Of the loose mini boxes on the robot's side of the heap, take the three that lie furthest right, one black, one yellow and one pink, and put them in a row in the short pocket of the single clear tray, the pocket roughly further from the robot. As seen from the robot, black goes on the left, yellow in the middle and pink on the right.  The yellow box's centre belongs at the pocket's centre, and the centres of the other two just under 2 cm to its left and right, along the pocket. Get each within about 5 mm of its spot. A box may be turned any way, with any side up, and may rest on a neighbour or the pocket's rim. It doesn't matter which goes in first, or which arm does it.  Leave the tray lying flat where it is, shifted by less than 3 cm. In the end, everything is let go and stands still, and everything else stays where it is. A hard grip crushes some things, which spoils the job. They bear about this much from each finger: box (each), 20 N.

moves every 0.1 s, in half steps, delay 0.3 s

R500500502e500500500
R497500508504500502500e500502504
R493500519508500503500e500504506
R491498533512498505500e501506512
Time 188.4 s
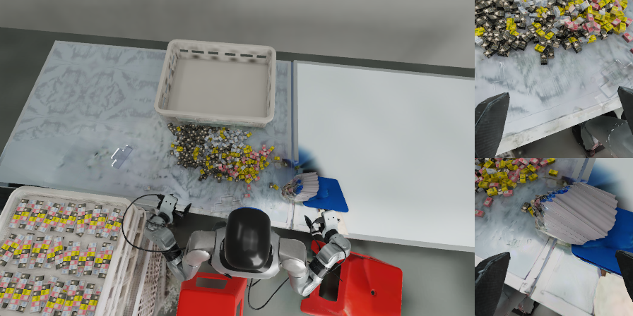C569 R582756290476559577596504527083e561740226 L446757303541558571588497452082e455744237

R485498543517498509500e503508516
R480496554519498511500e502510520
R477494562523498512500e502510522
R472490571525500516500e502512526
R468488575528502520500e500512528
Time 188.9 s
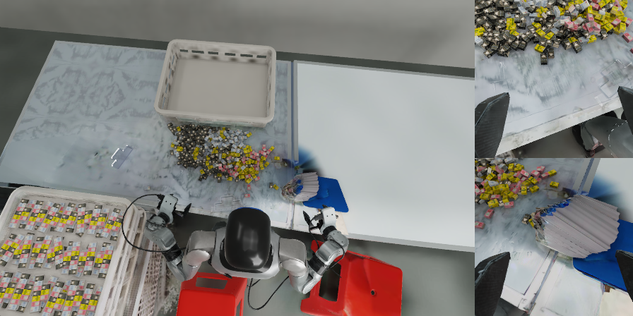C569 R580756297474551582596505527083e561741229 L446757303541558571588497452082e455744237

R464484581530504524500e501512532
R463482585530506528500e499512534
R461478587530508530500e499512538
R459476588527510534500e497512540
R457478588523514538500e497512542
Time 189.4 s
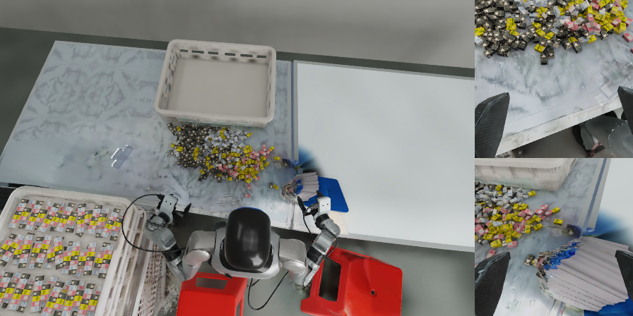C569 R575754313471531591596513526083e561743235 L446757303541558571588497452082e455744237

R457480588519516541500e498510544
R457486586514518543500e496508546
R456492582508518546500e496506548
R454504578500520548500e494504549
R454514572494520547500e492502551
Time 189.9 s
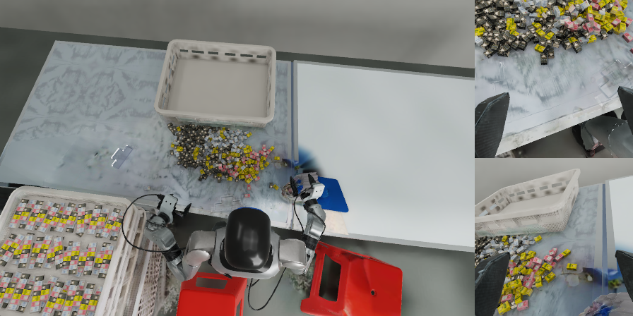C569 R568751330477511597593531519083e561746244 L446757303541558571588497452082e455744237

R451526566486522545500e492502551
R449538558477522544500e490498551
R446550551469520541500e490496551
R443562541463520537500e490494551
R444570529458518531500e490492549
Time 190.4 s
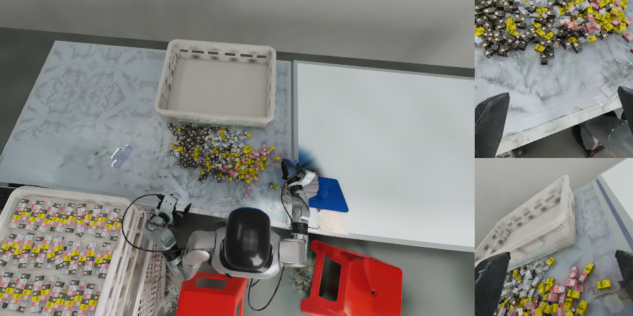C569 R560755347493512599578562498083e560746255 L446757303541558571588497452082e455744237

R443576517452518526500e488492547
R446578504449518520500e488490547
R449578492447518514500e488488545
R456578479446516508500e487486543
R464574471446516504500e487486541
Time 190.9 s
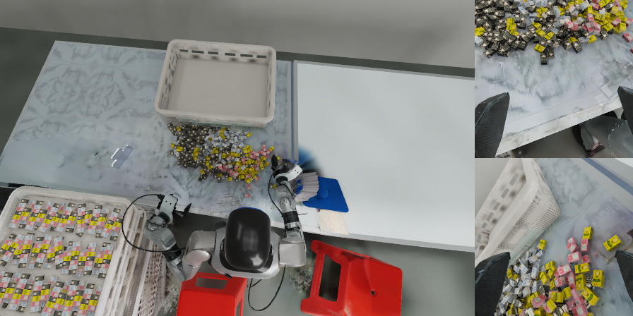C569 R551769353502540592562571467083e558745264 L446757303541558571588497452082e455744237

R469566462446516500500e487486539
R479556458448516496500e487484537
R484546455451516494500e487486533
R492538454455514492500e488486531
R496530456459514489500e488486527
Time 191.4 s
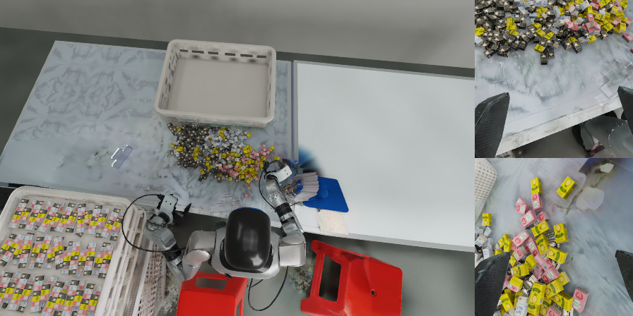C569 R545788345513577563551549429083e556742273 L446757303541558571588497452082e455744237

R501520460465512489500e490486525
R503512466469512488500e492486523
R502506472475510490500e493488519
R504502480481508491500e493490517
R501498486487504493500e495492512
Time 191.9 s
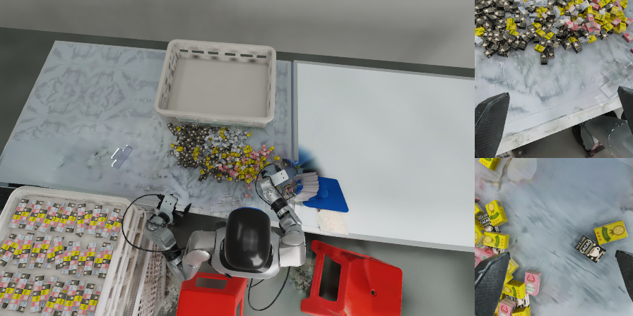C569 R545796334525591534544520413083e554740278 L446757303541558571588497452082e455744237

R498494496494502496500e497494510
R496490506e497494508
R499490512
R497488514
R497488514
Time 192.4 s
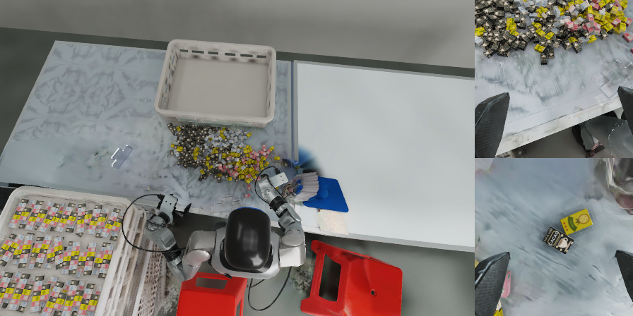C569 R546798329530593521540508409083e553739280 L446757303541558571588497452082e455744237

R495488514
R495490512
R497494508
R498496504
R498500500
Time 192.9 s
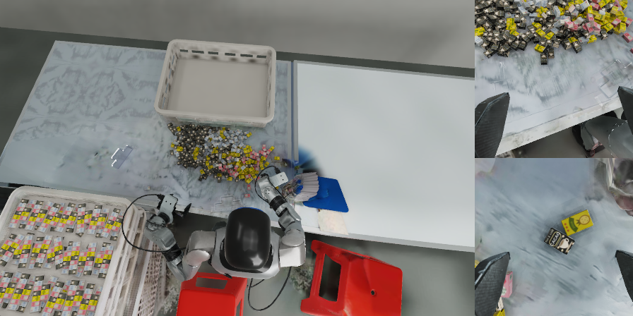C569 R546797330530593522540509409083e553738280 L446757303541558571588497452082e455744237

hold
R500506502498498496495
R502512502498498494495
R506524502496498494490
R510532501496498494490
R508534499496498496490
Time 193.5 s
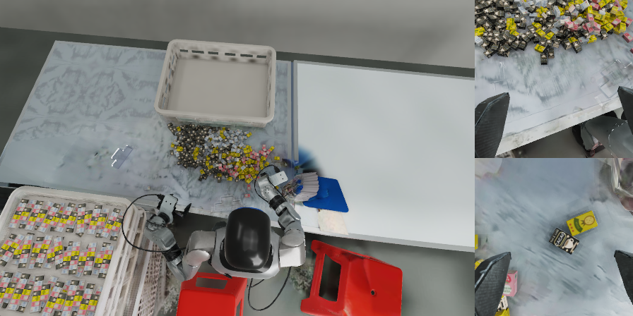C569 R545797331530593522541508409078e552738281 L446757303541558571588497452082e455744237

R508536495498500498490e466502503
R508528495498502498490e472502498
R510520499500500498490
R514512497498500496490
R508504499500500498490
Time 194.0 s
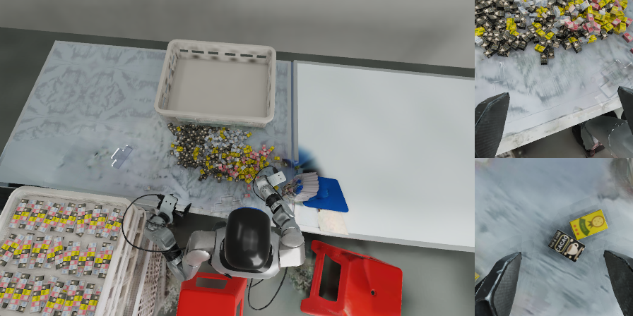C569 R545803332531593522542507410060e547737283 L446757303541558571588497452082e455744237

R504500500500500498490
R500500500502498498494
R500500500502498498490
R500502500500498498490
R502502498500500498490
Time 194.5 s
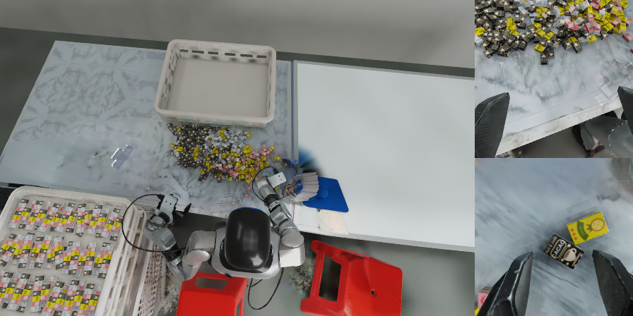C569 R546805331532592521542506409045e545737283 L446757303541558571588497452082e455744237

R504502498500500498490
R498500502500500500490
R502500500500500500490
R504500500500500500495
R498500500500500500495
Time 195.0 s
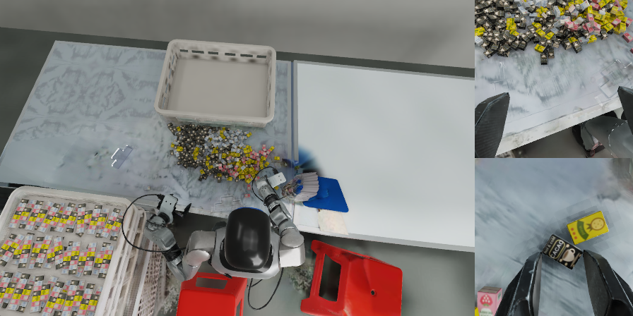C569 R546805331532592521542506409030e544737283 L446757303541558571588497452082e455744237

R500492500500500500495
R504484500500500500505
R492458501
R484438497
R482450501
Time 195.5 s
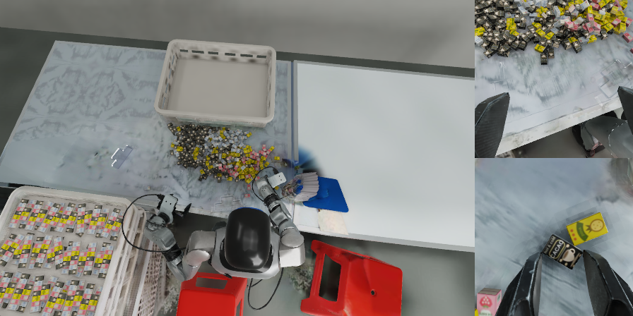C569 R547804331533592521542506409030e546738283 L446757303541558571588497452082e455744237

R486472505
R496492502
hold
hold
hold
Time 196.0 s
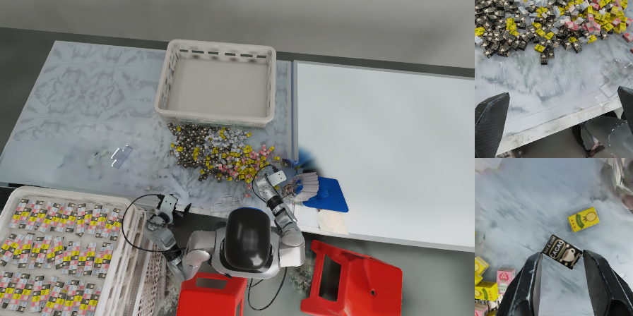C569 R545796331532592522543506410030e550739280 L446757303541558571588497452082e455744237

hold
hold
hold
hold
R485498485500486500500
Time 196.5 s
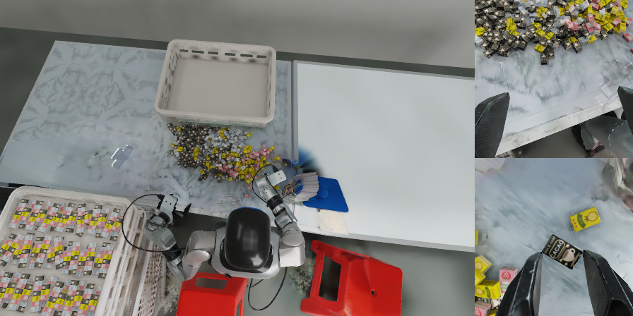C569 R545796331532592522543507410030e551740279 L446757303541558571588497452082e455744237

R469494468500470498500
R459490467500456498500
R456488473500450498500
R462492477500450498500
R466496475500450498500
R468498476500450500500
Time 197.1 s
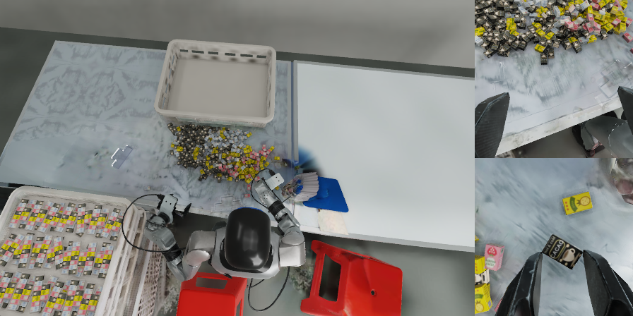C569 R541795326528592527560505420030e554742275 L446757303541558571588497452082e455744237

R466498479500450500500
R468500478498450500500
R468502476498452500500
R470504474496452500500e515500487
R470504474496452502500e513500489
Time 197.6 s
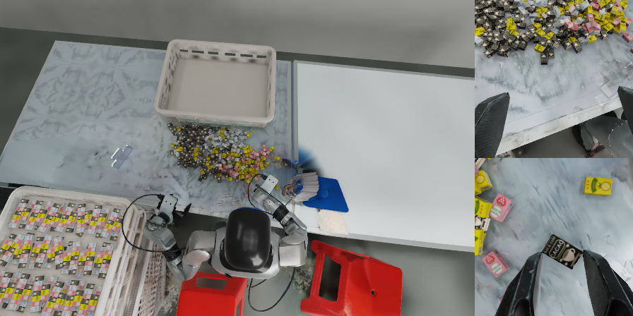C569 R535794321519591536584504446030e560742272 L446757303541558571588497452082e455744237

R474502478498452500500
R478500482500454500500
R474504478498452500500
R474504482500452500500
R476504482498452500500
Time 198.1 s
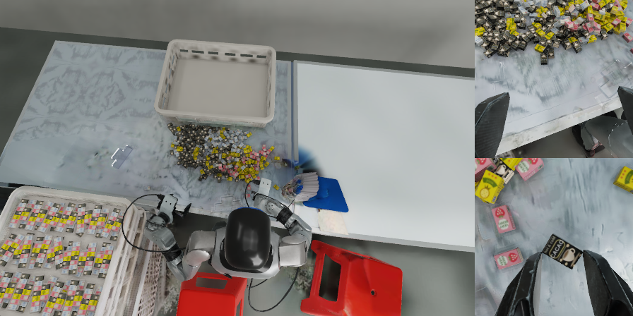C569 R531795316507592540598502478030e564740271 L446757303541558571588497452082e455744237

R478506480498452498500
R478506480498452498500
R478508480498452500500
R480508482498452500500
R480510482498454498500
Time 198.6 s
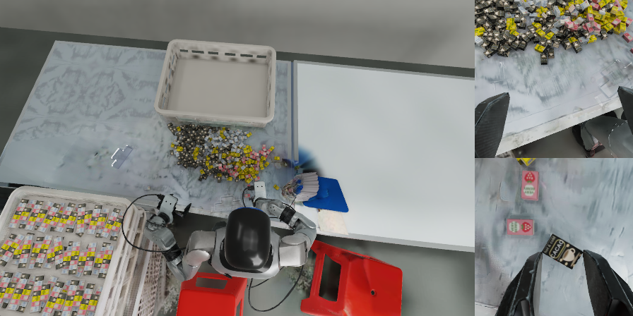C569 R526796312493592539599501514030e567738273 L446757303541558571588497452082e455744237

R482512481498454498500
R484512481498454498500
R489516483498454498500
R489518483498454498500
R491524483498456496500
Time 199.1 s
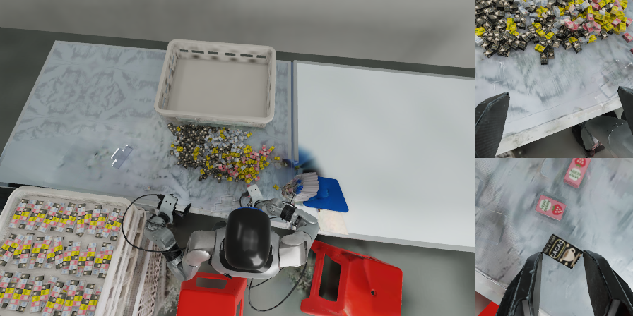C569 R522797309480592535588501548030e568735276 L446757303541558571588497452082e455744237

R493528485498456496500
R495530490498468496500
R496526494500478498500
R498516500500492500500
R500506504
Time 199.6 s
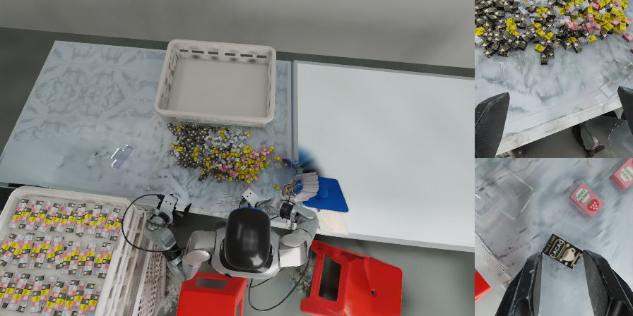C569 R520801305472592526569500572030e567733280 L446757303541558571588497452082e455744237

R498500504
R498500504
R498500504500502502514
R498500504500502502511
R498498502500502500506
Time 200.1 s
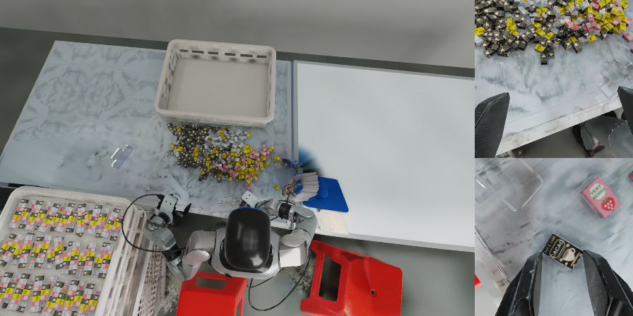C569 R520804305471593524564500577030e566733280 L446757303541558571588497452082e455744237

hold
hold
R496498502
R496486502
R498476500
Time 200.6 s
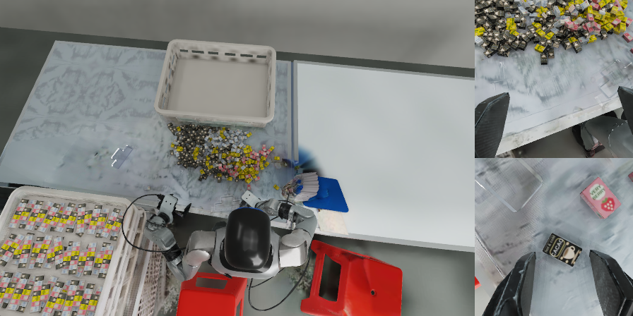C569 R520804305471593525564500576041e566733280 L446757303541558571588497452082e455744237

R506462504502512502500
R513454509504526504500
R517454517506538505500
R520460518506542505500
R526466524508542503500
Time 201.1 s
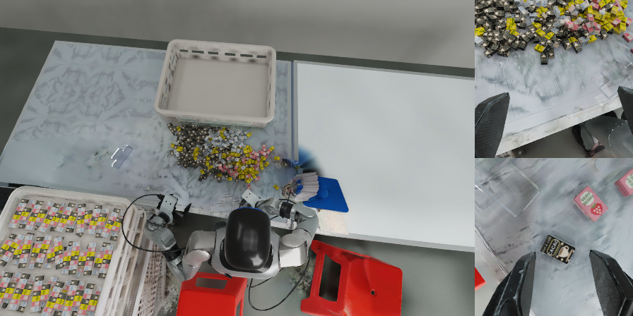C569 R521799307473592529569498572041e568732280 L446757303541558571588497452082e455744237

R528468528510542503500
R530472530510544505500
R530474530510544505500
R535476531510544505500
R535476533510544505500
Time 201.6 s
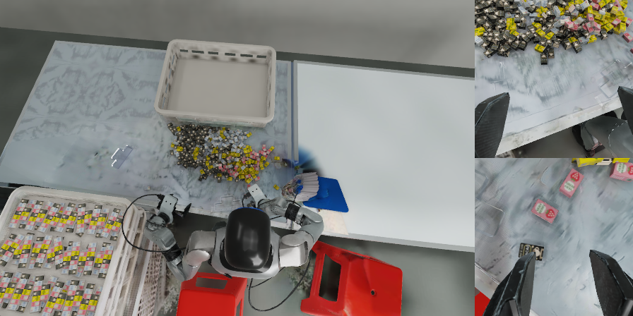C569 R526792312482589542588495548041e572732276 L446757303541558571588497452082e455744237

R539478535510546503500
R539480535510546503500
R539482535510544503500
R541486537508544505500
R545486538508544505500
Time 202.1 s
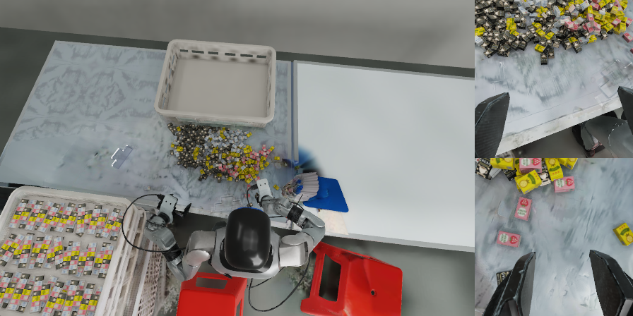C569 R533787320495584553598495517041e573733273 L446757303541558571588497452082e455744237

R547488538510546503500
R547492538510542503500
R545496536508538503500
R543498531506532502500
R528498520504520500500
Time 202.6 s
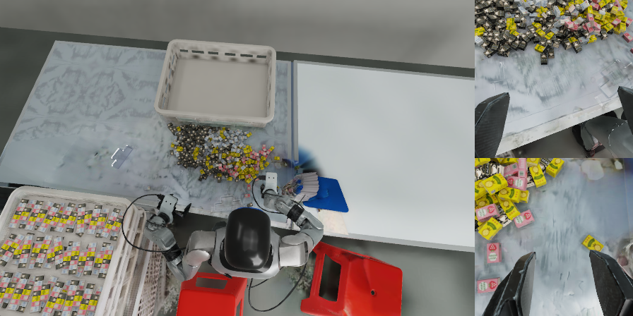C569 R542784328511580559599498486041e572734272 L446757303541558571588497452082e455744237

R522496518504512500500
R520498518502508500500
R520500518502508500500
R515500515502508502500
R513500511502508502500
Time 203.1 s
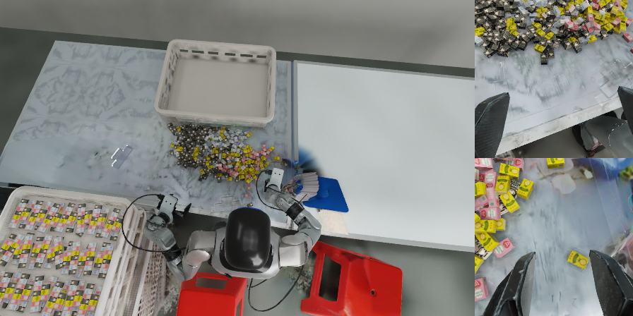C569 R547784333519579559596498471041e570735273 L446757303541558571588497452082e455744237

R511500511502506502500
R511500511502506500500
R511498511
R509498511502504500500
R507498509
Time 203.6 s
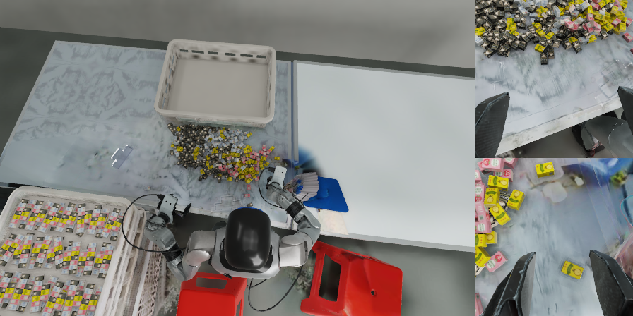C569 R550785335522578558594499467041e570735274 L446757303541558571588497452082e455744237

R506498505
R502496504
R502496504
R502496504
R502496504
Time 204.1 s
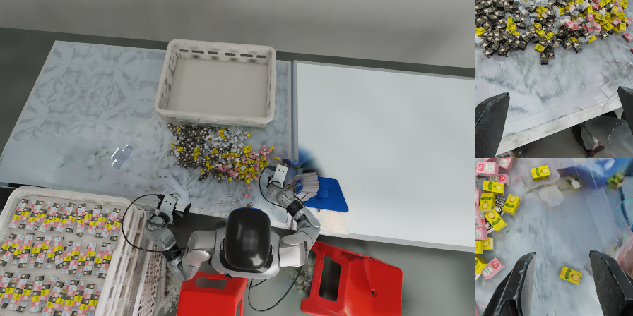C569 R552785336523578558594499465041e569735275 L446757303541558571588497452082e455744237

R502496502
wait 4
L502500502e500500502
L509502511502502496500e500502506
L522502522503504492500e499506512
L535506535505506488500e499508518
L550506544507508481500e500510522
L564508553506512477500e500510530
L579508558506514475500e501512536
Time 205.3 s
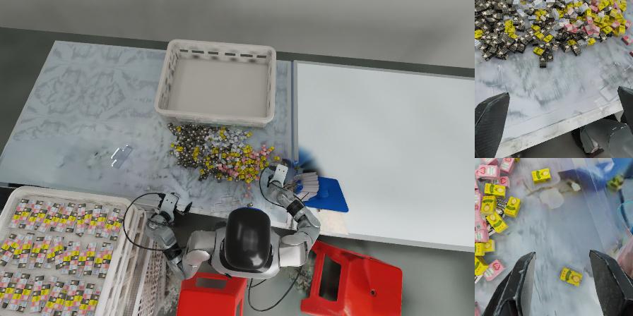C569 R552784337523578559594499465041e570735275 L448758306543555571587495451082e455745239

L593510559502516474500e501512540
L607510558500518472500e502512544
L619510555496520474500e502510548
L630512548494524476500e504510552
L639514537490526479500e506508556
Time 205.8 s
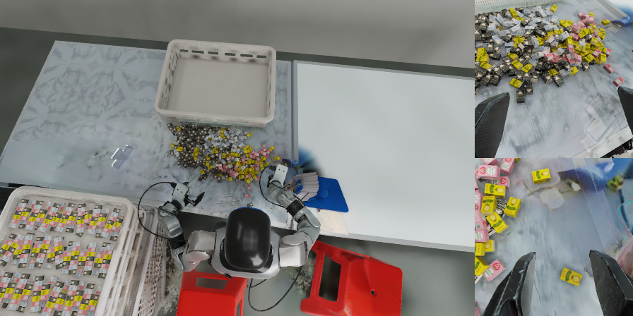C569 R552784337523578559594499465041e570735275 L464760319557544569581483443082e455748247

L646518524487528483500e508506555
L649520508483530489500e509504557
L648526492482532497500e509500559
L643534476480534504500e511498559
L633540463481536512500e513494559
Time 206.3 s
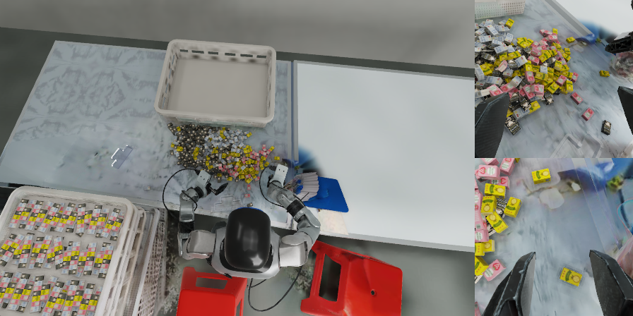C569 R552784337523578559594499465041e570735275 L491762328573539556567470432082e456749259

L619548452482536520500e513492557
L602554442484534525500e512490555
L581562435487532533500e514488551
L561564433489532537500e514486549
L541566436493530541500e514484547
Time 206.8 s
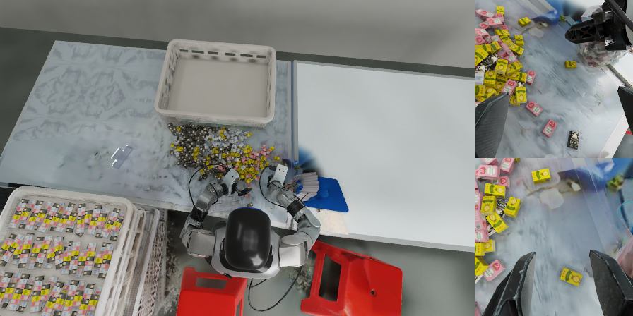C569 R552784337523578559594499465041e570735275 L515770324579551535555468423082e458748270

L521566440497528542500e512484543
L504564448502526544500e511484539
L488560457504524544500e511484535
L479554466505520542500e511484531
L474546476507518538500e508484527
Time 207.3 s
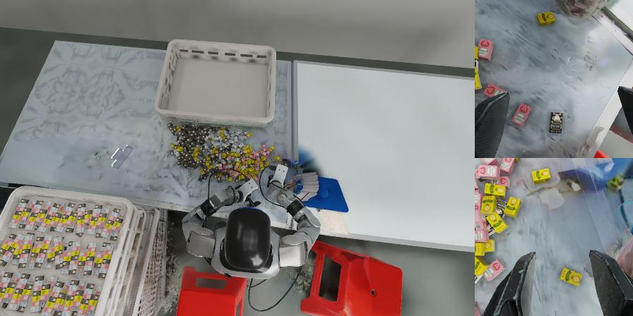C569 R552784337523578559594499465041e570735275 L525785311563576515545480413082e461745281

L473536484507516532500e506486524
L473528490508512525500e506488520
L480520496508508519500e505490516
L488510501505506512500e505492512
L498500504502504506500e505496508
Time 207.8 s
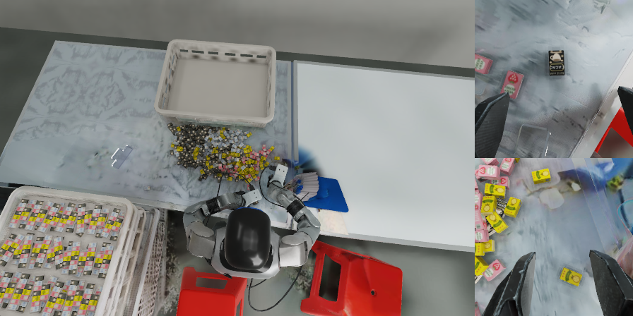C569 R552784337523578559594499465041e570735275 L519795305543590512536495407082e462742286

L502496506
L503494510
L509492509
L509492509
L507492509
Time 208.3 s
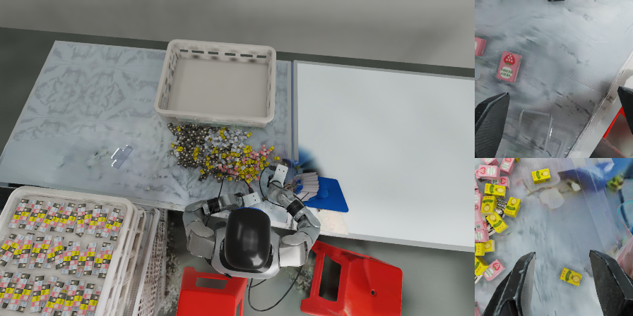C569 R552784337523578559594499465041e570735275 L517797304537592512535498406082e462742287

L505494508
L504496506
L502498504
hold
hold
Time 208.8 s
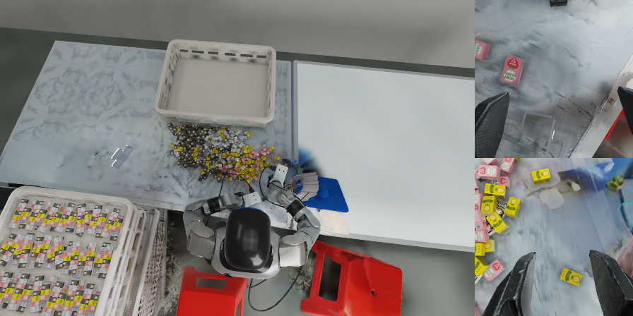C569 R552784337523578559594499465041e570735275 L517796305538592513534499406082e462741287

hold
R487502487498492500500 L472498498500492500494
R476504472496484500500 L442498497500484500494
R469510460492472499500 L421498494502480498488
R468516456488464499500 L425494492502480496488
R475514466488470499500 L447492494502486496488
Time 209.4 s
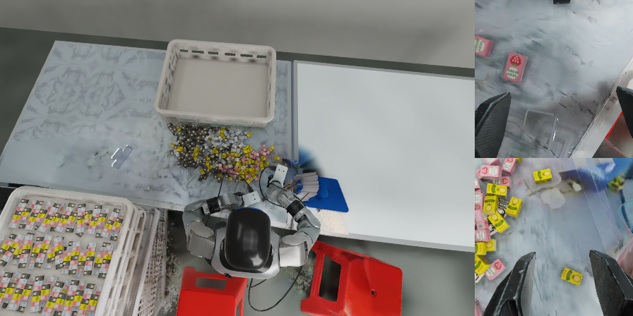C569 R550784335520578559595500468041e570734274 L512796305536592514538499408077e459741286

R475518464486466499500 L450492496502486496488
R475522460486462499500 L439496495500484496488
R483518467490470499500 L447498494500486498488
R481518467490468501500 L465494495500490496488
R483520465488464501500 L471496494500490496488
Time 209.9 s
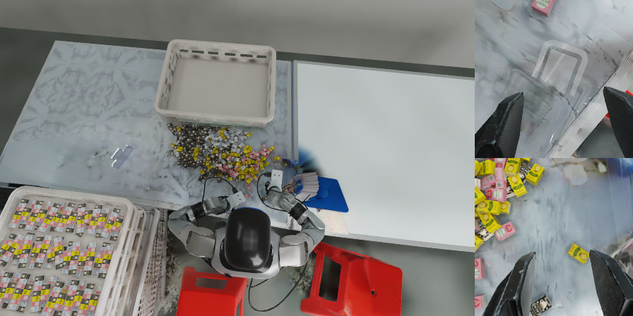C569 R546786328508582556600497491041e574733272 L496796304533592520551500414055e447738279

R486526457486456497500 L473500494500492500488
R484528455486454497500 L490498497500496498492
R486528457488458497500
R491528461490466497500 L500500496
R493524466492474497500 L498502494
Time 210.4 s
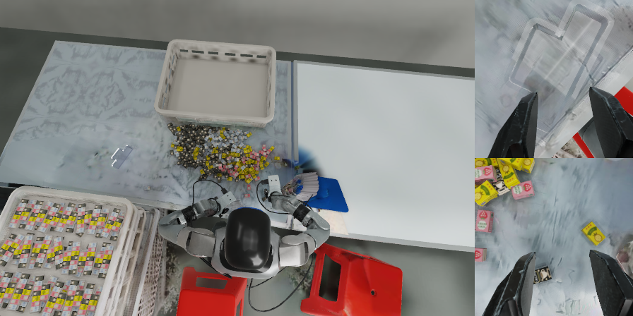C569 R542790321492587549598499518041e577730271 L490796304533592522556500417035e441735274

R496520474494480496500 L497502492
R499514482496486498500 L498502494
R501512486496492498500
R503512486498494498500
R503512486498496496500
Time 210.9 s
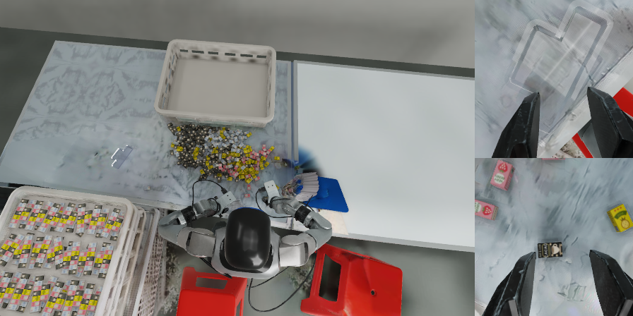C569 R540794314483589542593501536041e578729271 L490796303534591522556499417034e441735274

R505514486498496496500
R503514484498496498500
R503514484498496498500
R503512486
R503508490
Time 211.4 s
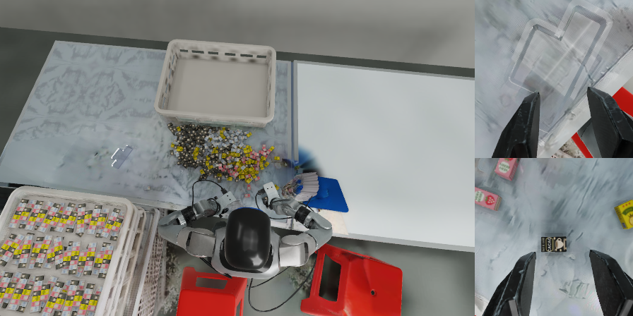C569 R540795313483590540592500539041e578729271 L490796303534591522556499417034e441735274

R503508492
R502506494
R504506494
R504506494
R504506494
R502504496
hold
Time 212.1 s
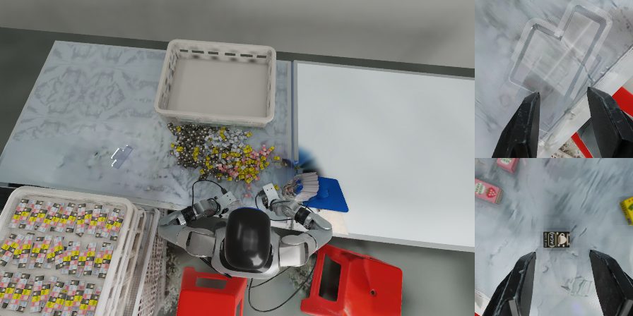C569 R540796311483590540592500540041e578729270 L490796303534591522556499417034e441735274

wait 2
R491516509498498500500
R483530515
R487538515
R497536512
R503528508
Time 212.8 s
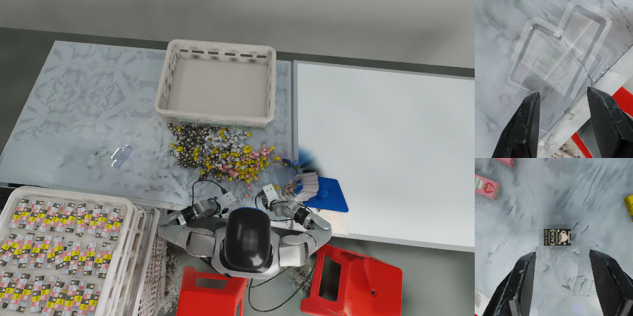C569 R538799312482591538591501541041e577731271 L490796303534591522556499417034e441735274

R500520506
R502510504
R498504500
hold
hold
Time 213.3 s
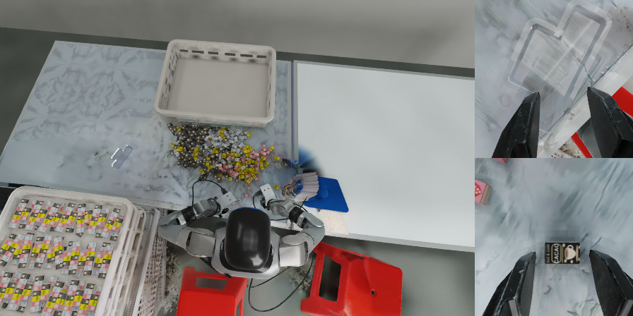C569 R538805313483591539592500540041e573734272 L490796303534591522556499417034e441735274

R498500500502498502494
R498500500502498502494
R498500500500500500488
R502500500500500500488
R500500498498500500488
R500500498500500500489
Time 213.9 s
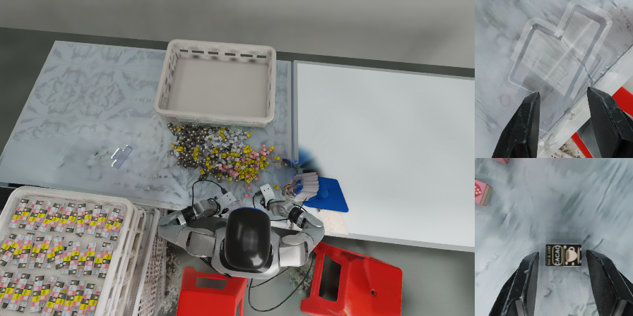C569 R538805313482590539591500541032e573734272 L490796303534591522556499417034e441735274

R500500500500500500490
R500500500500500500494
R500500500500500500494
R500492500500500500494
R500484500500500500504
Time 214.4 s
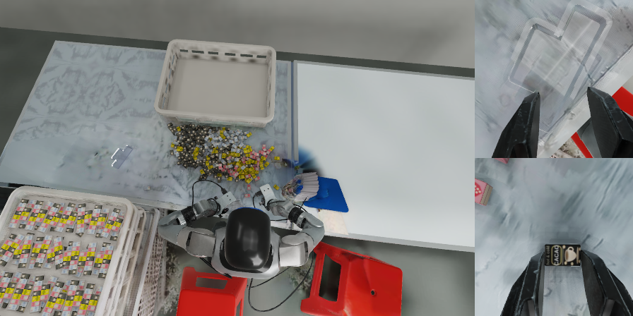C569 R538805313482590539591500541026e573734272 L490796303534591522556499417034e441735274

R502460496
R502438494
R498448496
R490470501
R490488505
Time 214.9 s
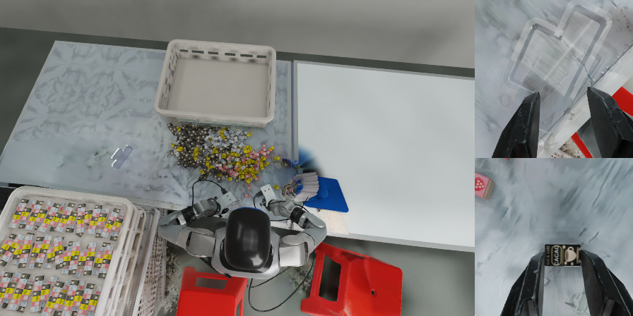C569 R540800312484591539591499541026e575732272 L490796303534591522556499417034e441735274

R499494508
R499494508
R499494508
R500496506
R498498504
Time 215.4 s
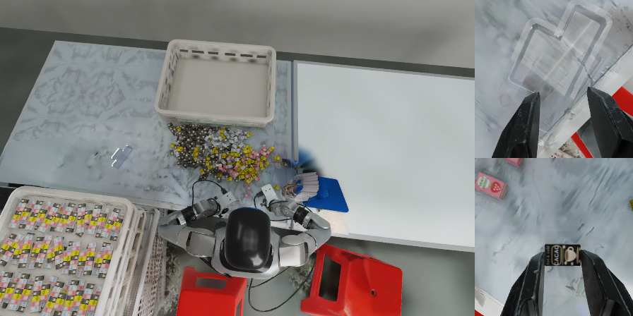C569 R539797311482591538591500542026e577730271 L490796303534591522556499417034e441735274

hold
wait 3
R471496490500496500506
R442492483500490500500
R430490476498486500500
R432508473498482498500
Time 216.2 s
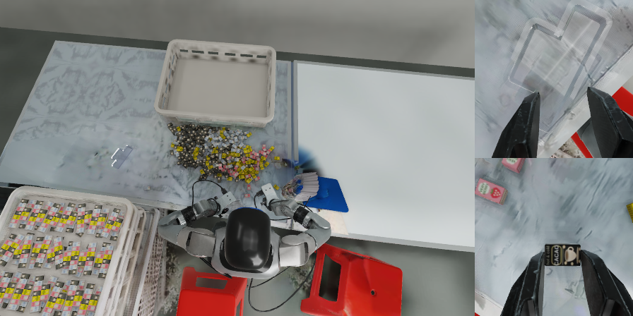C569 R538797312482590539591500541026e577730272 L490796303534591522556499417034e441735274

R431526469498478498500
R444530474500480498500
R469536484502484496500
R483542491502488496500
R489540493500492496500
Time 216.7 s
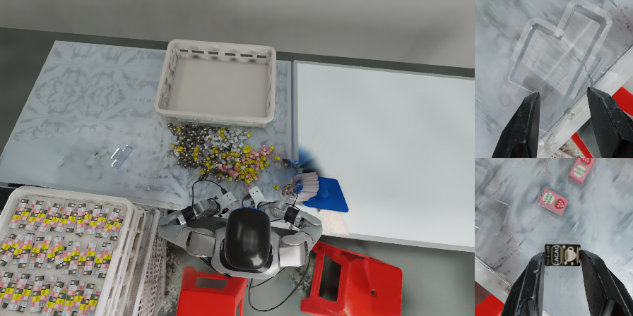C569 R521798307476590536586502552026e570735274 L490796303534591522556499417034e441735274

R498532494500494498500
R502518494
R500510494
R497506490
R497506490
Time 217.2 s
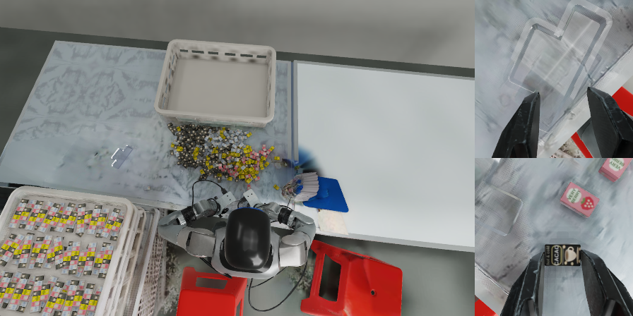C569 R520804307476590536584501555026e566737275 L490796303534591522556499417034e441735274

R497504492500496498514
R497506490500496498510
R497504492500498498506
R500502496
hold
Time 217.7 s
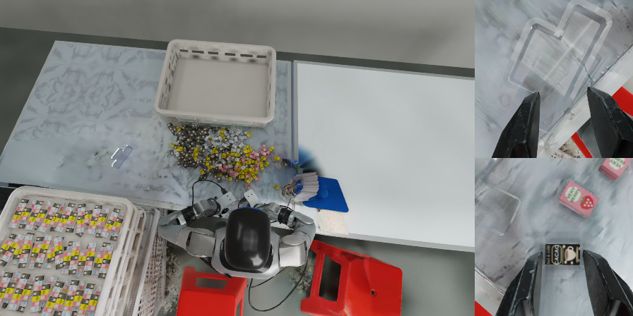C569 R520804306476590536583500555037e566737275 L490796303534591522556499417034e441735274

hold
R500488500
R500476500
R504460506502514502500
R511448515506530502500
R520450522508542503500
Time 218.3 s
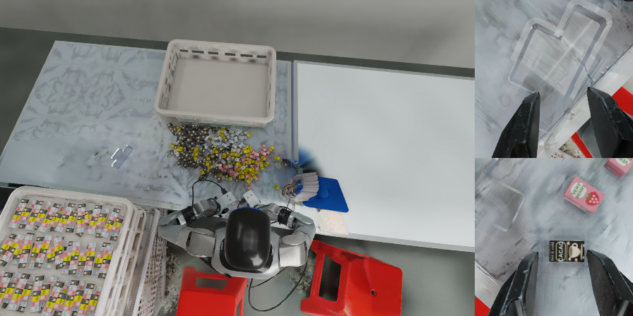C569 R520804305477591535582499557036e566738274 L490796303534591522556499417034e441735274

R526456524506546504500
R531462532508548503500
R533462533508548503500
R537466535510548501500
R537468535510550503500
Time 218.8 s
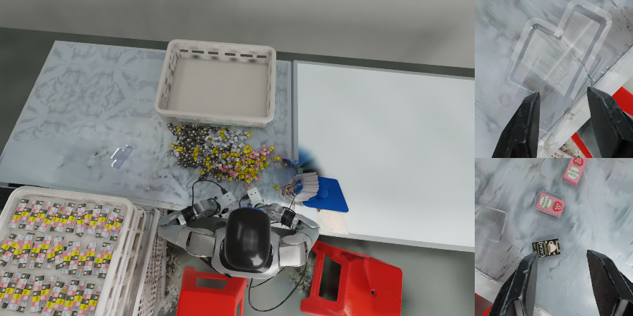C569 R524795309488588545594496533036e568738271 L490796303534591522556499417034e441735274

R539472535510550501500
R537474535508548503500
R541476537508548503500
R545478536508550501500
R547480536510550501500
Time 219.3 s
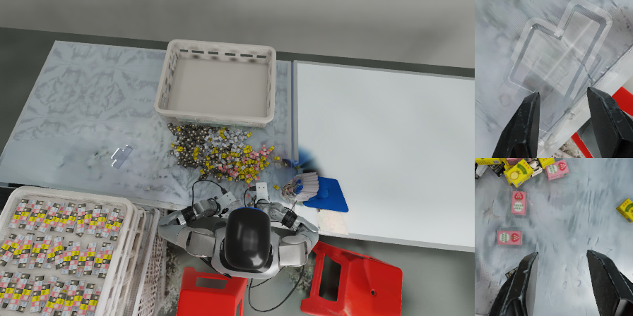C569 R532789317505585553600494499036e568739269 L490796303534591522556499417034e441735274

R549482536510550501500
R553484538510550501500 L524498502
R555484540508550501500 L548496502
R558484545510546499500 L568496503
R558486547510544499500 L572498502
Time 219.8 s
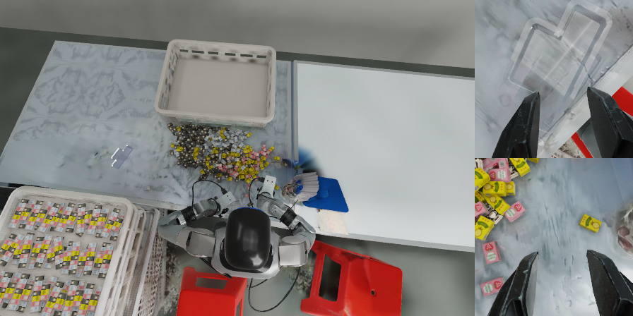C569 R541786324524582553593496464036e565740270 L491796303534591522556499417034e443736275

R547490536508534499500 L556500503
R543494533508526499500 L548502502
R539496531506518500500 L543502505
R535496531506516500500 L546502502
R528496528506514500500 L536502503
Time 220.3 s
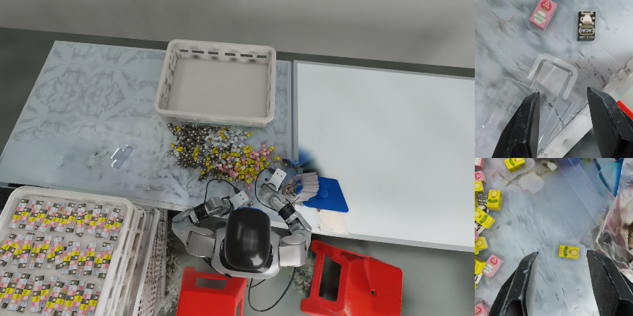C569 R551785331538579547580497440036e563740273 L505795304534591522556499417034e453743278

R520496520504510500500 L526502502
R513494515504506500500 L524500500
R509494509 L522500498
R505492508 L522500498
R503492508 L518500501
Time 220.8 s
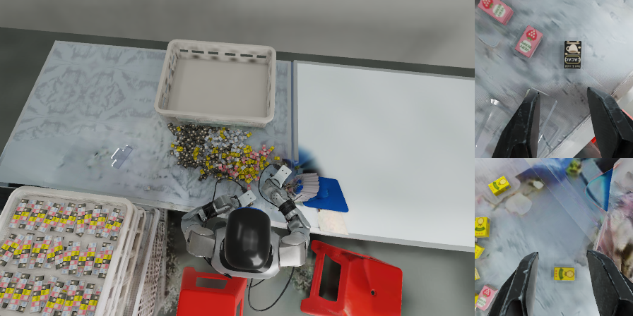C569 R556785335542578545575498433036e562739275 L513796305533592522557500418034e460745280

R503492508 L518500501
R503492508 L518498501
R503494508 L518498501
R502496506 L516498501
R502498502 L512498499
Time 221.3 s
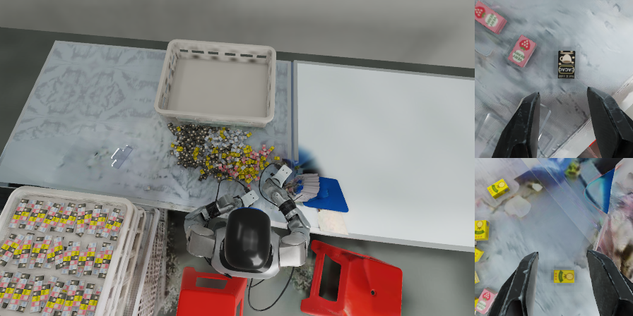C569 R557785335542578546574499433036e562739275 L516796305533592522557499418034e463746281

L508498499
L508496499
L508496499
L506496500
L504498500
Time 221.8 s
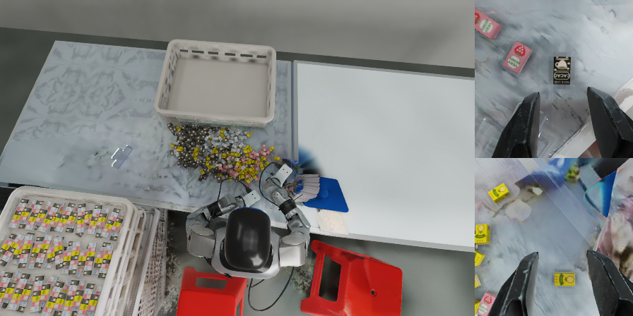C569 R557785336543578546574499433036e562739275 L517796305533592521557499418034e465746281

L504498500
hold
hold
hold
hold
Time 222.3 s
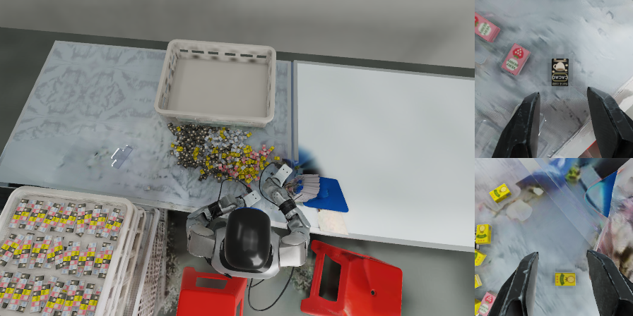C569 R557785336543578546574499433036e562739275 L518796305534592522556499417034e466746281

L513510511500502500495
L524522520500502500495
L522536518500502500495
L507544509
L500536504
L500526502
L500512502
L500506502
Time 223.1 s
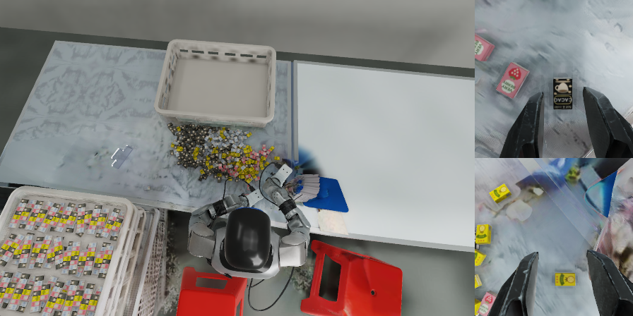C569 R557785336543578546574499433036e562739275 L521802307533592521555499416027e469746283

hold
hold
L500502500500500500495
L500502500500500500495
L500500500500500500490
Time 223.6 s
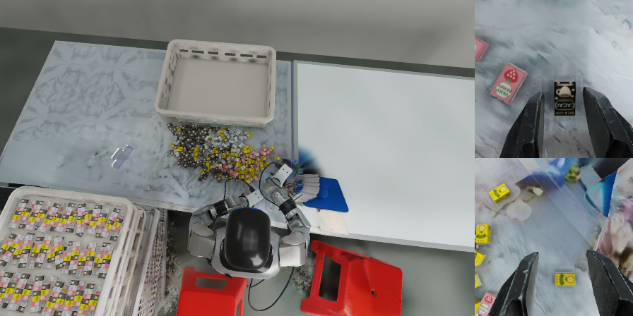C569 R557785336543578546574499433036e562739275 L521804307534592522555500416027e469746283

L500500500498500500490
L500500500500500500490
L500500500500498500493
L500500500500498500495
L500500500500500500495
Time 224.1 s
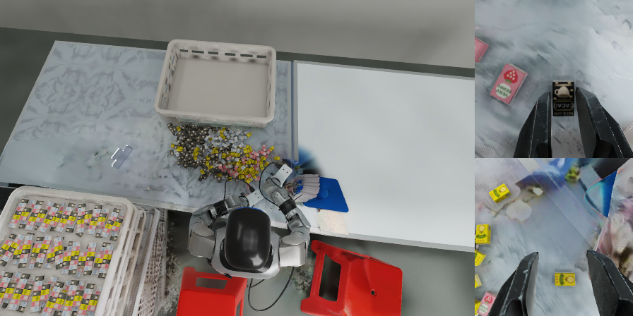C569 R557785336543578546574499433036e562739275 L521804308534592522555500416016e469746283

L496486500498496500505
L494470500498490500500
L482454501500476500500
L472446502500464500500
L464450505500458498500
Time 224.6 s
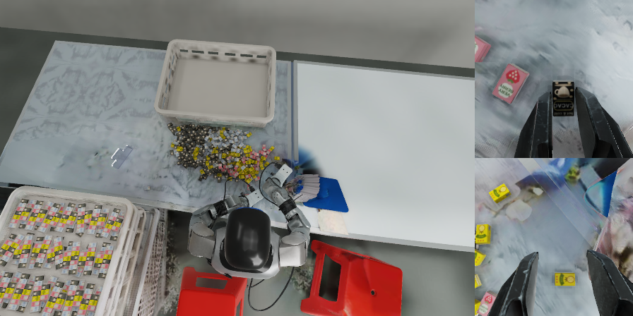C569 R557785336543578546574499433036e562739275 L521802308533592523557500418015e469747282

L461458509500456498500
L453470512502454498500
L453476510502454498500
L451484510502454500500e487508469
L453488510500456500500e486504473
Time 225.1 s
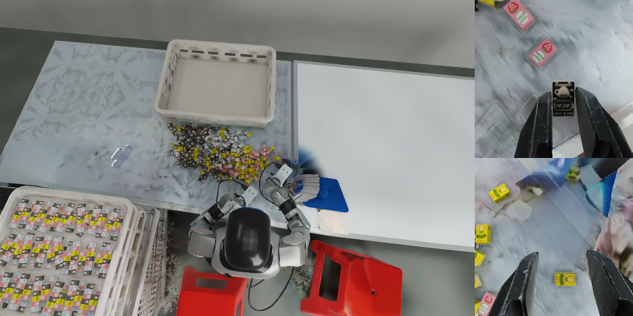C569 R557785336543578546574499433036e562739275 L513793308524592531579500439015e468750274

R487502483500508500505 L452494506500454498500
R471504464500518500505 L452498504500454496500
R465520459502520498506 L450502506502454498500
R465532465504516498500 L450506508502454498500
R482524479502510498500 L468504505502470498500
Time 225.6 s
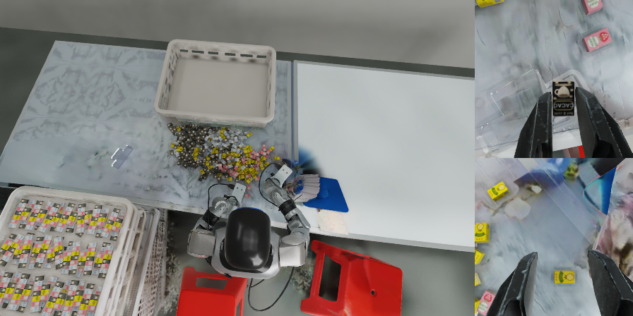C569 R556785333545578543570499429040e561740274 L501792310511592538595501470015e466751267

R493526489502506498500 L468508505502472500500
R494530495 L468510505500474500500
R492536495 L464514503500472500500
R492524497500500498500 L476512500500482502500
R494516498 L482514497500488502500
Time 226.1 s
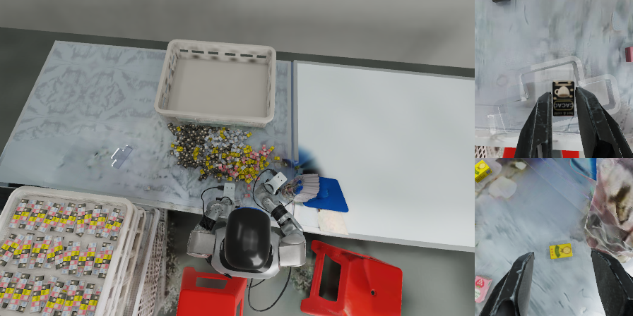C569 R552791328549577540564499423043e555743272 L493793311502592540600499496016e465752261

R494510500 L486514497500492500500
R492508503 L486516497498492500500
R492506503 L488514497498494500500
R490504503 L488512497498494500500
R490504503 L490512497
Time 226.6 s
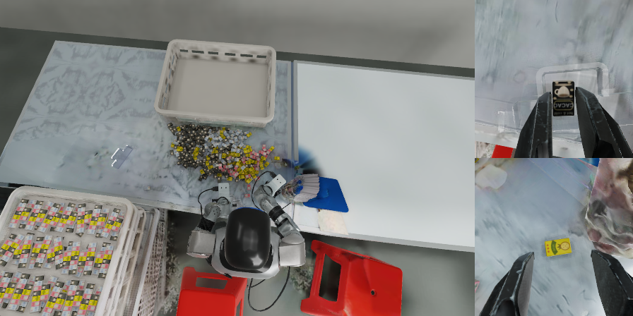C569 R552795327550577539563498422043e553744271 L489796312498591540600499507016e465752259

R490504503 L490512497500496502500
R490504503 L490512495498496502500
R490502503 L494510495
R490500505 L498508494
R490498505 L500504494
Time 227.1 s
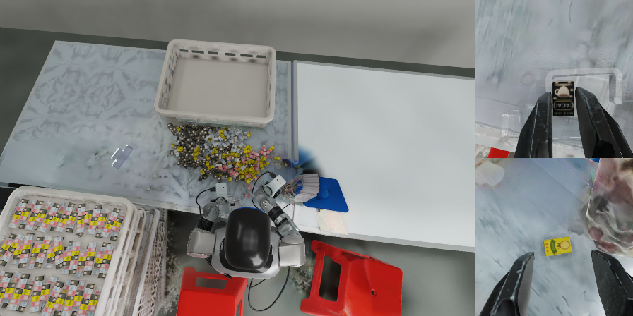C569 R552797327550577539562498422043e552744271 L486798312496591540599499512016e464752259

R490498505 L500504494
R492498503 L500502496
R496500502 L500502496
L500502496
L502502496
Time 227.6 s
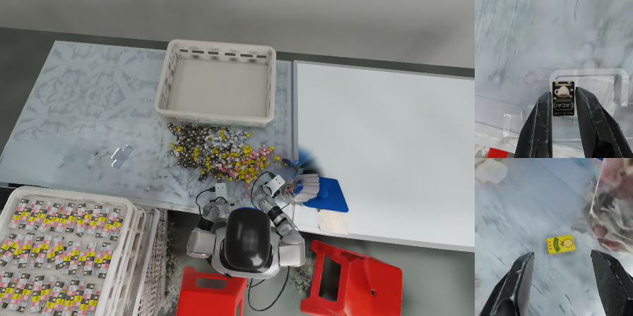C569 R551797327550577539563499423043e552744272 L486798312496592540599499512016e464752259

hold
hold
hold
hold
R506512504498506502494 L504502504
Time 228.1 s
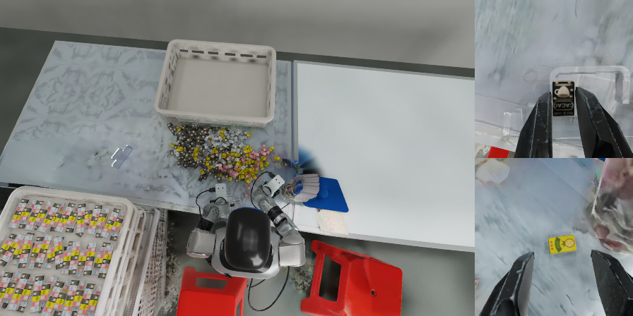C569 R551797328550577540564499423043e551744272 L486799312496592539599500512016e464752259

R513522507496514504494 L508504505
R514532503495514506500 L508506505500498500500
R514538497494512504500 L510508505
R509536493496506504500 L506508505
R505528494 L504508504
R506520496 L504506502
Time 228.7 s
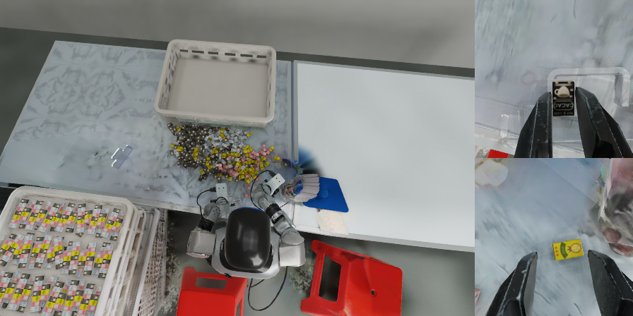C569 R552801329550578537560499420038e548743275 L487800312495592539599500512016e465752259

R502516496 L504504502
R502510496 L502504502
R504506496 L504502502
R502504498
R502504498
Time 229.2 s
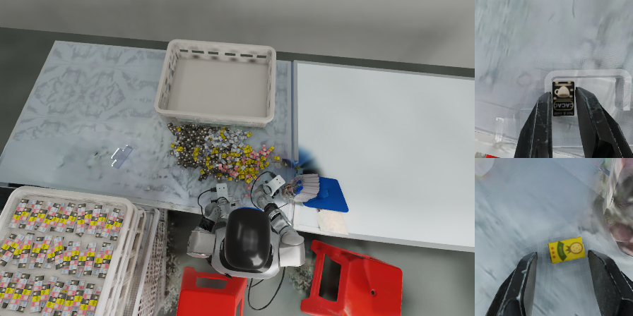C569 R553805329550579536559499419038e546742276 L487801312495592539599500513016e465752259

R502502498498502500494 L502500502500500500514
R500502498498502502494 L502498502500500500507
R500502498498502500488
R498502498500502500488
R502502498500502500488
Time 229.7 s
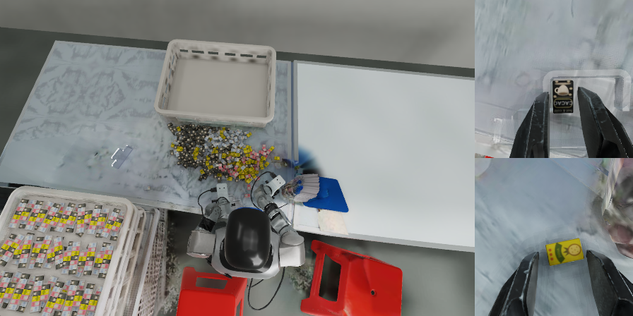C569 R553805329550579536559499419033e545742277 L488801313495592539599500513025e465752259

R502502498500500500489
R500502498498500500494
R500502498498500500494
R502494498498500500494 L500492502
R500486498500500500504 L498484502
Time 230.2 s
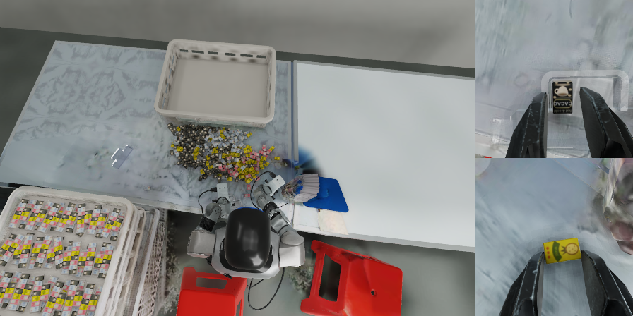C569 R553805329550579535558499419027e545742277 L488801313495592539599500512023e466752260

R494460496 L502460494
R488438495 L503440488
R484448501 L505452490
R484470505 L504476494
R494492502 L502496496
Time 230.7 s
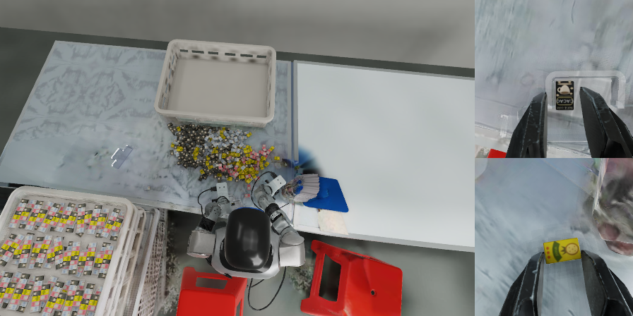C569 R554800327551579533557498418027e548743275 L487795312494592539599501513023e466752259

R498496502 L502500496
L502502496
hold
hold
hold
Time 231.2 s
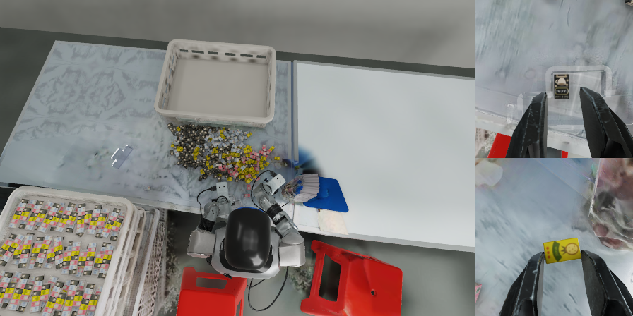C569 R551797328550580535558499419027e551743273 L488792312494592540599501513023e467752259

R486496501500484500506
R470494502500468500500
R458492503500458500500
R452492506500454500500
R452494504500454500500
R452498502500454500500
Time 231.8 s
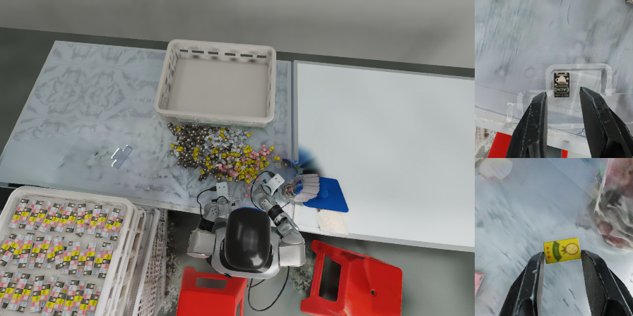C569 R548796328545579541569499428027e553743272 L488792311494592539599501513023e466752259

R454500500500454502500
R454500500500454502500
R456500500500454502500
R454500500500456500500
R456498504500456500500
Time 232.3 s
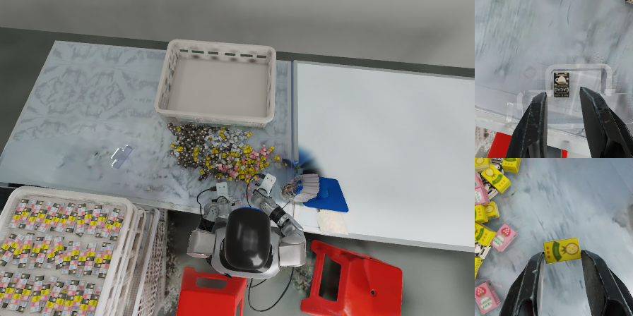C569 R540795328530579553588499452027e556743271 L488792311494592539599501513023e466752259

R456498504500454502500
R458500501500454502500
R458500501500456502500
R456500502500456500500
R460502501500456500500 Le510502495
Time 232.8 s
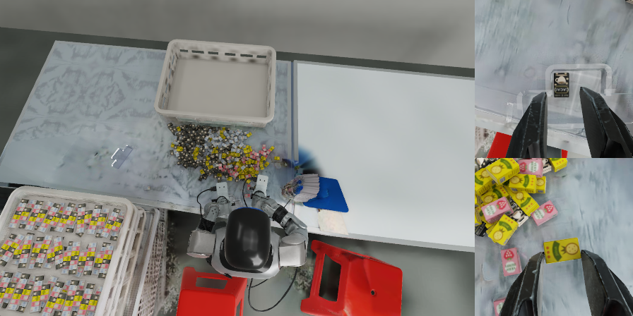C569 R530796328508580560599499487027e559741273 L488792311494592539599500513023e467752258

R460504501500456500500 Le512502495
R464506501500456500500
R466508501500458500500 L494500502
R466508501500458500500
R466510503500458500500
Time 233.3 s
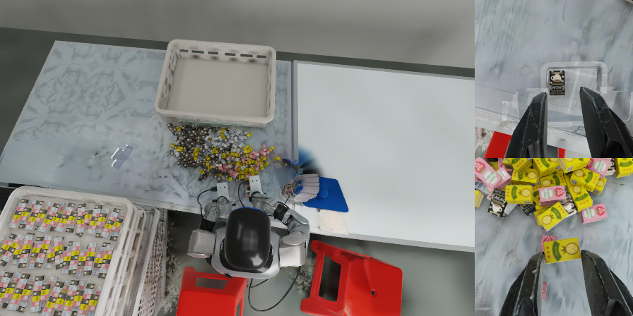C569 R520796327487579559598500522027e560739276 L488793311495592539599500513023e468753258

R466512503500458500500
R466516503500458500500
R464518501500458500500
R468522505500462500500
R472526504500466500500
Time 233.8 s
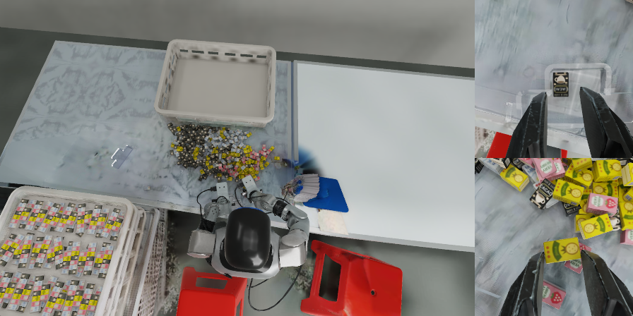C569 R513799326468580551585500553027e558736281 L488793311495592539599500513023e468753258

R485524507500478500500
R495520508502490500500
R501510510
R501502510
R502500506
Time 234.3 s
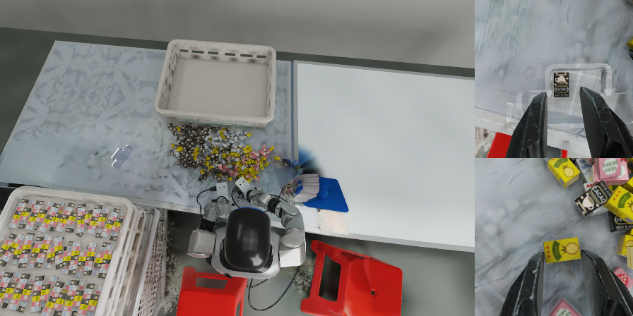C569 R507805325458580542571500571027e553736283 L488793311495592539599500513023e468753258

R504500506
R502500506500502500514
R502500504500502500511
R502498504500502500507
R502498504
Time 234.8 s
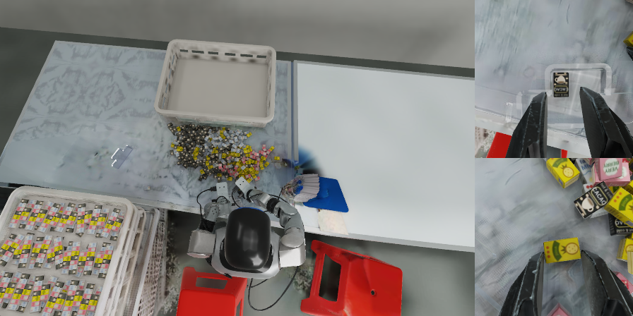C569 R507805326456579542570500571031e551736283 L488793311495592539599500513023e468753258

hold
hold
R500486502
R500474502
R504456504498506502500
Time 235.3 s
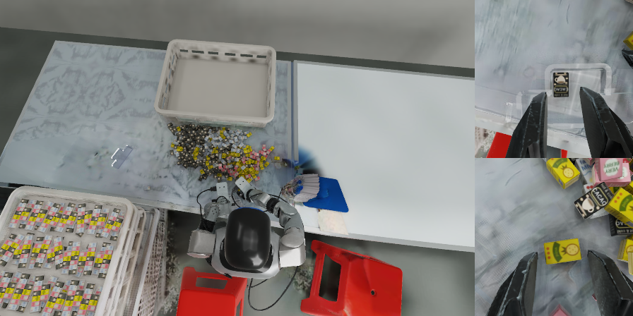C569 R507805326457580542570500571038e552736283 L488793311495592539599500513023e468753258

R504446504496512504500
R525448512496524502500
R535452517496532502500
R552462524494536502500 L515498511500512500500
R560472527494538502500 L530498524500524500500
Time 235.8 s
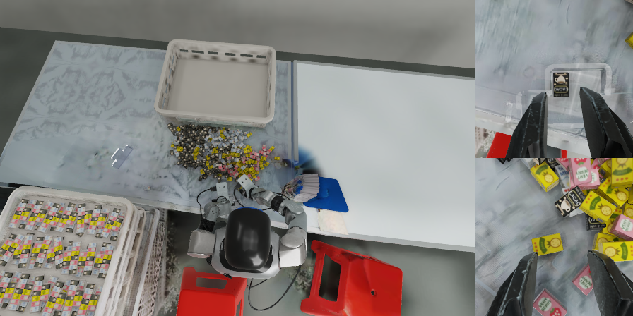C569 R512798328462581545575499566038e558733284 L488793311495592539599500513023e468753259

R567484529494536502500 L536502527500536500505
R569492531494536502500 L534510521498540500505
R552498524496526502500 L523510510496530500500
R548506520498520502500 L523510512496530502500
R550510520498514502500 L525510516498536502500
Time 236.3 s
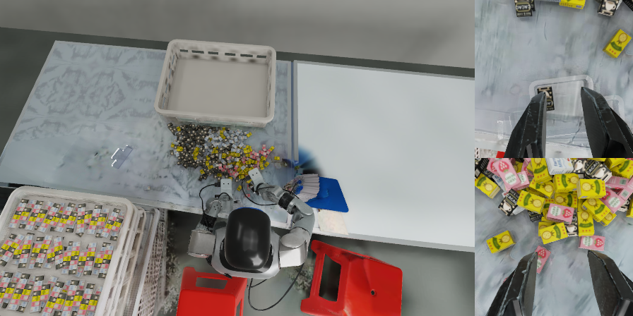C569 R525793334476583550590499544038e564731284 L493792316503591541600499495027e467752265

R535506517500510502500 L528510522500544502506
R519500511500506502500 L526514520498544502506
R503494508 L526514518498540502500
R501494508 L521514516498536502500
R501494508 L515512515498528502500
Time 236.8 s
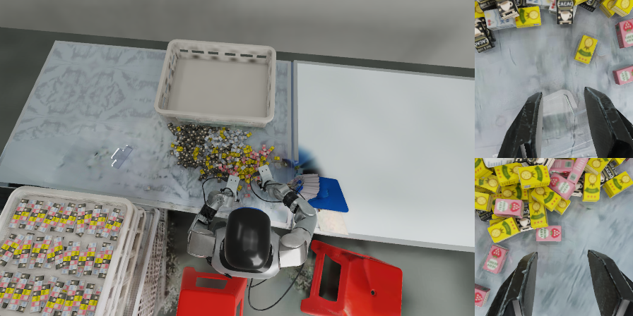C569 R534795336482585550594500535038e566730284 L499793320513591539596499471031e465750273

R501494508 L511508515500520502500
R498494506 L509506515500514500500
R498496504 L505504516502510500500
R498498502 L501502518502508500500
L503500518502506502500
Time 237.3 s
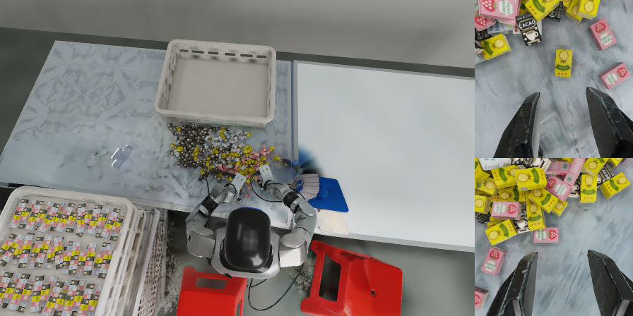C569 R534795337482584551594500534038e566730284 L505796322522592533585498447033e464746282

L503500518502506502500
L501500516502506502500
L501498514
L495496514
L493494515
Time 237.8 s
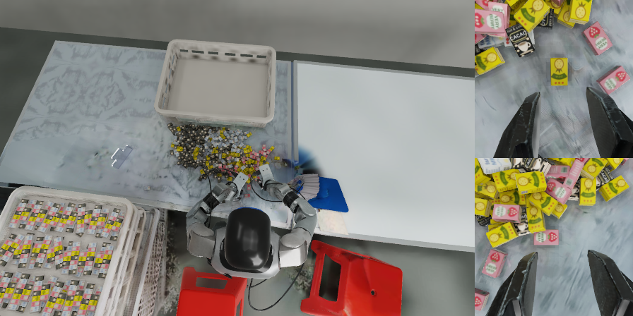C569 R534795337481584551594500534038e566730284 L506797324524592530581498441033e464744284

L495494514
L495494514
L495496512
L497496508
L498498506
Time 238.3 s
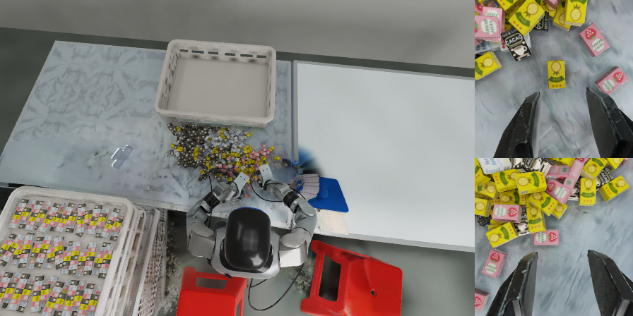C569 R534795337481584551594500534038e566730284 L506797324524592530580499440033e464744285

hold
hold
hold
hold
L507512509500498500495
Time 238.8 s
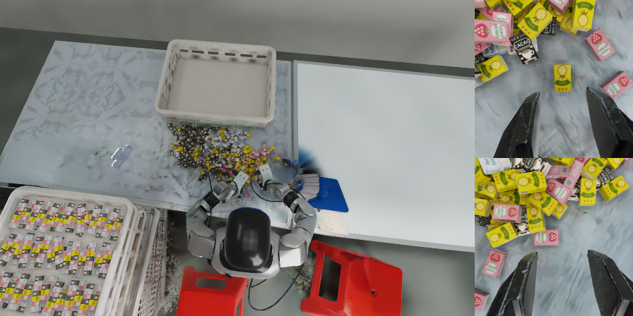C569 R534795337481584551594500534038e566730284 L506796325524592531581499441033e465743286

L516524519500494500495
L511536515
L506538504
L500530500
L502522500
L506512498
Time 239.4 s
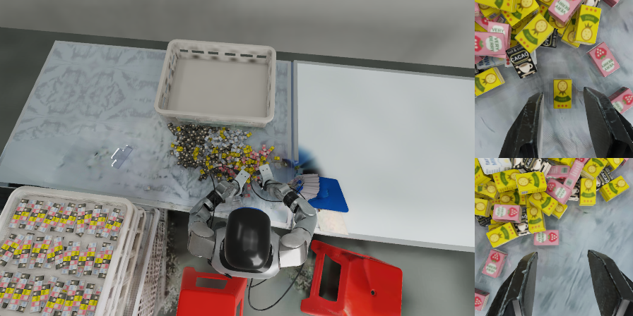C569 R534795337481584551594500534038e566730284 L507801328523592532583499444028e468743287

L504506498
L504502498
L504502496
L504502496500502500495
L504502498500502500495
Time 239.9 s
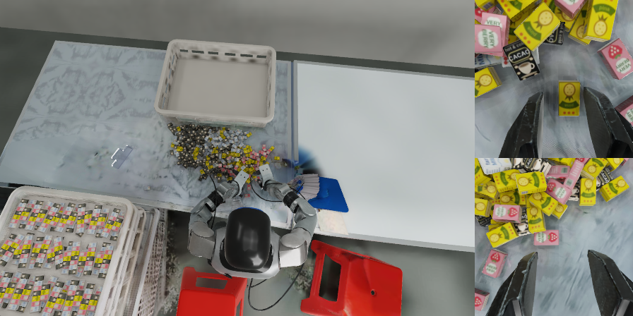C569 R534795337481584551594500534038e566730284 L507803328522592532583499444028e468743287

L502500498500500500490
L500500498500500500490
L500500498500500500490
L500500498500500498492
L500502498500500500495
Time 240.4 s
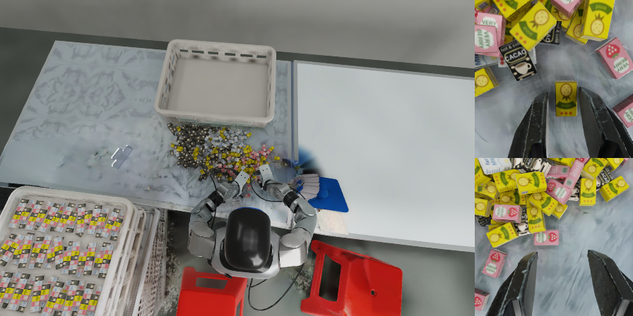C569 R534795337481584551594500534038e566730284 L507804328523592532582500443016e469744287

L502500500500500498495
L498486500500496500505
L498472498
L491452493500482500500
L483442485498472500500
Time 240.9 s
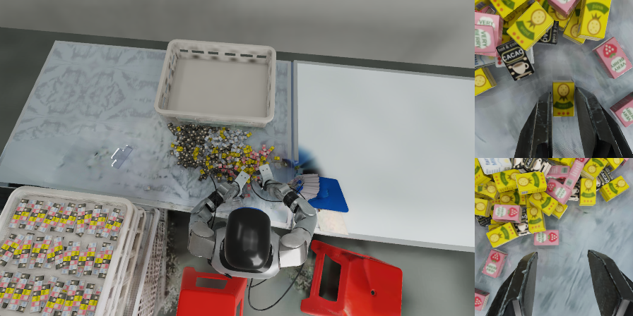C569 R534795337481584551594500534038e566730284 L508803328523592533582500443015e468744286

L478444480498462498500
L476452478500460498500
L472468476502458498500
L468476475502458498500
L468488475502458500500
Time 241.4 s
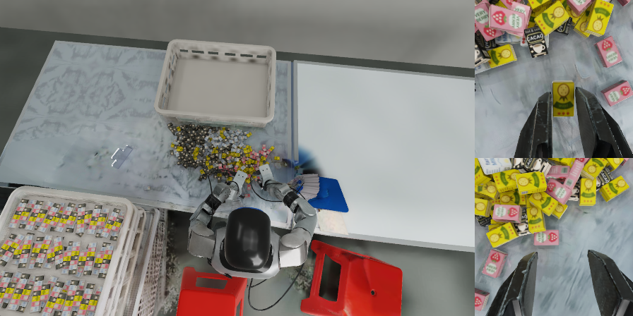C569 R534795337481584551594500534038e566730284 L505795325516592536591500459015e468747281

L470494472502458500500
R492502497502492500500 L470504474502460500500
R484504495502486500500 L474510476502464498500
R477506494502484500500 L478512480502472500500
R486504495500488498500 L489506489502484500500
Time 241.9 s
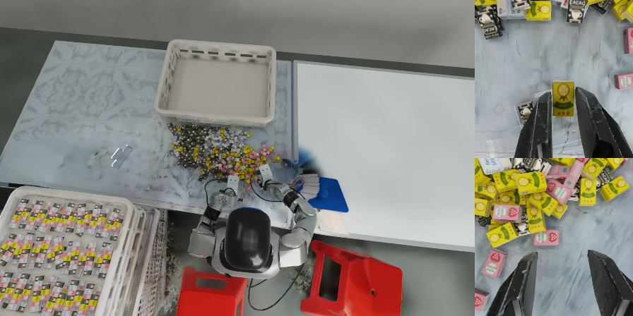C569 R534795337481584551594501534038e565730284 L497792318502592539600500493015e471752268

R494506498500494498500 L495508492502490500500
R500508498 L497512492502494500500
R502510498 L497516488500494500500
R500508498 L501514488
R500510496500496498500 L499514488498498500500
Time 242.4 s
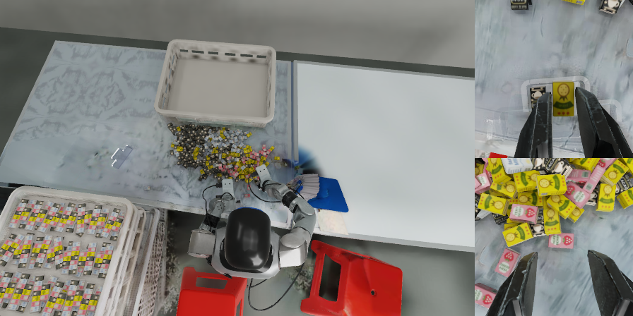C569 R531795337477583550591501541038e565730284 L493794315496592540600500509016e471753263

R502510496 L501514488498498500500
R502510496 L499514488500496500500
R500508498 L499514486
R500508496 L501510488
R502508496 L503506492
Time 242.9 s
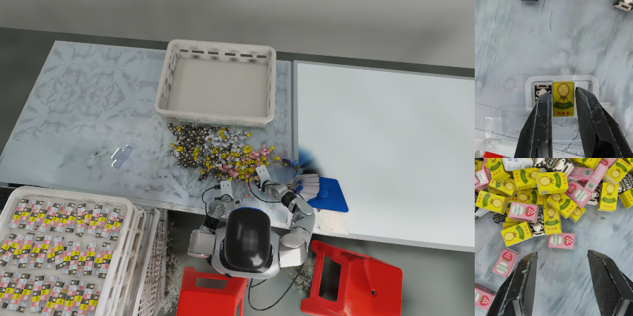C569 R530796337476583550591501542038e564731284 L491797314494591540599500513016e470753261

R502506496 L505504494
R502506496 L505504494
R502506496 L505504494
R502504496 L504504494
R502504496 L504502494
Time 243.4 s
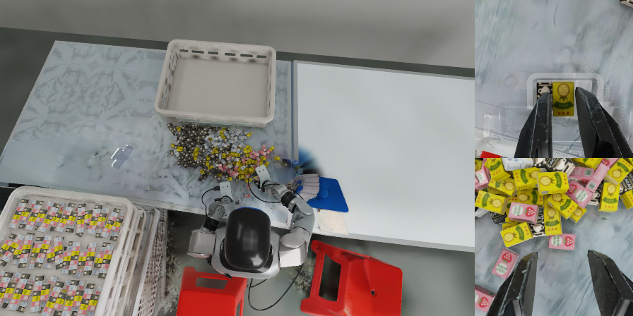C569 R530796337476583550591501542038e564731284 L491797314494591540599500515016e470753259

L502502496
hold
hold
hold
R497510508498500498500 L504504502500498500500
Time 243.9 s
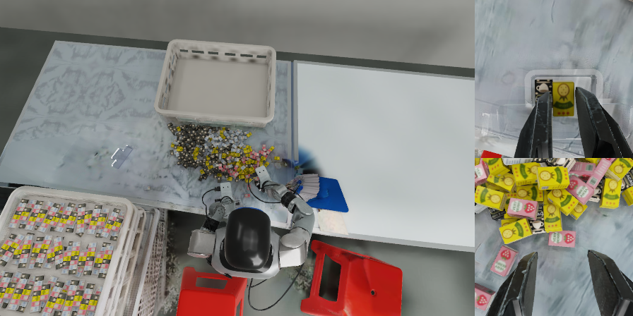C569 R530797336476583550591500542038e563731284 L492798313495592540599500513016e470753259

R493520517 L504508504
R499530518 L502510504
R507530515 L504508504
R509526509 L504506502
R509520509 L502506504
R509514507 L502504504
R506510505 L502504504
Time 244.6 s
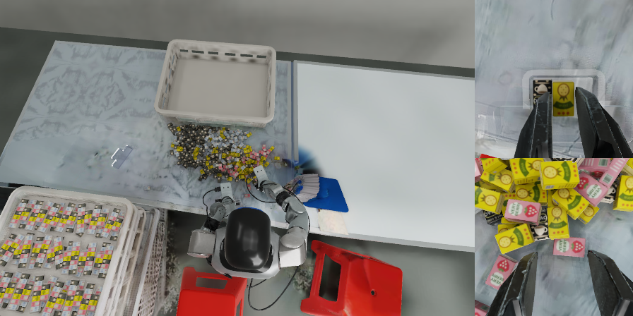C569 R528803338476584548591501542038e557733286 L492800313494592539599500514016e470753260

R504504506
R504502504
R504502502
R504500500
R504502500498498498494 L500500502500498500514
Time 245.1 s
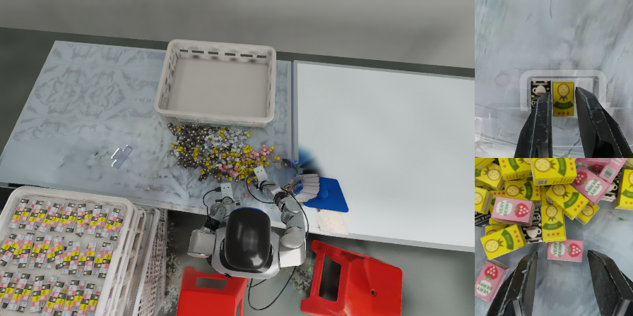C569 R529805339476584549591501542038e553734286 L492801313494592539599500514016e471753260

R504500498498498498494 L502500500500498500507
R504502500498500498488
R502500498498500498488
R500500500498500498488
R498500498500500500490
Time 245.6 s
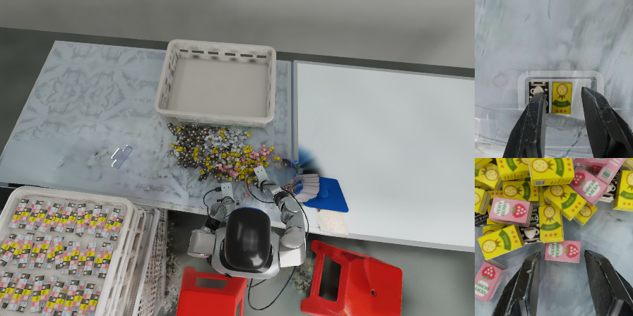C569 R529805339477584549591500543029e553734286 L493801313494592540599500515023e471753260

R500500500500500500494
R500500500500500502494
R504500496500500500494 L500492500
R505500492500500500504 L500484500
R505496488 L502464496
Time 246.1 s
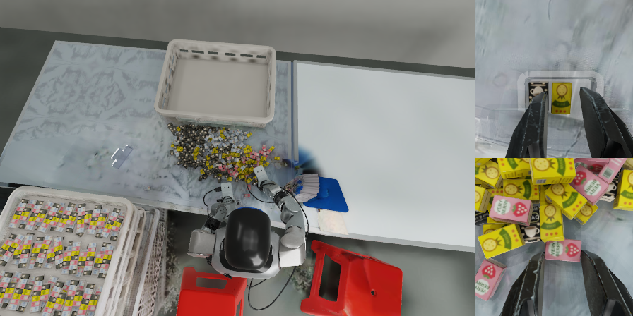C569 R529805339477584548590500543026e554733286 L493801313494592540599500515023e471753260

R503492488 L503452490
R501490490 L505450490
R495482492 L504470494
R496476494 L502486496
R496474496 L502496498
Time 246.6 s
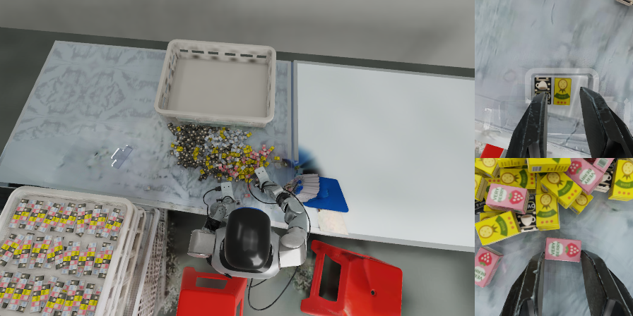C569 R531804337477585548590499544026e558733285 L492794312493591540599501515023e472753259

R494476498
R496478500
R496480502
R496480502
R494480504
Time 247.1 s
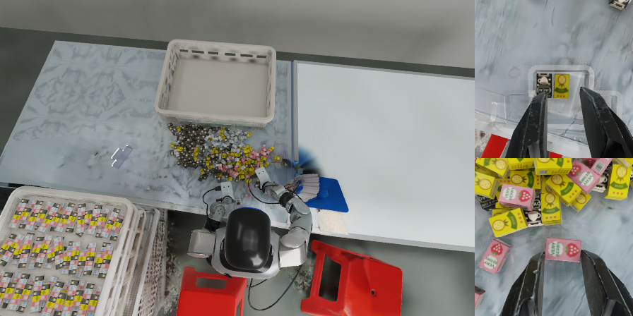C569 R531800335477585547590499544026e562732284 L492792312493591540599501515023e473753259

R496480504
R496482506
R497484508 Le510500495
R497488508 Le510500495
R499490508
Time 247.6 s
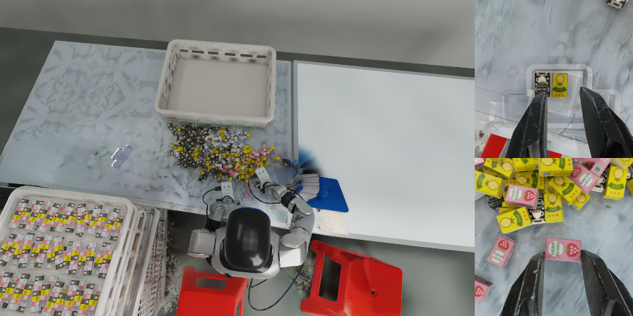C569 R531798334477585547590499544026e564731284 L493792312494591540599501515023e473753259

R499490510 L494502500
R499490510
R499492508
R498496504
hold
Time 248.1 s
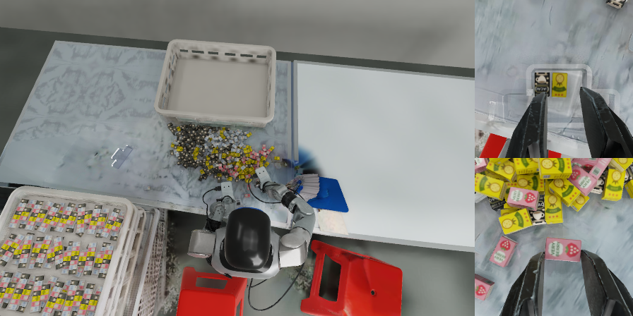C569 R531797335477585547590500544026e564730284 L493792312494592540599500515023e474753258

hold
hold
R490494473500496500506
R481490443500490500500
R476492430498488502500
R470498422498484502500
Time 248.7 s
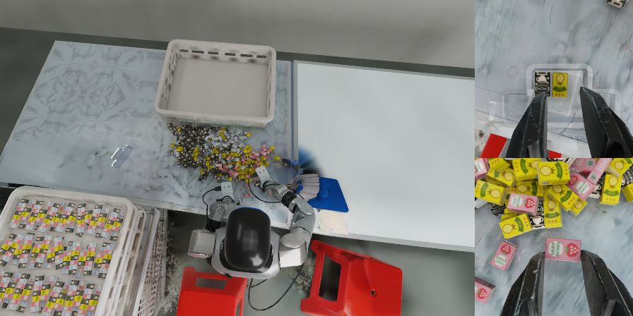C569 R531796335477584549590499543026e566730283 L493792312494592540599500514023e474753258

R469506418498482500500
R469508410498480500500
R477506440500484500500
R479516443502484500500
R479528435500482498500
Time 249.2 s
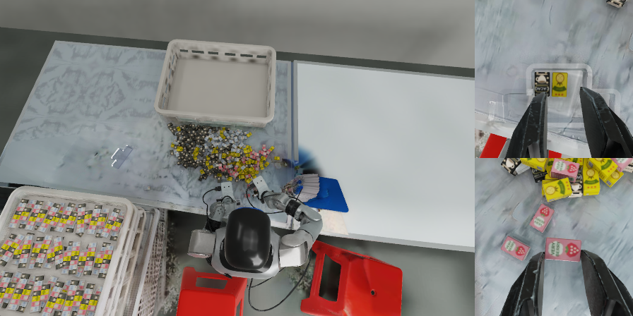C569 R526795319471585545585501552026e571731277 L493792312494592540599500514023e474753258

R481532433500484498500
R484532449500486498500
R485538461500488500500
R492538473500492500500
R496534478
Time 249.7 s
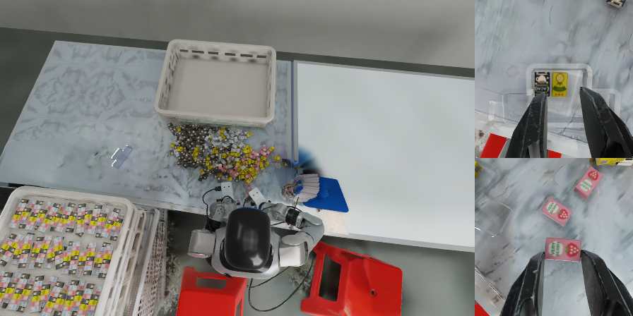C569 R523799308467584543580500560026e572734273 L493792312494592540599500515023e474753258

R499522484 Le510500495
R497514484 Le510500495
R499510484
R497508484 L496500500
R497508484496496498514
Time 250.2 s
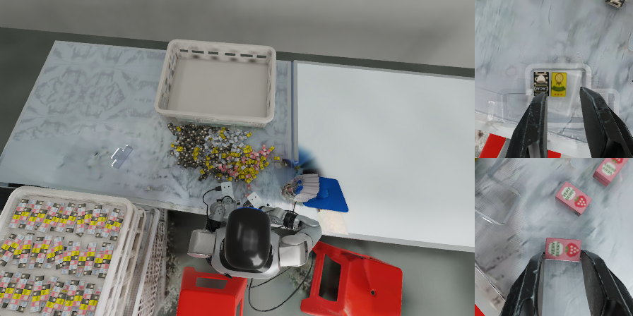C569 R522803307467584543579500562026e570736272 L493792312494592540599500515023e474753258

R497510484496496498511
R499508486498498498507
R499504492
hold
hold
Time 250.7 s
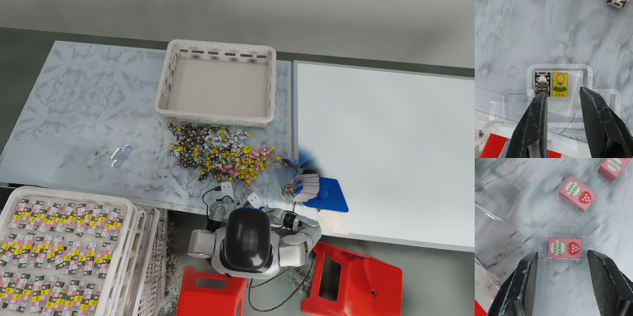C569 R521804305466584542578500563037e570736271 L493792312494592540599500515023e475753258

R498488500
R498476500
R510456499498504502500
R522442500498510502500
R542442497500516502500 L512500497500508500500
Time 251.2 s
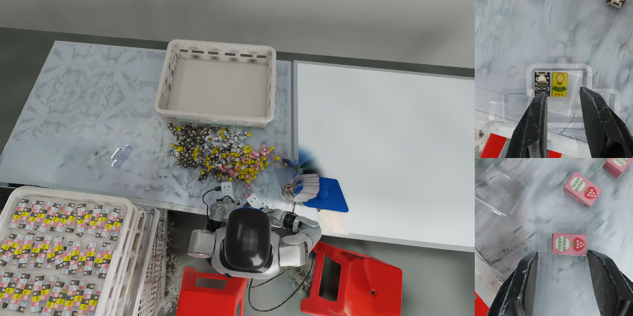C569 R521803304466584542577499564037e572735271 L493792312494592540599500514023e475753258

R554448494500518502500 L524500494500518500500
R562458493500520502500 L529500492500522500500
R563468491500520504500 L532500493500528500500
R568478493500520506500 L530500494500530500500
R572484494500518504500 L526502494500530500500
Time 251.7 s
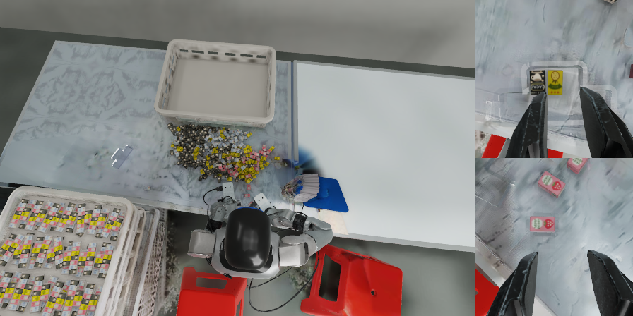C569 R532793303472585545583498556037e580728267 L495792311497592540600500508023e475753258

R568494497500514504500 L529504490500534500505
R564502497502512504500 L533506489498540500505
R544504500502508502500 L535506489498544500505
R527500506 L535508487498544500500
R511498507 L535508485498544500500
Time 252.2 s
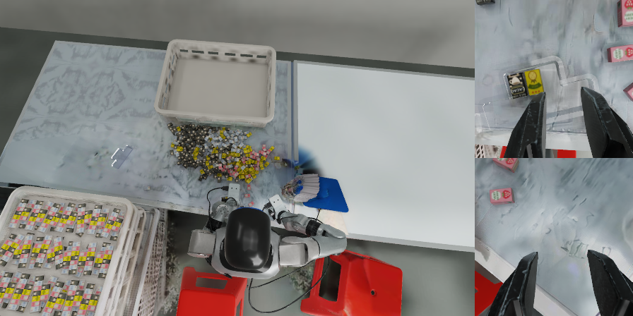C569 R547792300475585546589501545037e587721261 L501792310506591541599501485027e472753261

R510498505 L533508487498544500500
R510500505 L529508490498544502500
R510498505 L527510488498542502500
R508500503 L527510488498542502505e478484546
R504500502 L527512488498542502505e478482550
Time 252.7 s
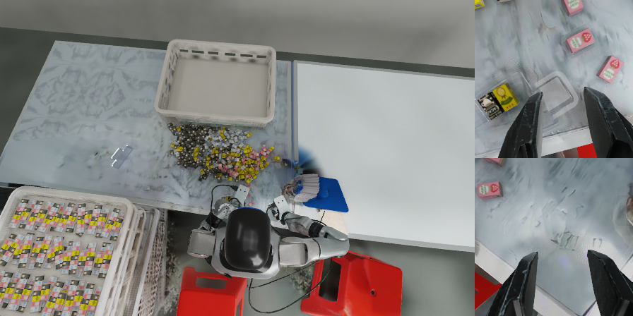C569 R549792300475584547590501544037e587720259 L508793308518591537590500456029e469752267

L529510488496540498500
L529510486494534498500
L519508492498526500500
L512508499500518500500
L508506503500512500500
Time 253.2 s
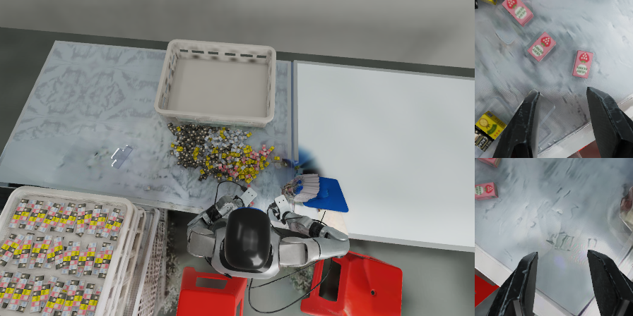C569 R550792301476584548590500544037e588720259 L515794305530592527569499427033e465749276

L506504505500508500500
L507502507502508500500
L509500507502508500500
L509500509502508500500
L503500510
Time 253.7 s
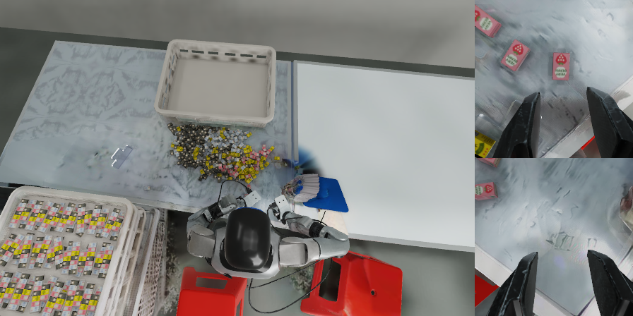C569 R550792301476584548590500544037e588720259 L518796304532592522560499420033e466747280

L501500510
L499498512
L499498514
L499496514
L499496514
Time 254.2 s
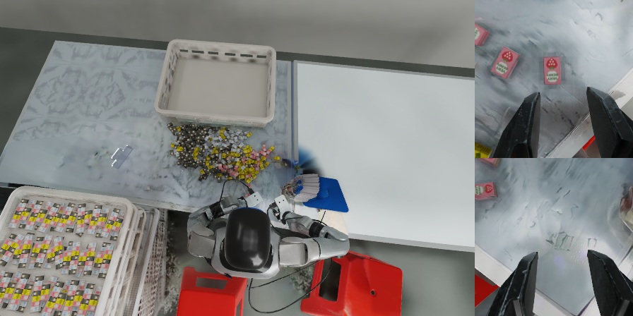C569 R550792301476584548590500544037e588720259 L520796303534592520555498416033e466746281

L499496512
L499498508
L498498506
hold
hold
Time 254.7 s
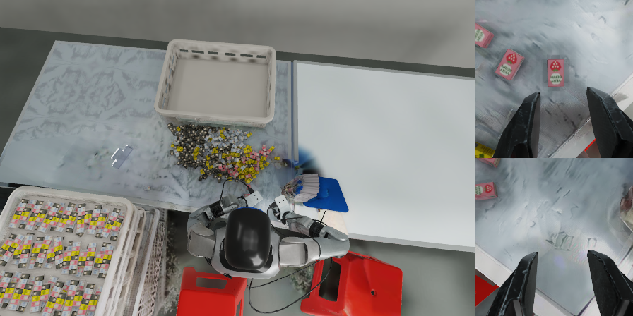C569 R550792301476584548590500544037e588720259 L519796304534592521556499417033e466746282

hold
hold
L511512509500500500495
L522524520500498500495
L520536518500500502495
L511540507
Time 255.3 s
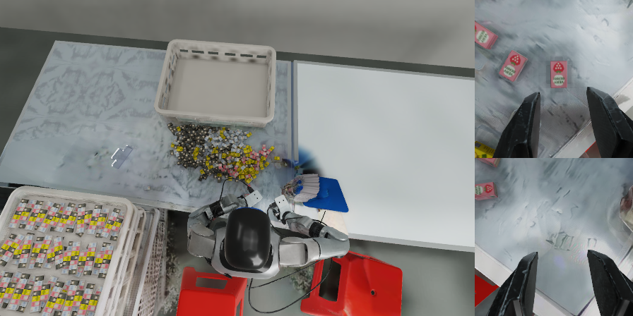C569 R550792301476584548590500544037e588720259 L520796305534592522556499417032e467746282

L502534502
L504524500
L504512498
L504504498
L506500498
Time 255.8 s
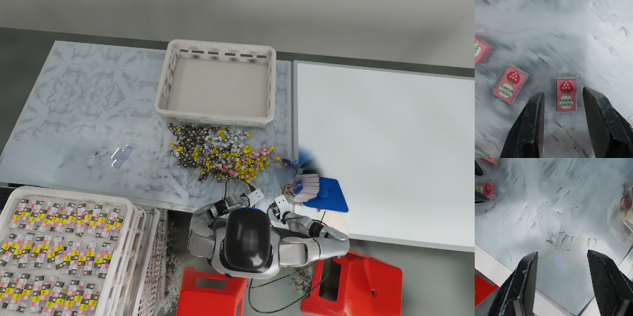C569 R550792301476584548590500544037e588720259 L522803308532592522557499418027e470746284

L506500496
L504502496500500498495
L504500498500500498495
L504500498500500498490
L500500498500502500490
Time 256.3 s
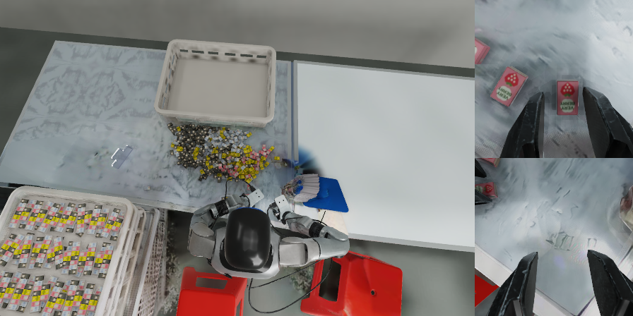C569 R550792301476584548590500544037e588720259 L522803308533592522557499418026e470746283

L500500498500502500490
L500500498500500500493
L500500498500500500495
L500500500500500500495
L498486500500496500505
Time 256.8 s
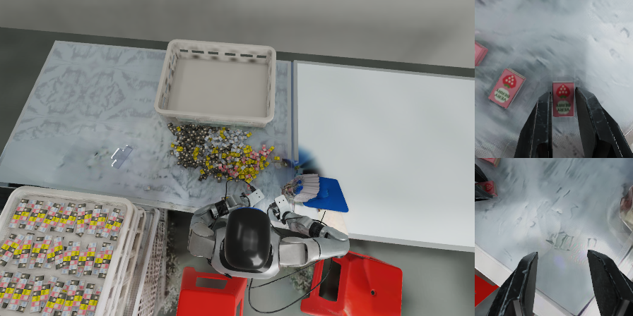C569 R550792301476584548590500544037e588720259 L522803308533592522557499418015e470746283

L496472500500490500500
L488454505500476500500
L480446506500464500500
L475450508500458498500
L471456510500456498500
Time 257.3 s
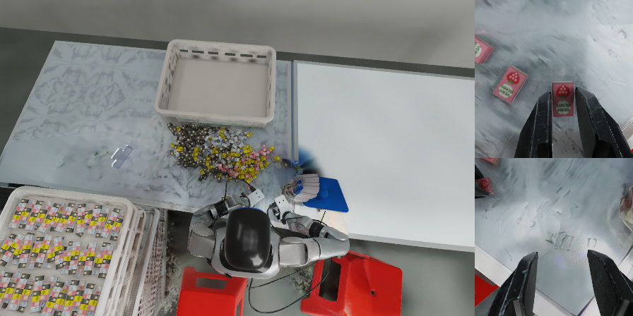C569 R550792301476584548590500544037e588720259 L521800308531592525561500421015e470747281

L467468515500454498500
L469476513500454498500
L465484513500454500500
L465488511500454500500
L465494509500454500500e498506476
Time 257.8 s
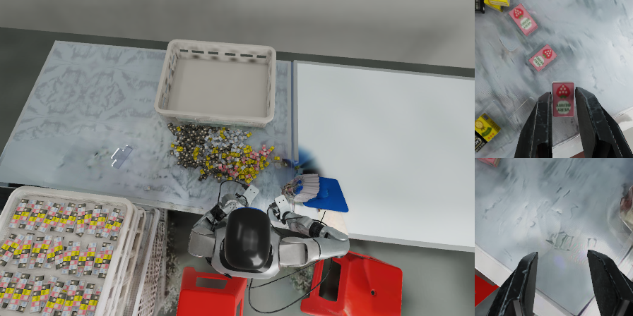C569 R550792301476584548590500544037e588720259 L515792309522592533584500445015e471750273

L465498509500454498500e494504476
L467502509500454496500
L468506507500454496500
L465510509502456498500
L467512509502460500500
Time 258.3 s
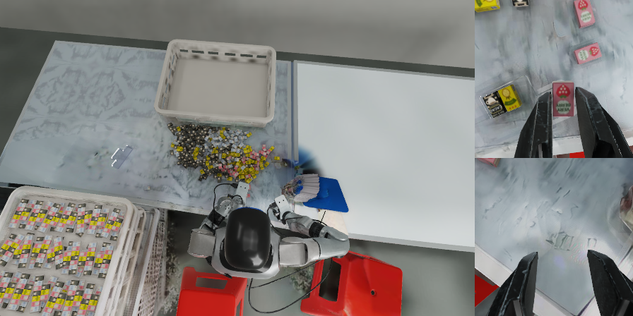C569 R550792301476584548590500544037e588720259 L507792311509592538597501474015e472752268

L472512506502470502500
L482514503500478500500
L486516501500486502500
L490516499498490500500
L494514498498492500500
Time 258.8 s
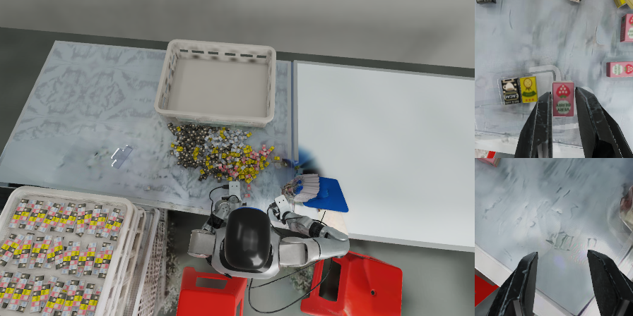C569 R550792301476584548590500544037e588720259 L500794313498591540600500504015e472753263

L496514496498494500500
L496514496500494500500
L496512496500494500500
L496512496500494500500
L498508496
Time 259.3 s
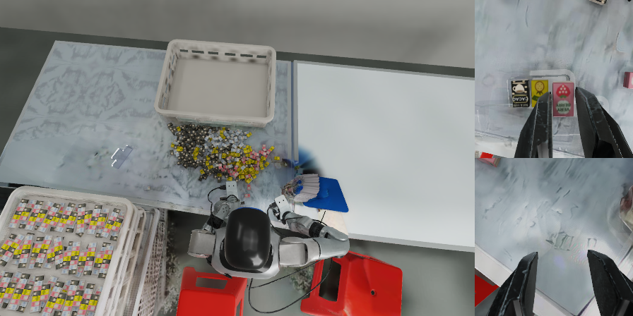C569 R550792301476584548590500544037e588720259 L498796314495592540599500511015e472753262

L502506496
L502504496
L504504494
L504502496
L504502496
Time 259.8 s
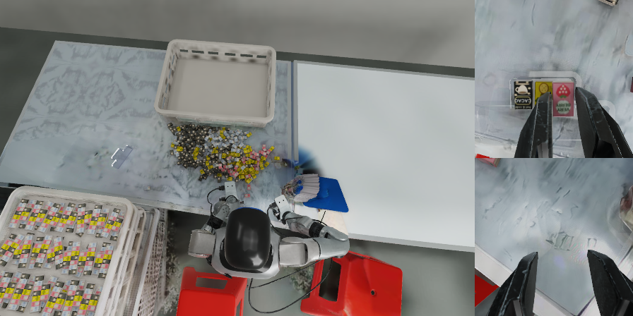C569 R550792301476584548590500544037e588720259 L496798314494591540599500514015e472753262

L504502496
L504502496
hold
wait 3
L500502502
L502506506
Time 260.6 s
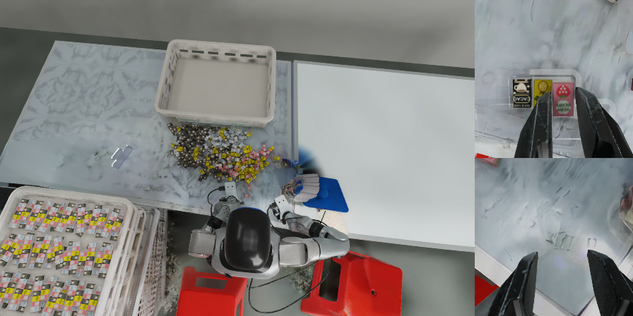C569 R550792301476584548590500544037e588720259 L497798314494592540599500514015e472753262

L502508506
L502508506
L502508504
L502506504
L500504504
L500502504
L500502504
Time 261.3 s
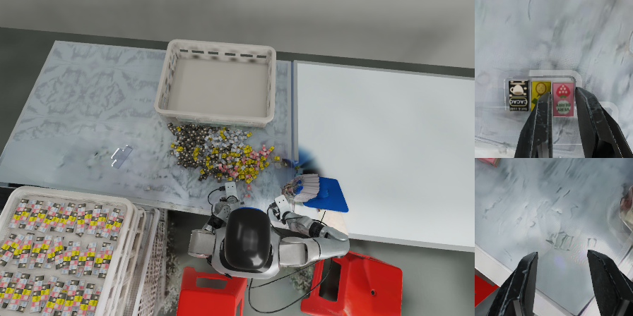C569 R550792301476584548590500544037e588720259 L497800314494592539599501514015e472753262

L500500504
L500498504
L500498504
L500498504502500500514
L500498504502500500508
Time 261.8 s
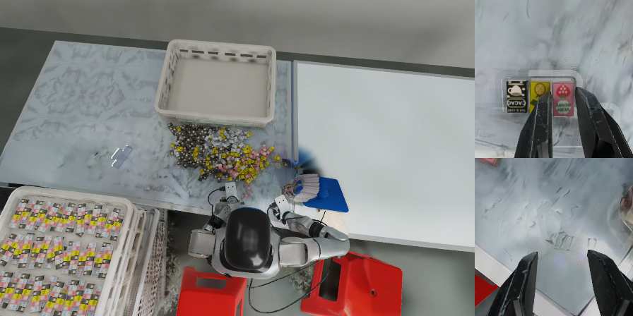C569 R550792301476584548590500544037e588720259 L497801314494592539599500514015e472753262

hold
hold
hold
hold
hold
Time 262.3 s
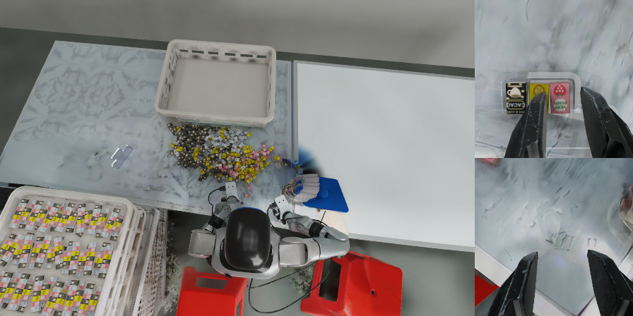C569 R550792301476584548590500544037e588720259 L497801314494591540599500514024e472753262

L498492500
L500484500
L502460494
L503440486
L508412473510500499510
L509396463520500500510
L506424473518500501506
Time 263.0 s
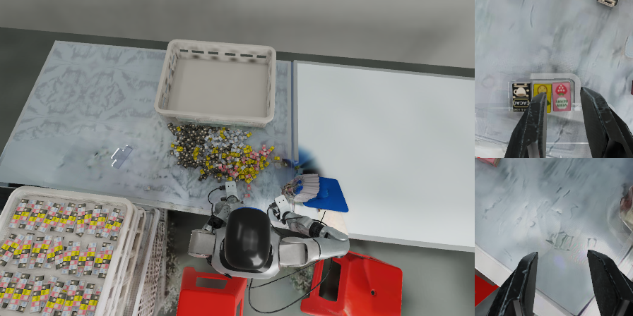C569 R550792301476584548590500544037e588720259 L497795314493591541599501514024e473753261

L509458489510502499500
L504490498
L506498496
L506500496
L504500496
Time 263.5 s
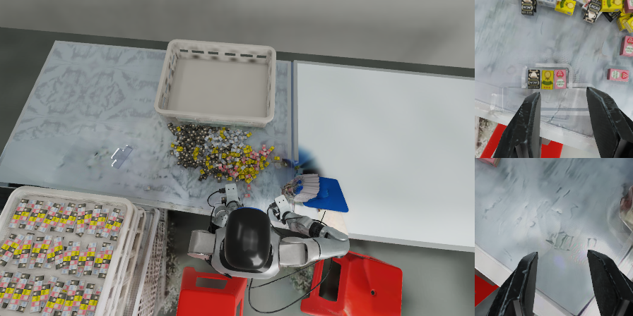C569 R550792301476584548590500544037e588720259 L497782310491587549599501516033e474753256

L504500496
L502500498
L502502498
hold
hold
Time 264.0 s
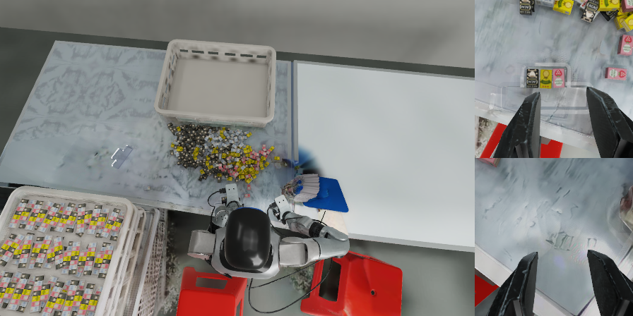C569 R550792301476584548590500544037e588720259 L498782310492587549599501515033e475753256

hold
hold
hold
hold
hold
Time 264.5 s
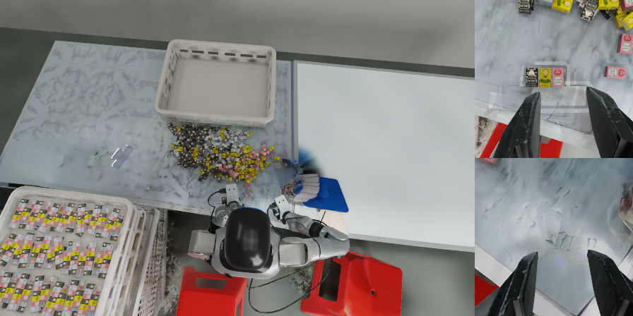C569 R550792301476584548590500544037e588720259 L498782310492587549599501515033e475753256

hold
hold
hold
hold
hold
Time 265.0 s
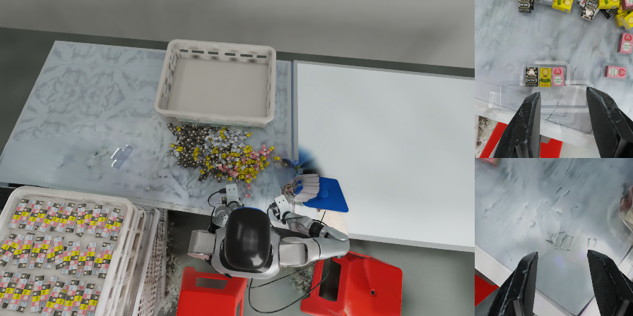C569 R550792301476584548590500544037e588720259 L498782310492587549599501515033e475753256

hold
hold
hold
hold
hold
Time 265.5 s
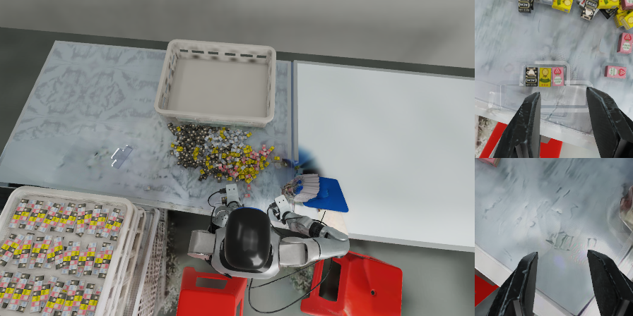C569 R550792301476584548590500544037e588720259 L498782310492587549599501515033e475753256

done
